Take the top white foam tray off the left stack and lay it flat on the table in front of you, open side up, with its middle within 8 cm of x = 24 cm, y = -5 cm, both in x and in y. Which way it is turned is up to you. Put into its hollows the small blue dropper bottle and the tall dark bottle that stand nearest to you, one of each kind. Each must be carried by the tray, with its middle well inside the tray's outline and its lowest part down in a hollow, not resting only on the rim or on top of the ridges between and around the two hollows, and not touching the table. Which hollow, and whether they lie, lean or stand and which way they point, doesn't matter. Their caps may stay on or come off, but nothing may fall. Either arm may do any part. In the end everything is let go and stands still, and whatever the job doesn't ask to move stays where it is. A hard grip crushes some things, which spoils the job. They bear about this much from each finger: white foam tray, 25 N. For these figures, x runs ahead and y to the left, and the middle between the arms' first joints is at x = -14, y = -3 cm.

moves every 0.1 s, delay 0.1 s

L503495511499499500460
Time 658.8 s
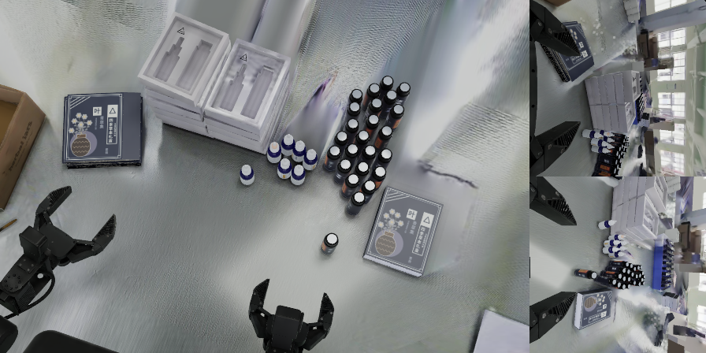C574 R514820290520557580597500476108e497807166 L412824335551527582584503447109e337800211

L507491522499499500460
L510482532500499500460e499522541
L510481534500499501460e499521548
L511479535500499501460
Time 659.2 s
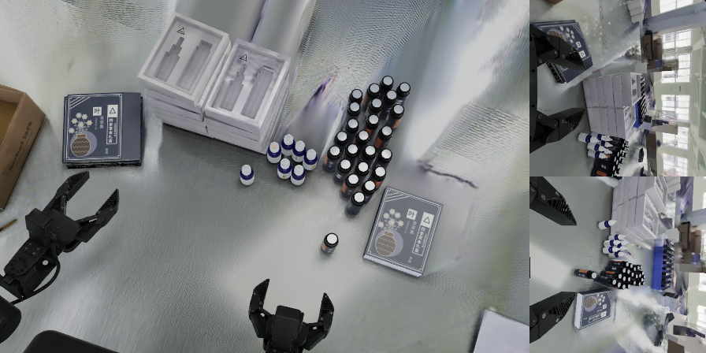C574 R514820290520557580597500476108e497807166 L415821345549531582585502448062e340806222

L511480534500498500468
L511479535500498500482
L511482534499499500494e514513549
L511481535499499500500e513509550
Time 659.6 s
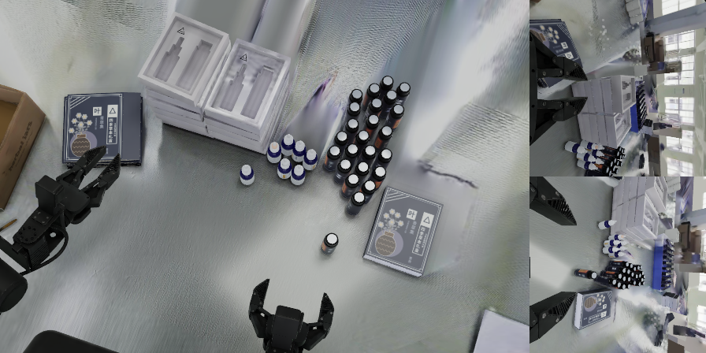C574 R514820290520557580597500476108e497807166 L419815358547533582587501450031e345813239

L510483535500498501500
L511484535500498500500
L512486534499499500500
L512487535498499500500
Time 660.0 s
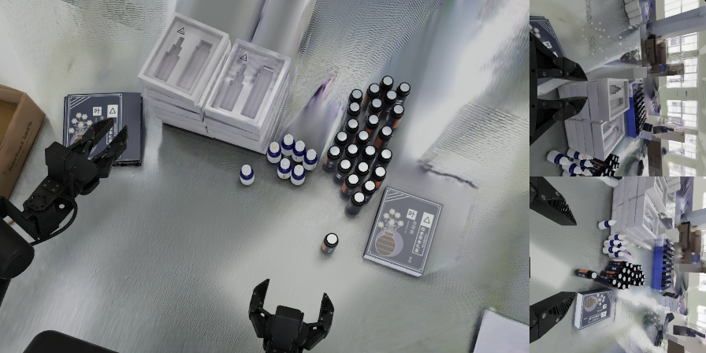C574 R514820290520557580597500476108e497807166 L423810371544536582588502452031e353815257

L512488535499498500500
L512490535499498500500e515492540
L512492535498499500500e512489539
L511493536498499501500
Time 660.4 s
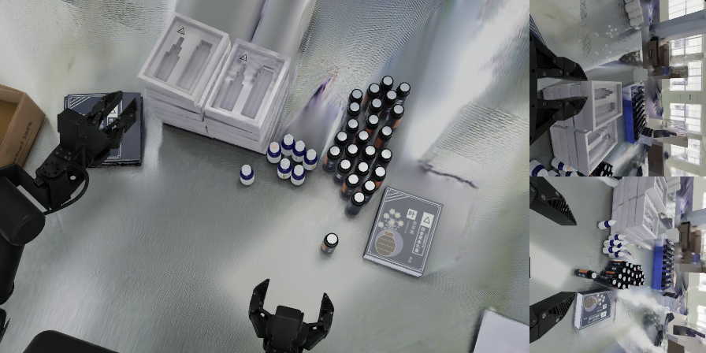C574 R514820290520557580597500476108e497807166 L428807385543538582589500454031e360813272

L511494536499498501500
L507496521
L507497518499499500500
L507499521
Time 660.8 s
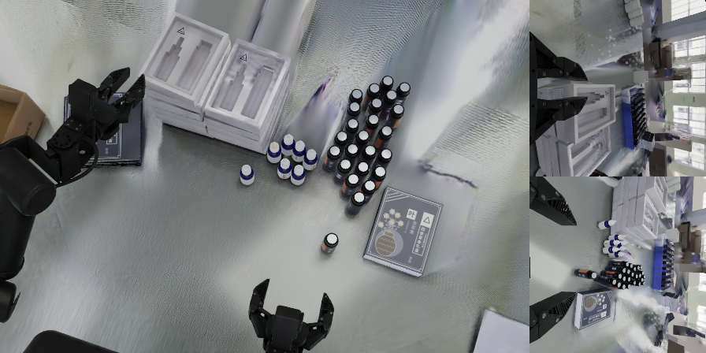C574 R514820290520557580597500476108e497807166 L431806395540540582590501456031e364809283

L508498522499499500500e504488520
L505498513e499492513
L502499511
L503500511
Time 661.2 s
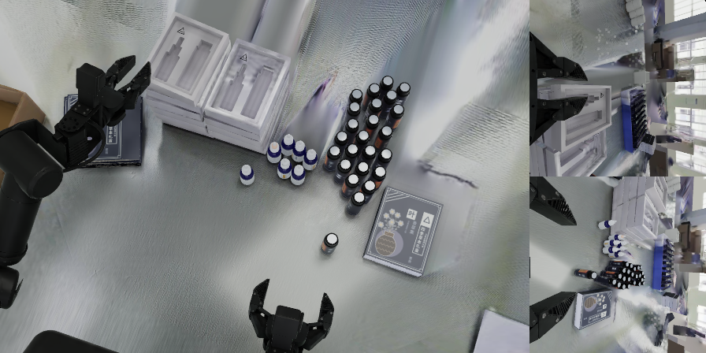C574 R514820290520557580597500476108e497807166 L433806401540541582590500456031e366807288

L503500511499499500500
L502498509
L503498508
L503500508e498494508
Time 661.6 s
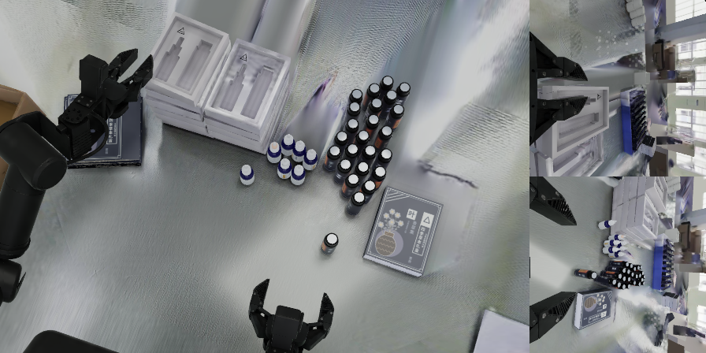C574 R514820290520557580597500476108e497807166 L434806405539542582590500457031e367805291

L504500508e498493509
L501500508500500501500
L501499504
L500498502
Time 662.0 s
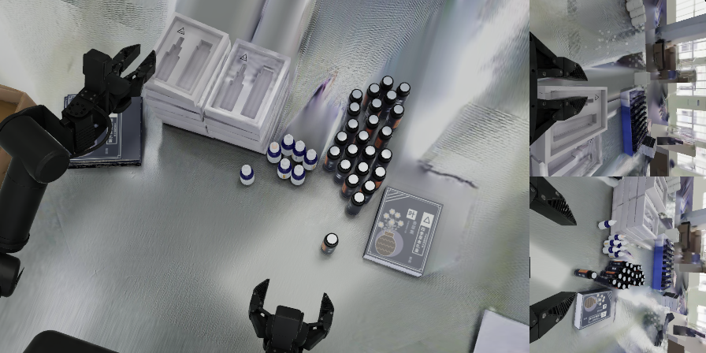C574 R514820290520557580597500476108e497807166 L435806408539542582590500457031e367803293

hold
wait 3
L503508506
L505515512
L505519513
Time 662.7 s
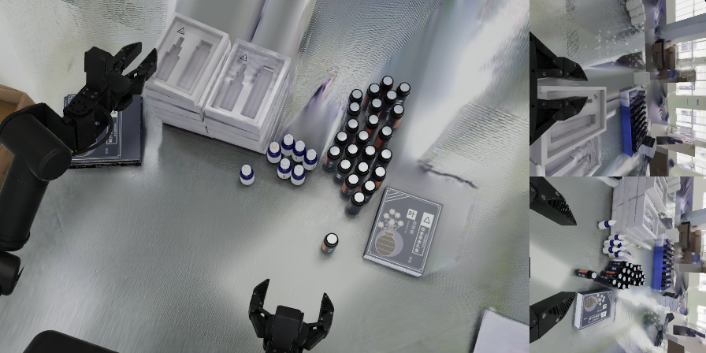C574 R514820290520557580597500476108e497807166 L436809410539542582590500457031e368803293

L504517511
L504515508
L504514506
L503508503499500500493
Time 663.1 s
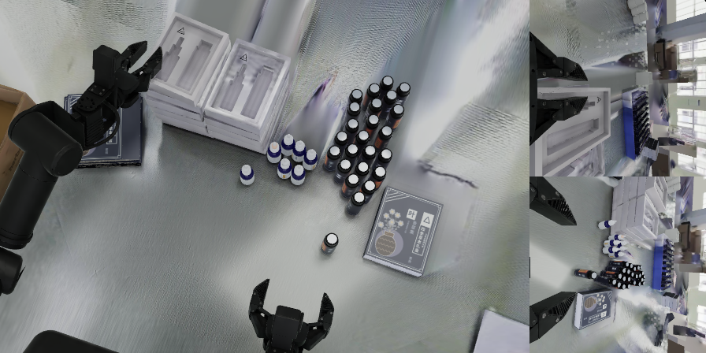C574 R514820290520557580597500476108e497807166 L437815414539542582590500457031e368802294

L502503501499500500493
L502498501500500500486
L502499500500500500486
L502500499500500500487
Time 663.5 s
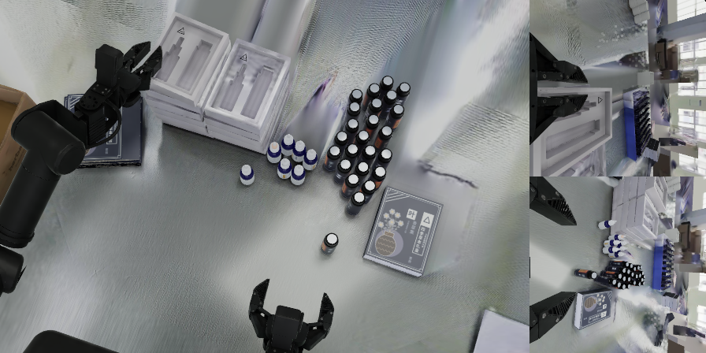C574 R514820290520557580597500476108e497807166 L438816414539543582590500457017e369802294

L501500499500500499490
L501500500500500500494
hold
hold
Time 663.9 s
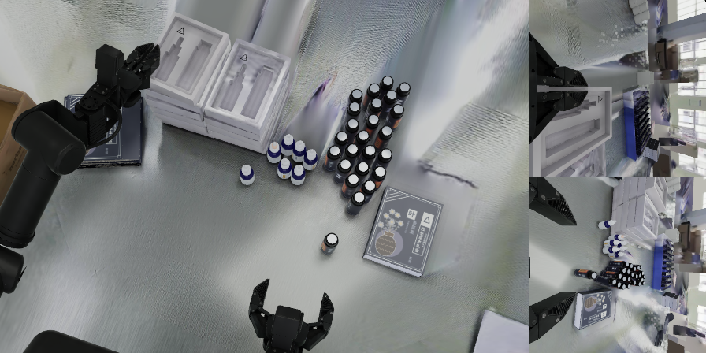C574 R514820290520557580597500476108e497807166 L438816414539543582590500457009e369802294

hold
hold
L499493498
L498487497
L498479496
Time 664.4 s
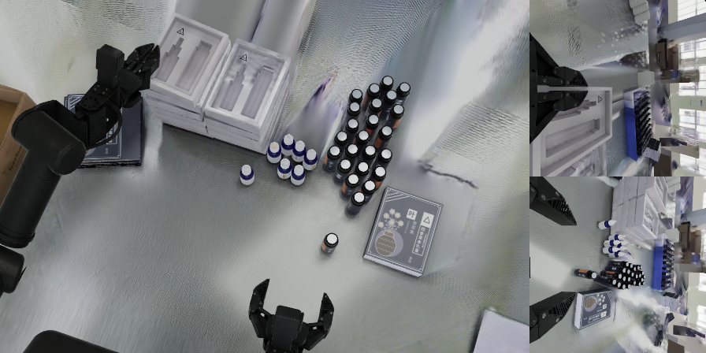C574 R514820290520557580597500476108e497807166 L438815413538543581590500457009e369802295

L498476496e494495505
L498483498e494496504
L497493501
hold
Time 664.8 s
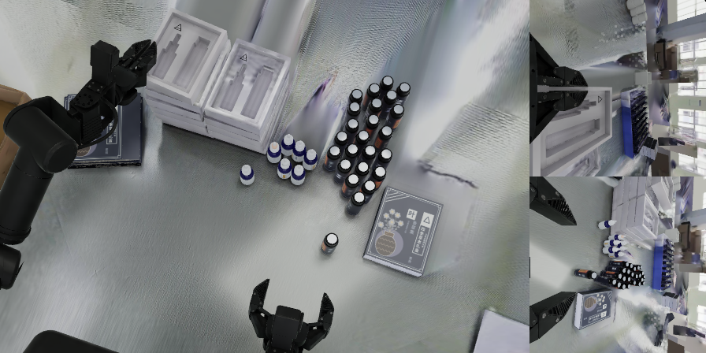C574 R514820290520557580597500476108e497807166 L437808412539543582590500457009e368801295

hold
L501499489
L503499477
L506501468
L507501465
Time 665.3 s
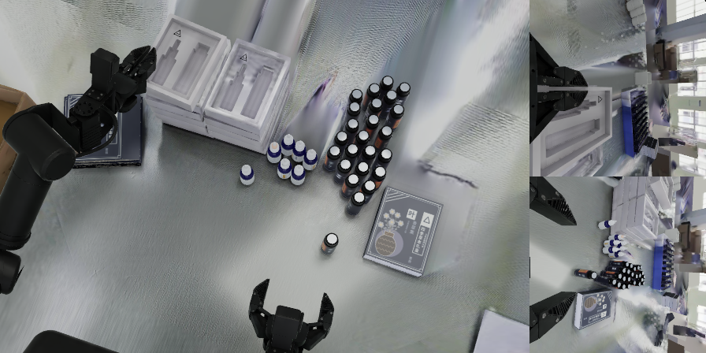C574 R514820290520557580597500476108e497807166 L438808405538543582591501458009e368804292

L507501464
L507501464500499499500
L507501464
L507501463e495510481
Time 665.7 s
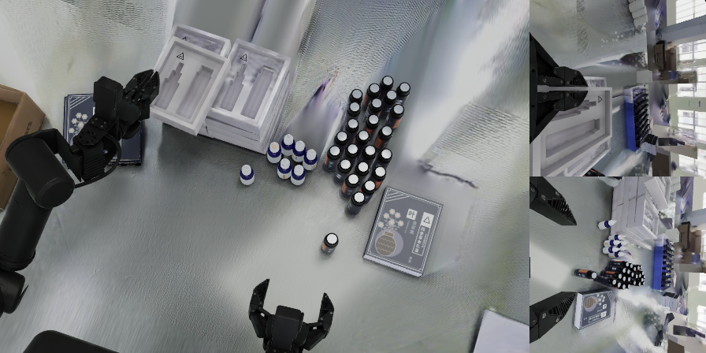C574 R514820290520557580597500476108e497807166 L440808393537543582591501458009e368809285

L506501464e492508483
L506502465
L507502464
L508501463
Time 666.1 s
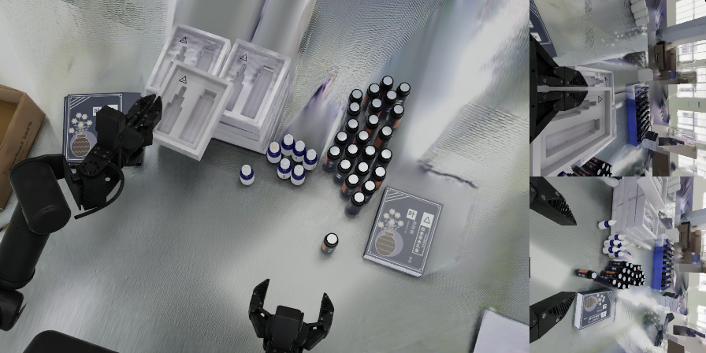C574 R514820290520557580597500476108e497807166 L442808377537542583591501459009e366813276

L507502463e493506483
L508503463e490505484
L506509466500500500500
L507512466
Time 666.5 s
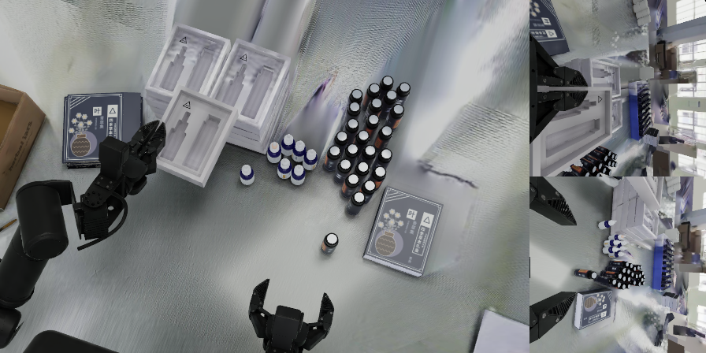C574 R514820290520557580597500476108e497807166 L445809363537542583591500459009e364815268

L506518467
L506521469e481501481
L504526472e477499484
L504528473
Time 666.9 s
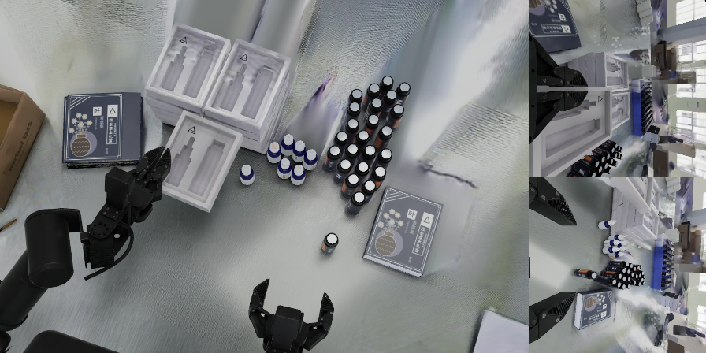C574 R514820290520557580597500476108e497807166 L446816352537542583591500460009e359817260

L505529473
L505530473499500501500
L504531474
L504531474
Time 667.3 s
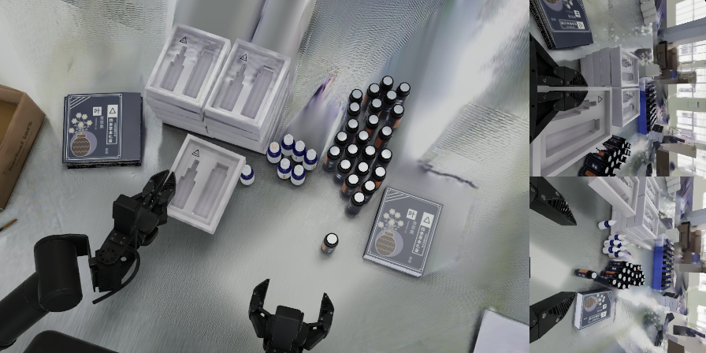C574 R514820290520557580597500476108e497807166 L448826343536542583592500460009e353816252

L504530474
L504530473
L504530474
L504531474
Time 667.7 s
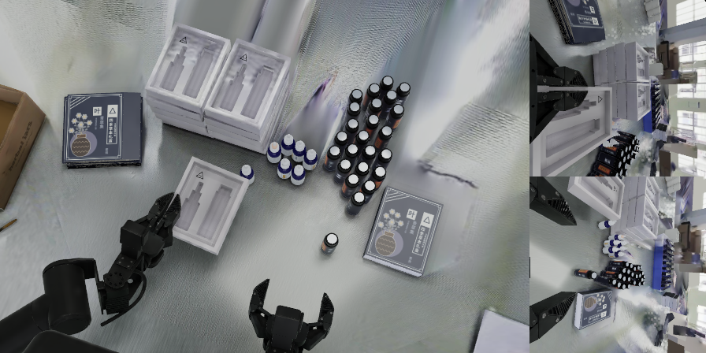C574 R514820290520557580597500476108e497807166 L449837333536542583592500460009e350815246

L504530474
L504530474
L504531475
L504531476
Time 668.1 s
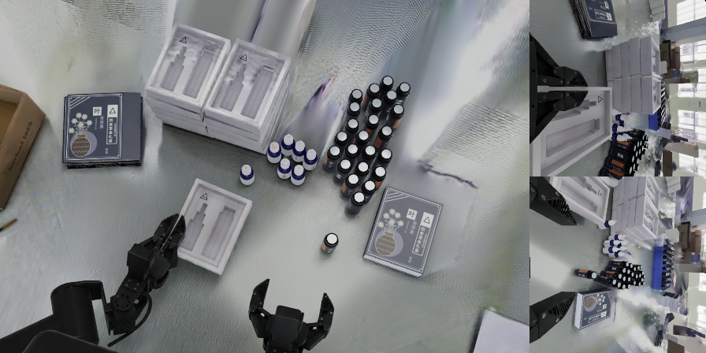C574 R514820290520557580597500476108e497807166 L451848324536542583592501460009e348815240

L503520484
L502517489
L502517492
L501521489
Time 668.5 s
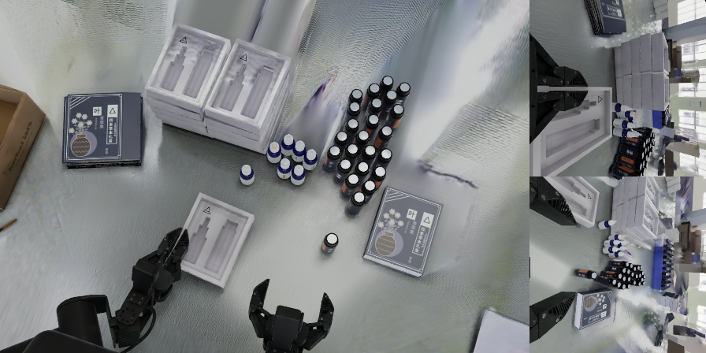C574 R514820290520557580597500476108e497807166 L451856320536542583592501460009e349815238

L501514492
L501511495
L501510497
L501510497
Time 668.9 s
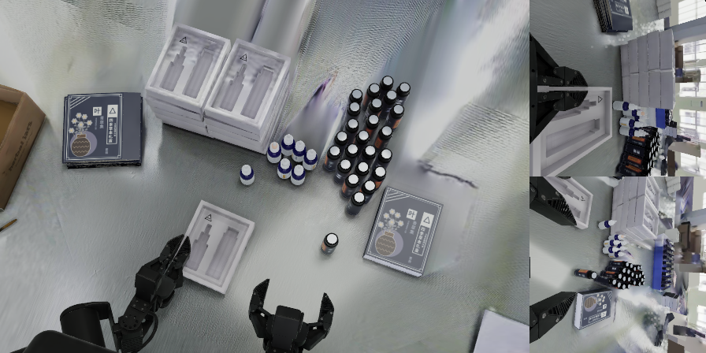C574 R514820290520557580597500476108e497807166 L451861318536543583591501460009e349815237

L501508497
L501507497e500501506
L501507498e500501507
L501507499
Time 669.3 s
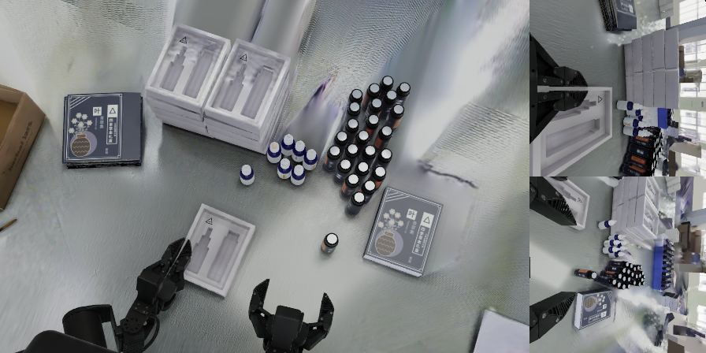C574 R514820290520557580597500476108e497807166 L452864317536543583592500460009e350815237

L500505499
L501502499500499499518
L501500500500499499518
L501500500499500500514
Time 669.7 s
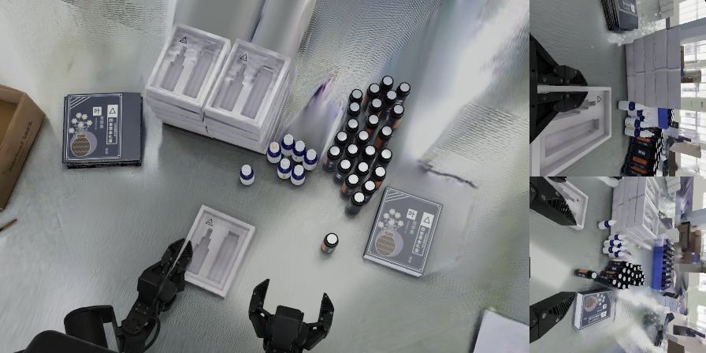C574 R514820290520557580597500476108e497807166 L452865317536542583592500460016e350815238

L500500500500500500505
hold
hold
hold
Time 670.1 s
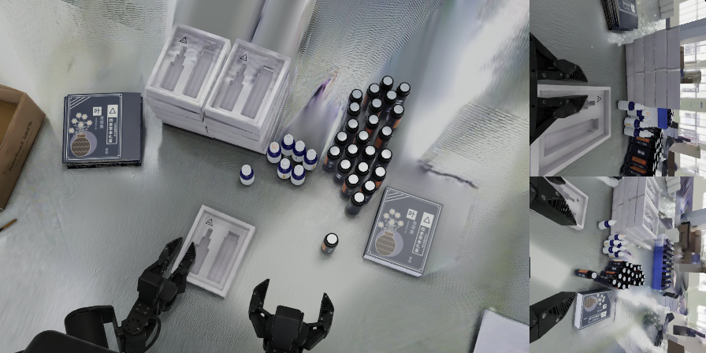C574 R514820290520557580597500476108e497807166 L452865317536542583592500460026e350815238

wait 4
L501490501
L501479503
L508471513500502499500
L513470521501504499500
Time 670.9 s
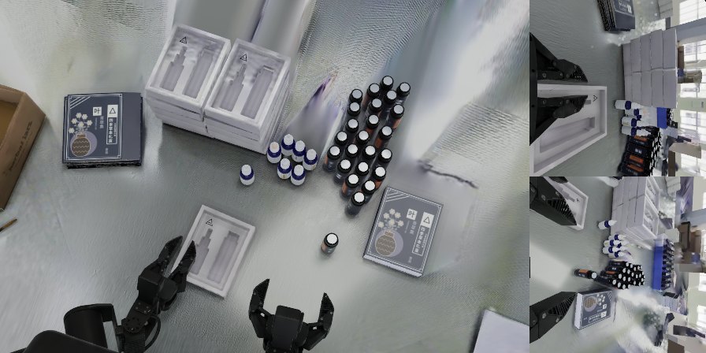C574 R514820290520557580597500476108e497807166 L453860318537544582591500459026e350815240

L518477529504507498533
L521488531505509497533
L520497532504510498524
L520497533504510497508
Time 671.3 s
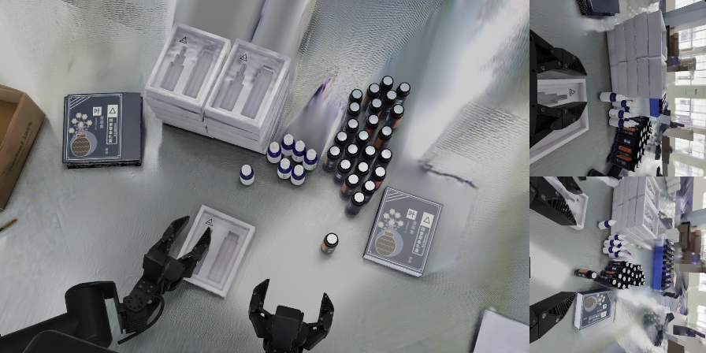C574 R514820290520557580597500476108e497807166 L461854327547539579586499449053e351816247

L520497533505510497500
L520498532505511498500
L519498530504510498500
L515498527504507498500
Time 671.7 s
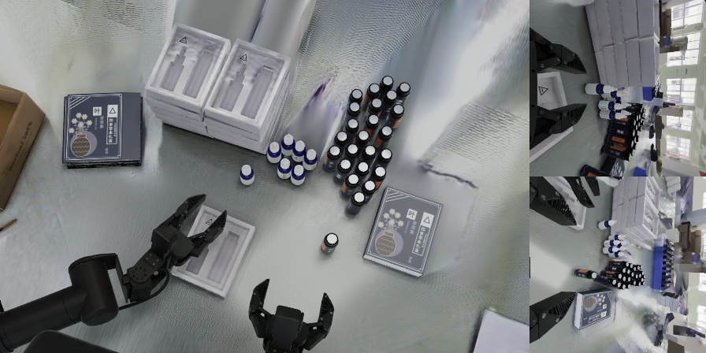C574 R514820290520557580597500476108e497807166 L470854338561533572577499436057e354816257

L512498521503506498500
L507498512502504499500
L506498510502503499500
L507499510501503499500
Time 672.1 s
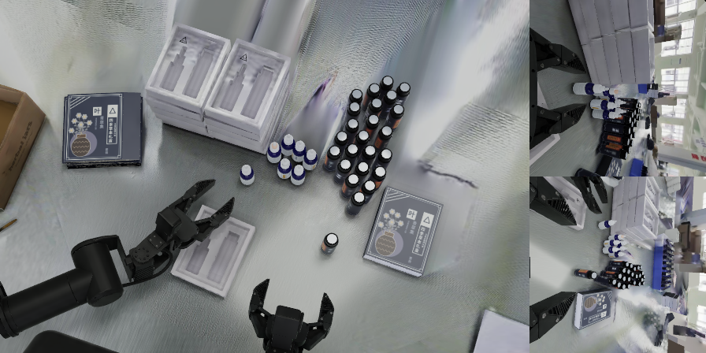C574 R514820290520557580597500476108e497807166 L475853345567529568571499430057e357815264

L507499510501503499500
L507497508501503499500
L506498507
L506498507501502499500
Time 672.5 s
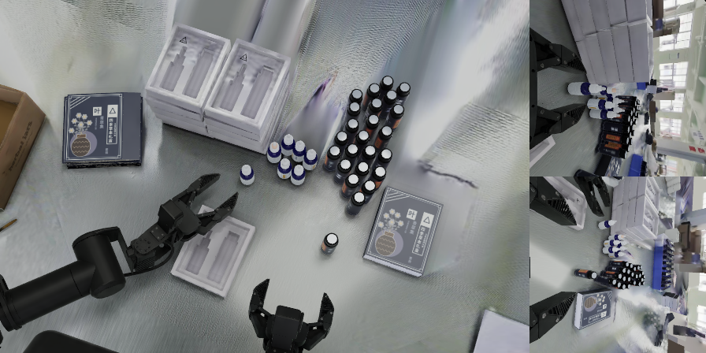C574 R514820290520557580597500476108e497807166 L477853349570528566569500427057e359815267

L506499506501503498500
L505499506
L504498504
L503498501
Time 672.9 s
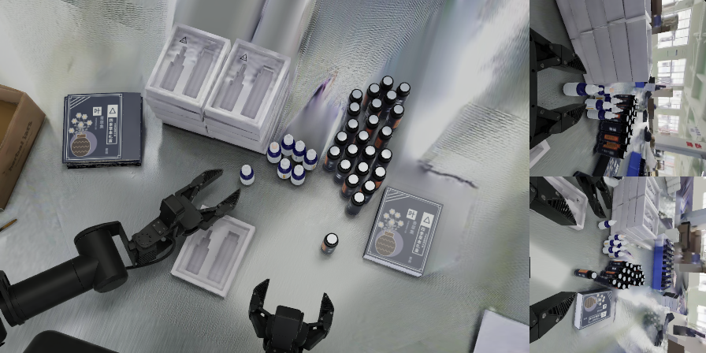C574 R514820290520557580597500476108e497807166 L479853351572526564567500426057e360815268

hold
hold
L501499499
L501499499
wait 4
L507501506
L514503512
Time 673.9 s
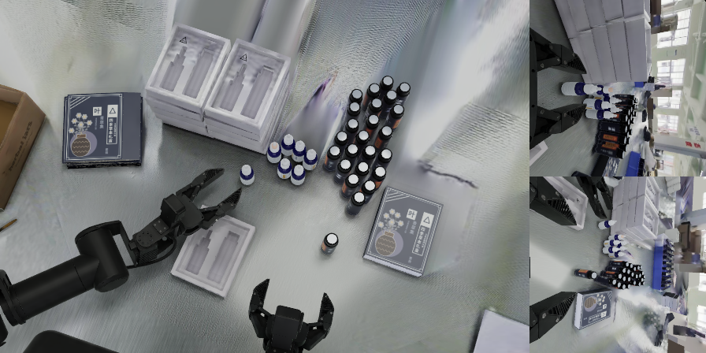C574 R514820290520557580597500476108e497807166 L480854351572526564567499425057e362815269

L516502516
L515502516501501500500
L513502514
L511502513
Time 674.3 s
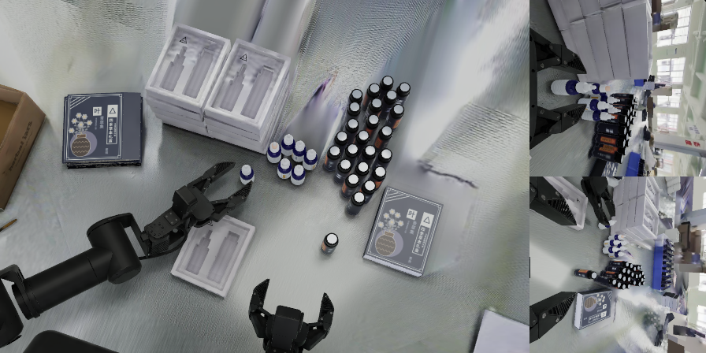C574 R514820290520557580597500476108e497807166 L486855356573526564566500425057e368815272

L506501507500499500460
L502500503500499500460e501498506
L499500501500500501460e498498505
L498500502501500501470
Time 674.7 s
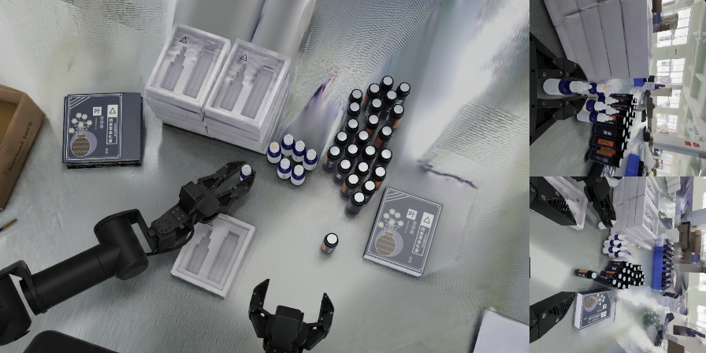C574 R514820290520557580597500476108e497807166 L488855357573526564566499425021e371814274

L498500502501500500480
L498500502500500500480
L499501501500500500480
L499494500
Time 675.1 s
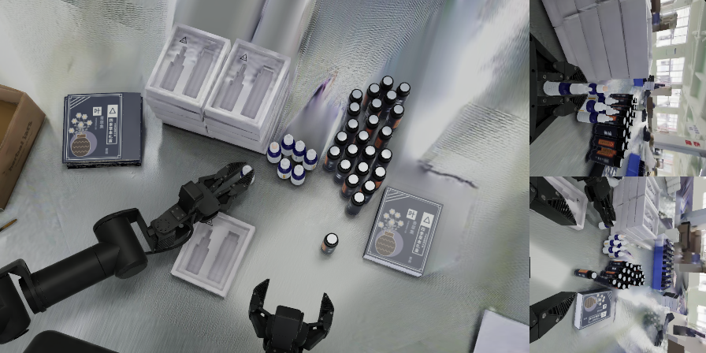C574 R514820290520557580597500476108e497807166 L488855358573526564566500425021e370814274

L498487498
L498479497
L498477496
L499485498
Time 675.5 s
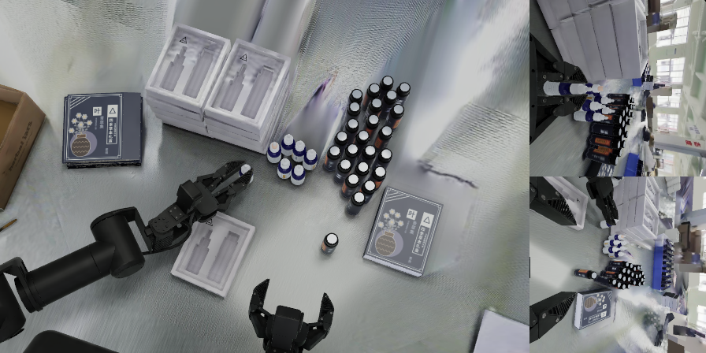C574 R514820290520557580597500476108e497807166 L487848357572526564566500425021e368814275

L500494499e496497505
Le497498505
hold
L500498501
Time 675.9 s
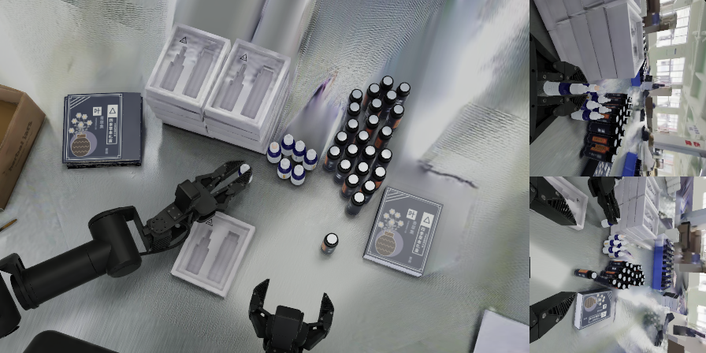C574 R514820290520557580597500476108e497807166 L487847356573526564566500425021e366813276

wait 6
L499499497496501504490
L497497494493501507490
L495490492491502509490
L493490490489503511490
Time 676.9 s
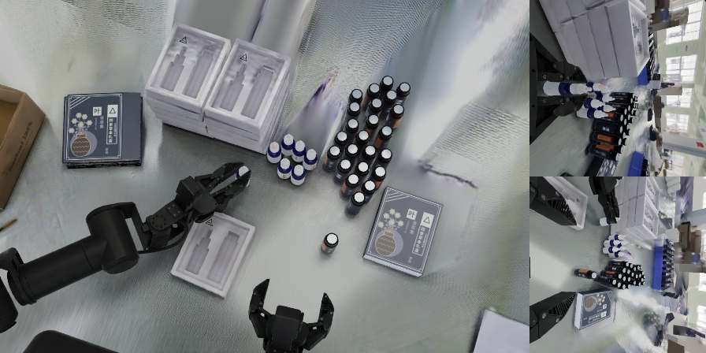C574 R514820290520557580597500476108e497807166 L486848354571539559565498424021e365811279

L492488490489503512490
L493487491489502512490
L493489490489501512490
L495488489489501511490
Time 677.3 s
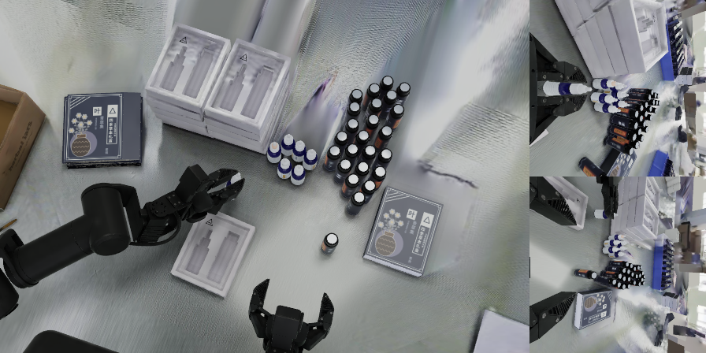C574 R514820290520557580597500476108e497807166 L481846348562561548563497422021e368809285

L494491488488500511490
L493493488487499511490
L492496487487498511490
L492498487487496511490e537492506
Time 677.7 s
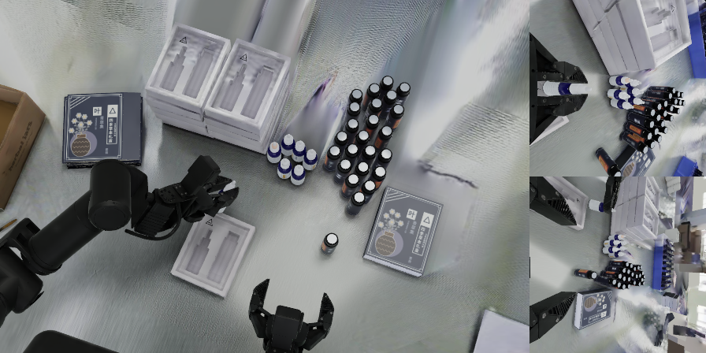C574 R514820290520557580597500476108e497807166 L477844342549579536564495424021e380807288

L493500485486495510490e535491504
L490504485487495511490
L492506482486494510490
L491509481486493511490
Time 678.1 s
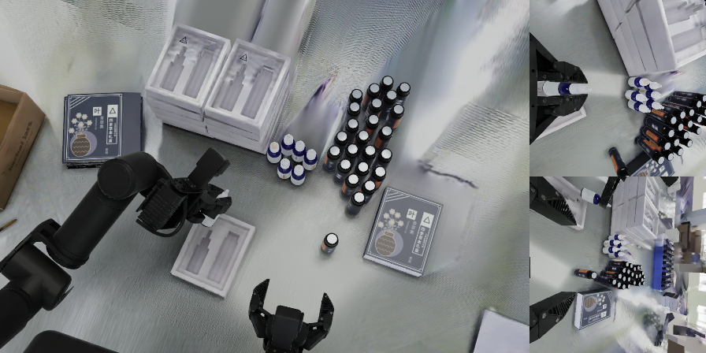C574 R514820290520557580597500476108e497807166 L474845335534591523571491431021e389802292

L488511482488492512490e465469545
L480514486491491515490
L484514483491491513490
L486513484491491511490
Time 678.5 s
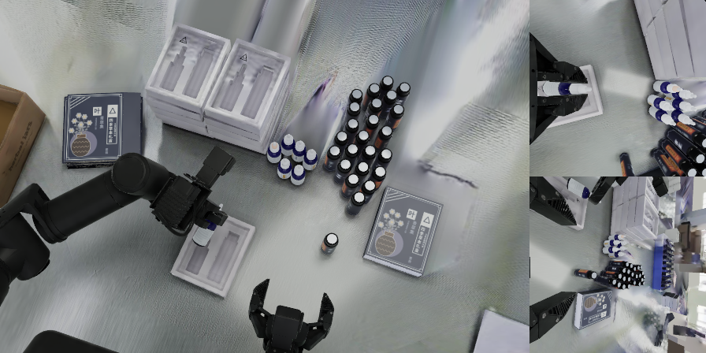C574 R514820290520557580597500476108e497807166 L469849327517598509582491443021e383793303

L490509492496495507490
L492508493497495506490e497487510
L492508489495493506490e498486510
L491508491495494506490
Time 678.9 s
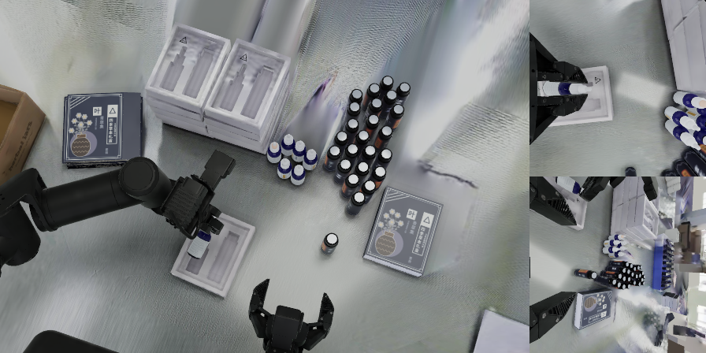C574 R514820290520557580597500476108e497807166 L466853323507600502588495453021e382787308

L495505494497497504490
L497505495497497503490
L498504493497497503490e501488507
L497504494497497503490e501487508
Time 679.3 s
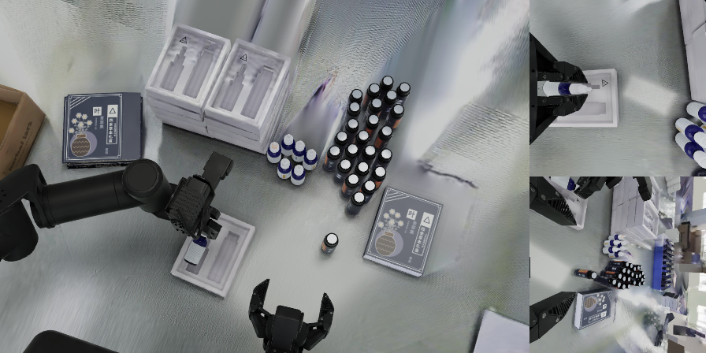C574 R514820290520557580597500476108e497807166 L464855320502600497591496458021e382785309

L495504497499497504490
L496505496498496503490
L497505493497497503490e502490505
L499503494e501490506
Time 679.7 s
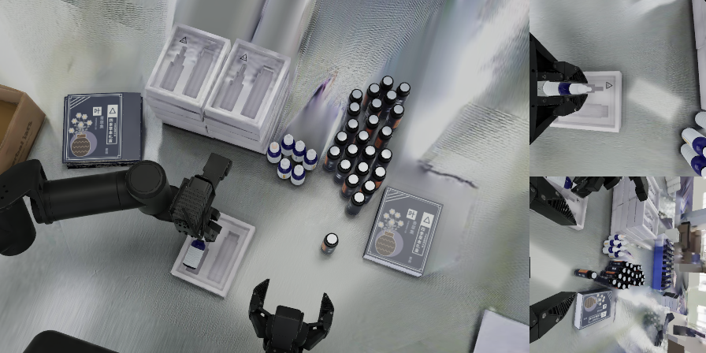C574 R514820290520557580597500476108e497807166 L463856317498600493593499463021e382782311

L498500502
hold
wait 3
L500509501
L500515502
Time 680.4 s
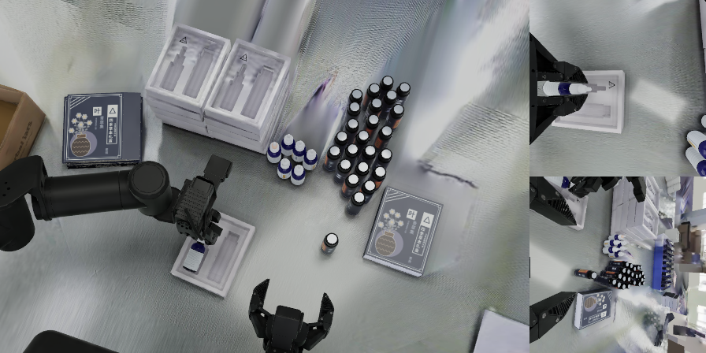C574 R514820290520557580597500476108e497807166 L462857319497600494593500463021e383780312

L500514500
L501512498e503489505
L502511497e504486507
L499508502
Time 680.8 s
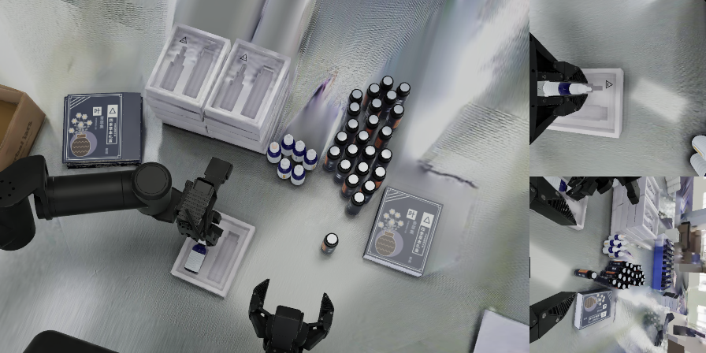C574 R514820290520557580597500476108e497807166 L462863319497600493593500463021e384779312

L501505500
L502505499
L502507498e503492503
L501508498e504491504
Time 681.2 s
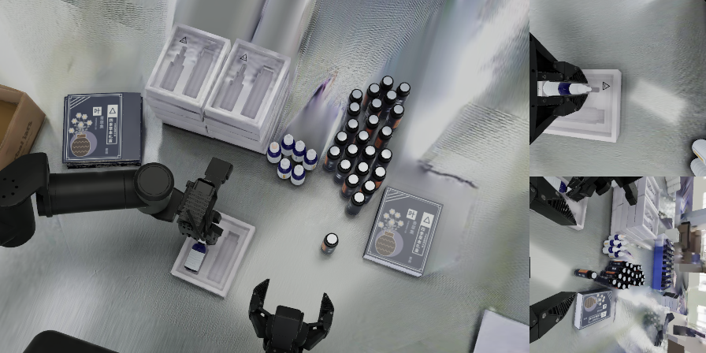C574 R514820290520557580597500476108e497807166 L462865318498600493593500463021e385777313

L500506501
L501504500501500500514
L502502498500500499508
L502500497500501499506
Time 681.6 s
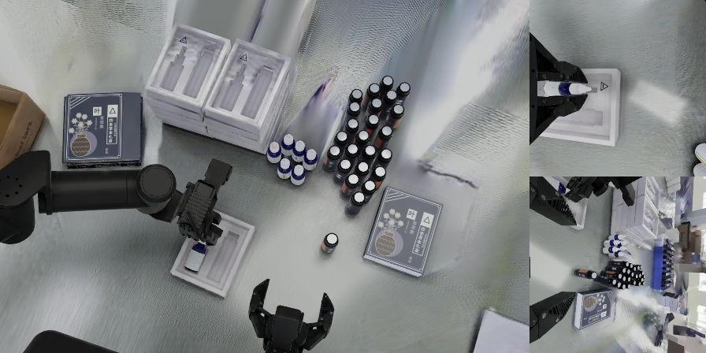C574 R514820290520557580597500476108e497807166 L462867319498600494593500463028e386776314

L501501498
hold
hold
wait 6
R504510505503501499460 L500489500
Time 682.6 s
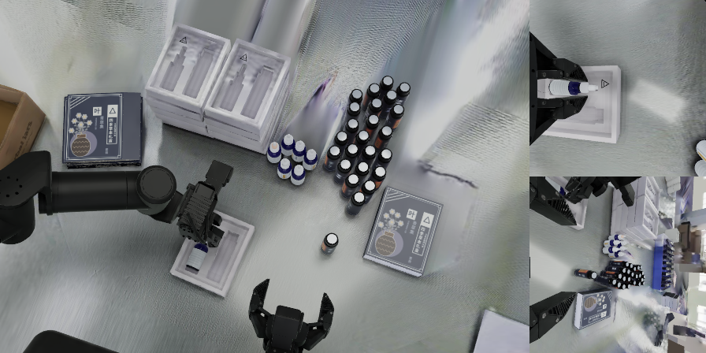C574 R514820290520557580597500476108e497806164 L462867319498600494593500462028e385775314

R508519510505503498460 L500478500
R504533508504502499464 L496467504502500499500
R504532510505502500479 L490464508504501498500
R501526505502501500495 L491474507503501498500e483479509
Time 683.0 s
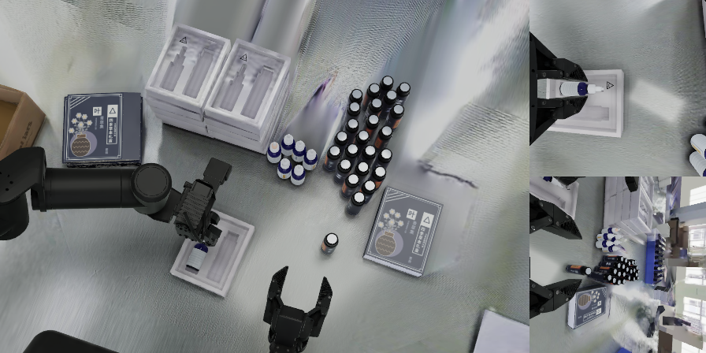C574 R519827295526547584596499471069e497803160 L460857319498600496592500461028e380772316

R503525507503502499500 L485482509505502497540e476479508
R508526512506503498500 L474484514509503496540
R508535512506503499500 L468487516510503496540
R509534513507503499500 L470489513509504495525
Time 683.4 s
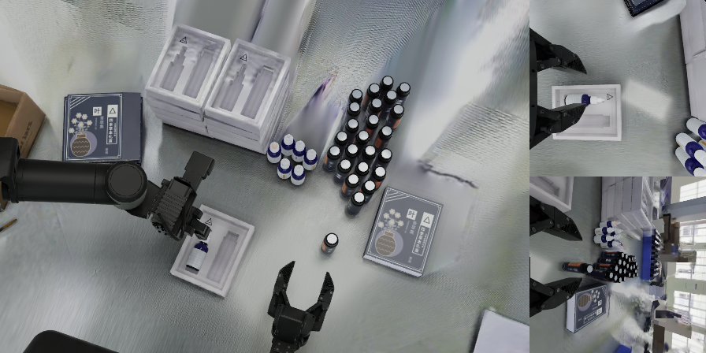C574 R523837299530540587595499467068e495804160 L452851324503600506590500457067e368766318

R510533514507504499500 L471490512509504495513
R510532514507504498500 L470490513509503496505e460486495
R505519509504502499500 L482494507505502497500e477488497
R504518508503502500500 L484494507505502498500
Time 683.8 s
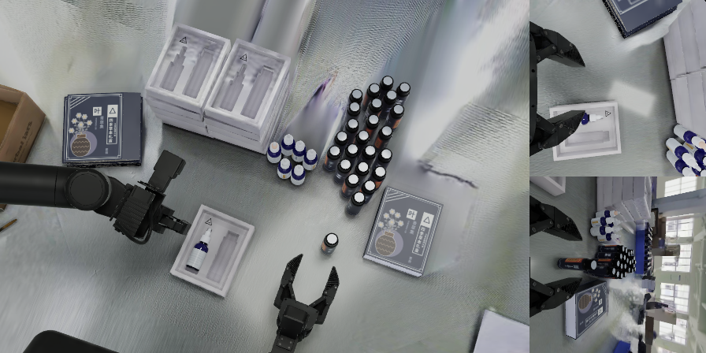C574 R526848304535532588593499463068e491808165 L442848328510598516588499453080e354762317

R506515510505502499500e501507514 L483493509506502497500
R505520509504502499500e503507515 L481494509506502497500
R504512506 L488496505503501499500
R502505503 L490496503502501499500
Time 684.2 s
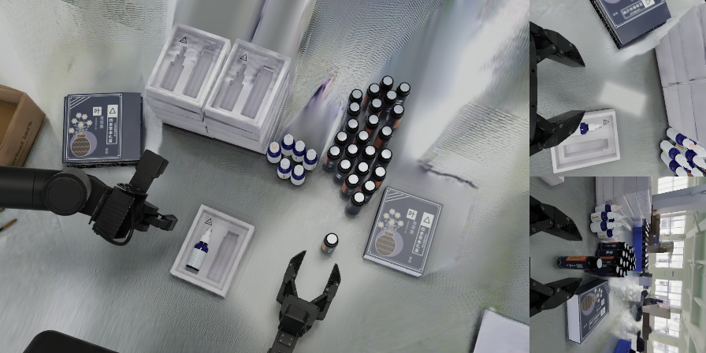C574 R529854307538526589592500461068e491810169 L436846331514596523587499450080e347760315

L490496504503501498500
L489496505504501499500
L492497503
Re508498500 L493498502502501499500
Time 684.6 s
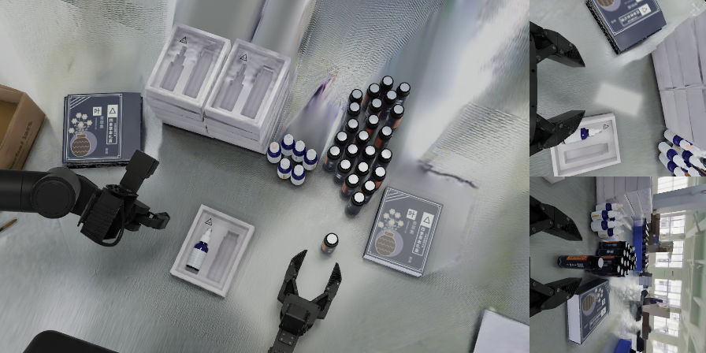C574 R529854307538526589592500460068e492810169 L433845332516595526586500449080e342759313

Re509498500 L493497504502501498500
L492497503502500499500
L493497503502500499500
L496498502
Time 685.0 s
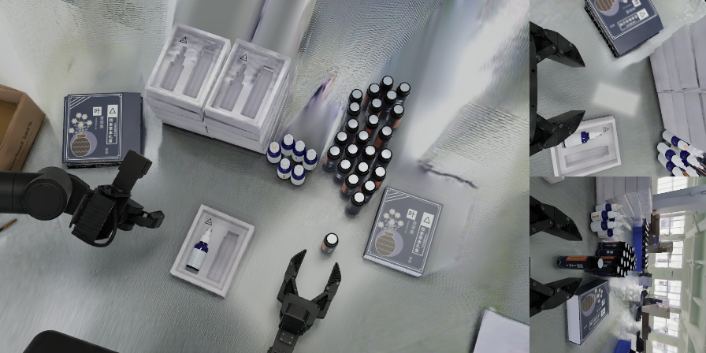C574 R529854307538526589592500461068e493810169 L430844333518594529585500448080e340759312

L498499501
hold
hold
hold
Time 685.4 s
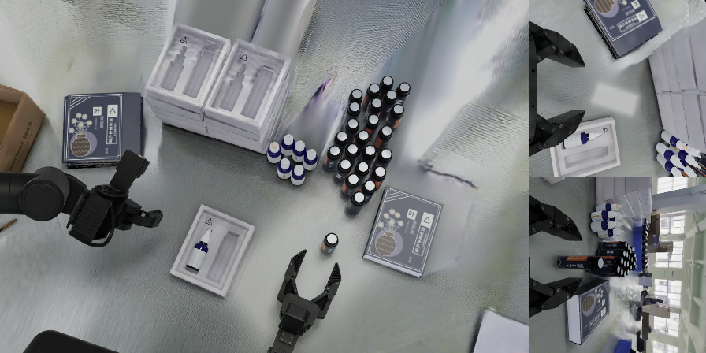C574 R529854307538526589592500461068e494810170 L430844334518594529585500448080e339758311

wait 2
R503501508
R507503516
R509503521
R508503520
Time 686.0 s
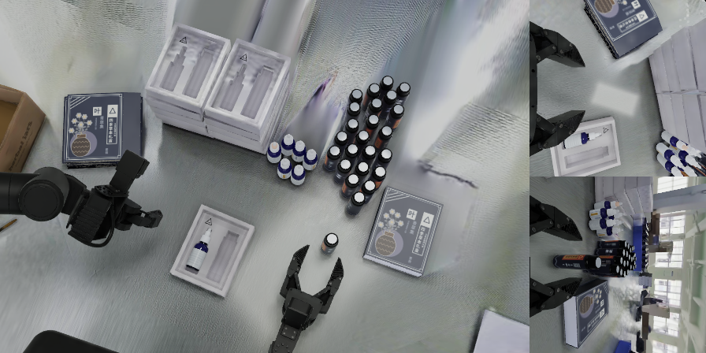C574 R531855312538526589592500460068e495811174 L430844334518594529585500448080e339758311

R506502518
R505503516
R503502509500500500460
R500501503500500500460e505500503
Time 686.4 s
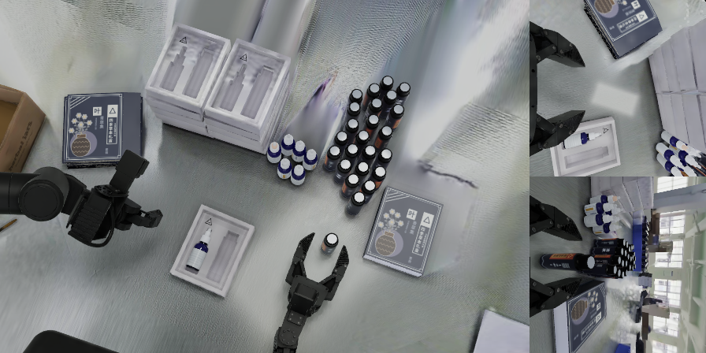C574 R534855317538525589592500460064e496813179 L430844334518594529585500448080e339758311

R499501500500500500460e504499500
R499500501500500500460
R500500500500500500470
R500500500500500500471
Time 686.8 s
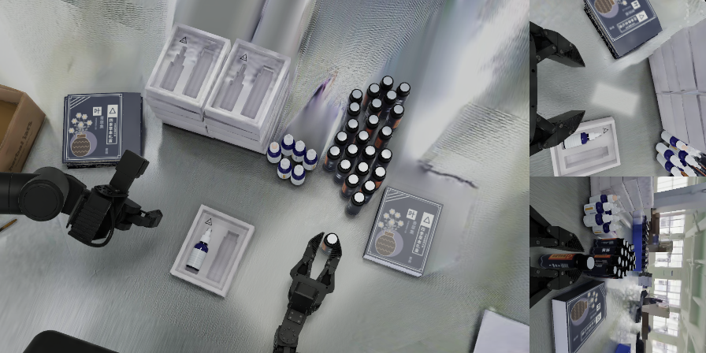C574 R534856318538525589592500460029e497813180 L430844334518594529585500448080e339758311

R500500500500500500471
R500500500500500500471
R499493499
R499487498
R499479497
R500476495
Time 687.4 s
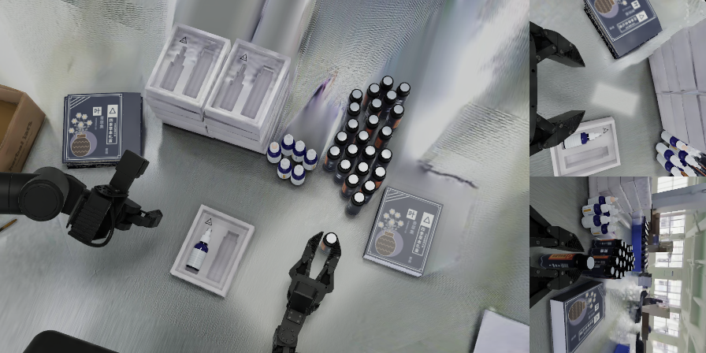C574 R533852317538526589592500460029e497812178 L430844334518594529585500448080e339758311

R500484497
R500494499
hold
hold
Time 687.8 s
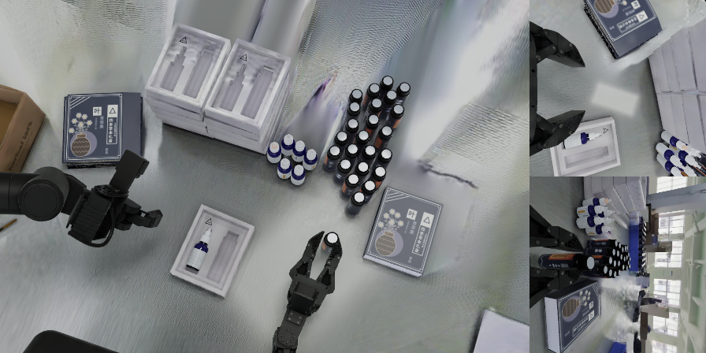C574 R533848317538525589592500460029e499811176 L430844334518594529585500448080e339758311

hold
R493498499495498501490
R486496499490495502490
R480488500487493503490
R478486500485492503490
R476483502486492503490
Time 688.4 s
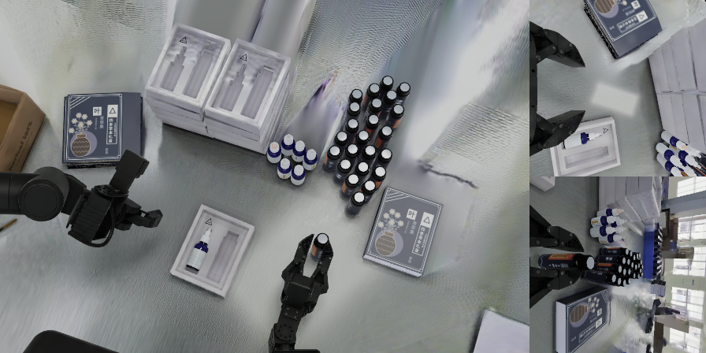C574 R524848315528546584595498469029e503810178 L430844334518594529585500448080e339758311

R477485503485493504490
R475487503485495504490
R476485505486496504490
R472488505485496505490
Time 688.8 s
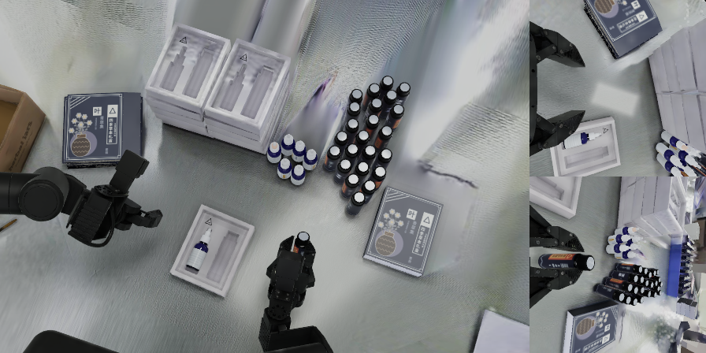C574 R515847313519565574597498477029e505812188 L430844334518594529585500448080e339758311

R473489506485497505490
R471493507485500506490
R470497507484501506490
R469505501480502506490e546476540
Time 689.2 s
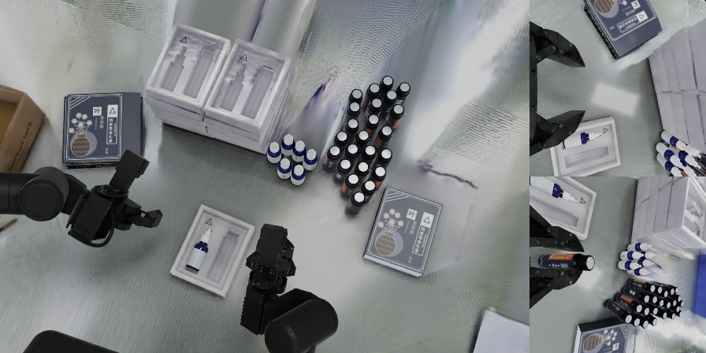C574 R503845314512580559598500480029e500814210 L430844334518594529585500448080e339758311

R461508500477503507490e580454538
R466515494474505504490e584441542
R474522489475507501490e561441546
R490515493485505498490e533460531
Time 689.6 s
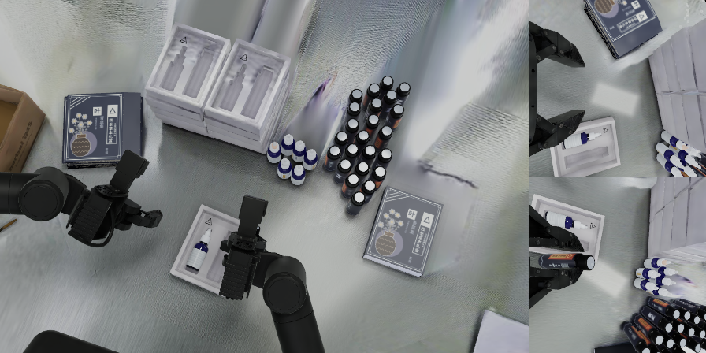C574 R487847314503593536596507474029e518803224 L430844334518594529585500448080e339758311

R493509499490503498490
R485508500490504502490
R481508500491504502490e500482526
R490504501494503500490e503483519
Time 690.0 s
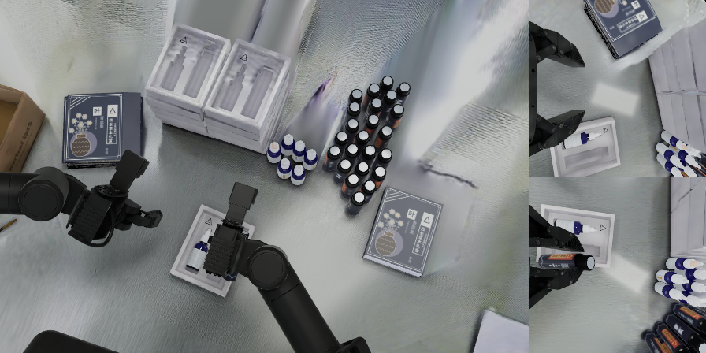C574 R480853312503598517594503466029e524792235 L430844334518594529585500448080e339758311

R493502502495502500490
R492503502496502501490
R491503501496502501490
R493503500496502501490e502486513
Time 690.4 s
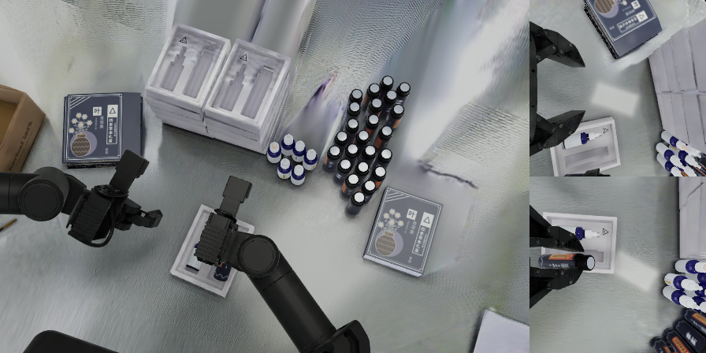C574 R477854312503599511593501464029e524788241 L430844334518594529585500448080e339758311

R494502501497502500490e503484514
R498502502497502499490
R496503501497502500490
R495502501497501501490
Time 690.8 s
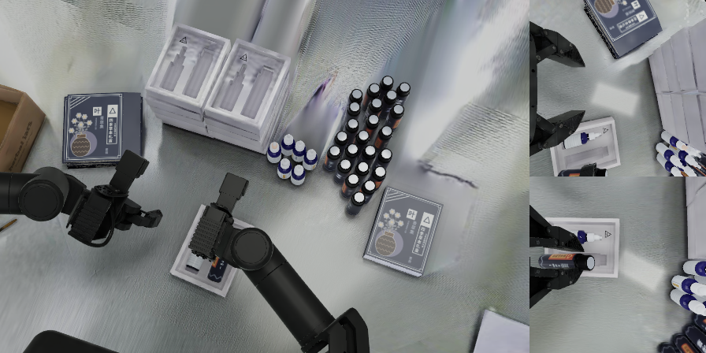C574 R474855312502600506592500461029e524784245 L430844334518594529585500448080e339758311

R497500501e503488508
Re505488506
R504498502
hold
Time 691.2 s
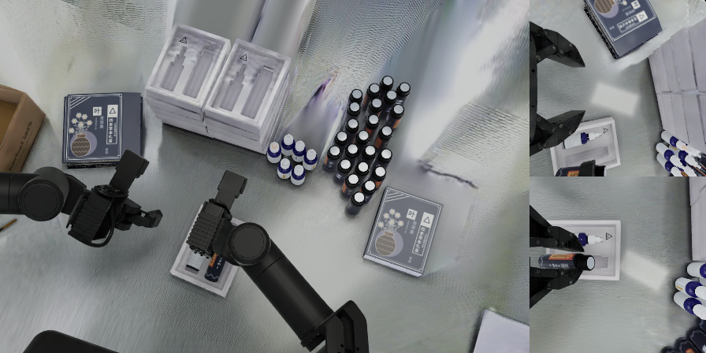C574 R474855312502600504592500461029e524782247 L430844334518594529585500448080e339758311

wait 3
R499508502
R497515504
R498513502500500499490
R498512499e502490506
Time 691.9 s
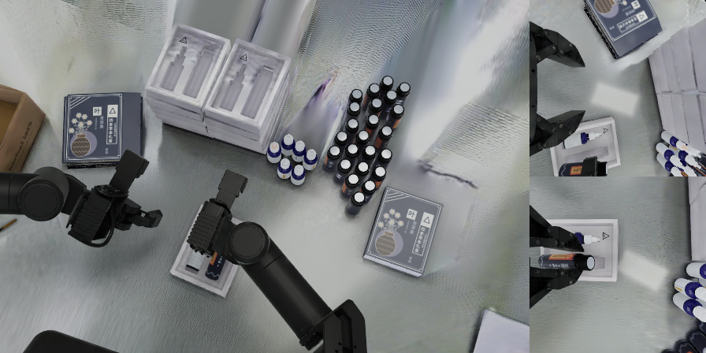C574 R473859314502600505592500461029e523782248 L430844334518594529585500448080e339758311

R498511500e504487507
R504509501
R503506501
R501506500
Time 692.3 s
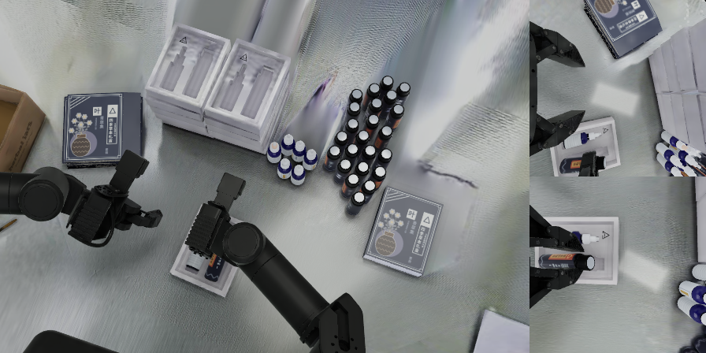C574 R473863313502600505592500461029e523779249 L430844334518594529585500448080e339758311

R500507500e502492505
R499508499e502490505
R503506501
R502504501
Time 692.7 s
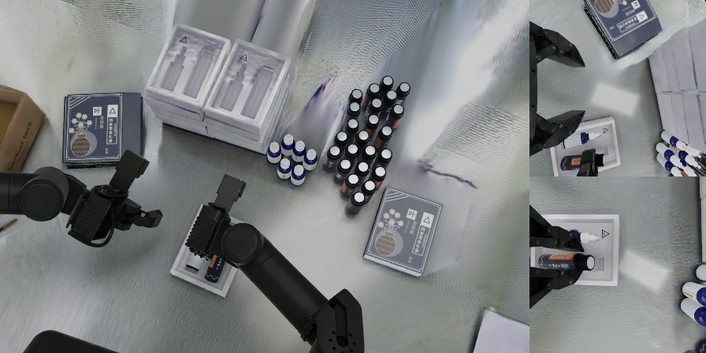C574 R473865313502600505592500461029e523778250 L430844334518594529585500448080e339758311

R500502501500501500514
R499501501500500500509
R499501500500500500508
hold
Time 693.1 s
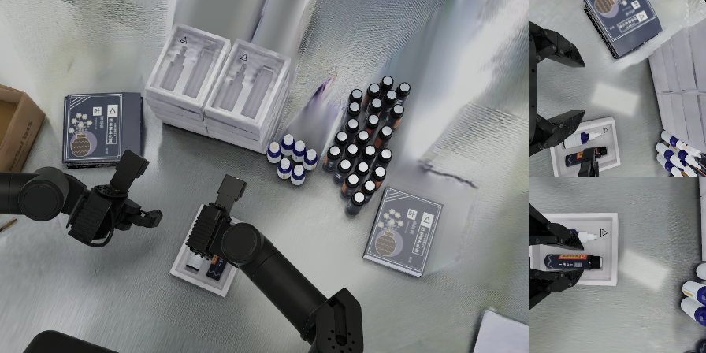C574 R473866314502600505592500461037e523778251 L430844334518594529585500448080e339758311

hold
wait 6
R500489500
R500478500
R506461501504499499540
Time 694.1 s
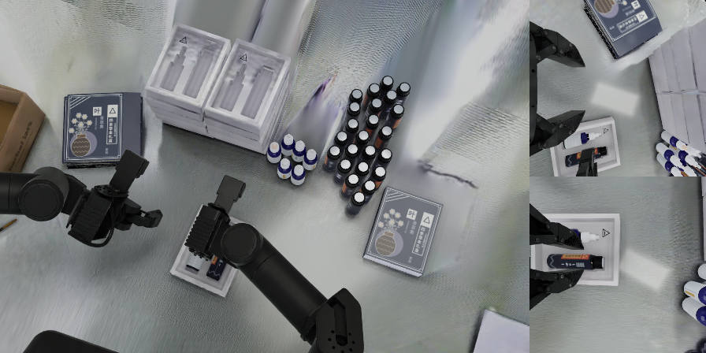C574 R472862313502600504592499461037e525776250 L430844334518594529585500448080e339758311

R511450501507497498540
R518450497512495497534e532470482
R524454495517493496515e536469473
R529461490517492494505
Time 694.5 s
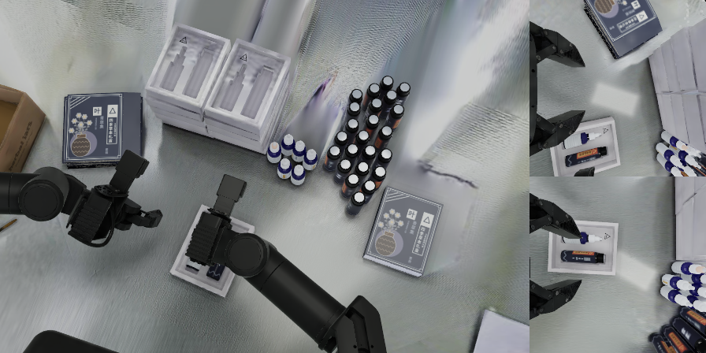C574 R479844311506598520594501467078e534769244 L430844334518594529585500448080e339758311

R526465489515492494500
R514479494508496497500
R504491499503499500500
R500498501
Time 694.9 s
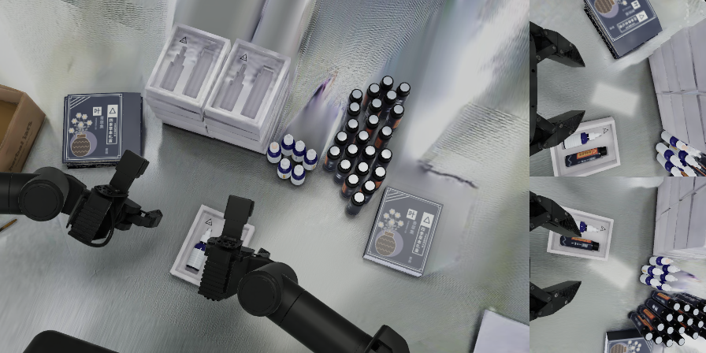C574 R485836309509594533596500473079e542763235 L430844334518594529585500448080e339758311

R501498501
hold
hold
hold
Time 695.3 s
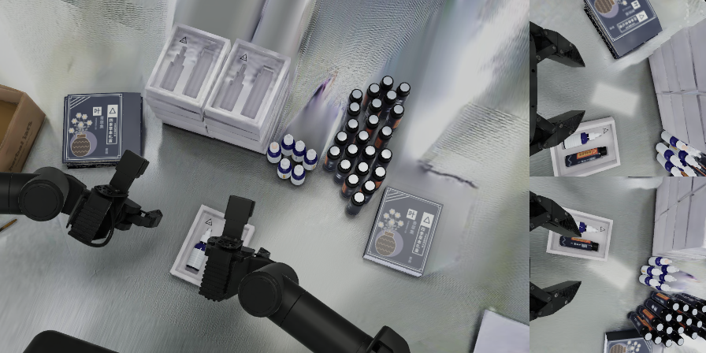C574 R486836309509594533596500473079e542763234 L430844334518594529585500448080e339758311

hold
hold
hold
hold
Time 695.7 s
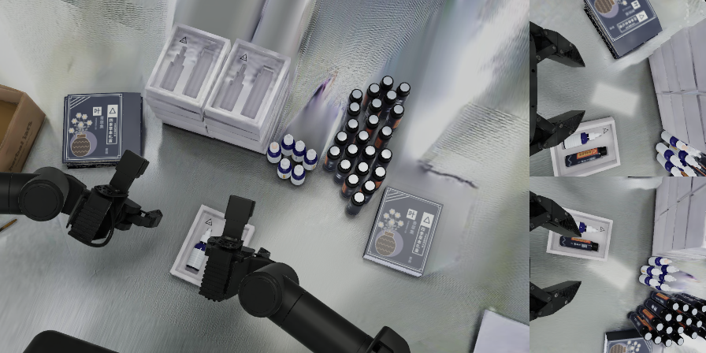C574 R486836309509594533596500473079e543763234 L430844334518594529585500448080e339758311

hold
hold
hold
hold
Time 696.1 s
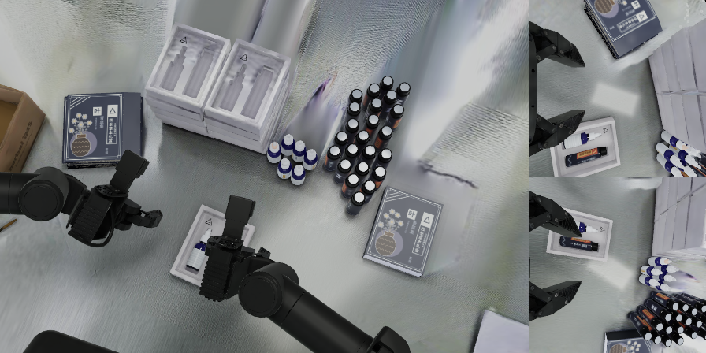C574 R486836309509594533596500473079e543763234 L430844334518594529585500448080e339758311

hold
hold
hold
hold
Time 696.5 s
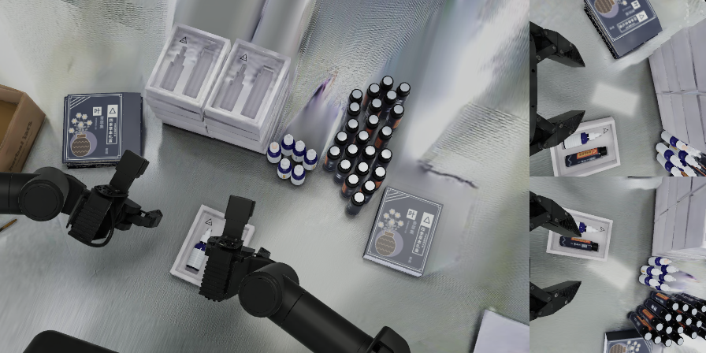C574 R486836309509594533596500473079e543763234 L430844334518594529585500448080e339758311

done
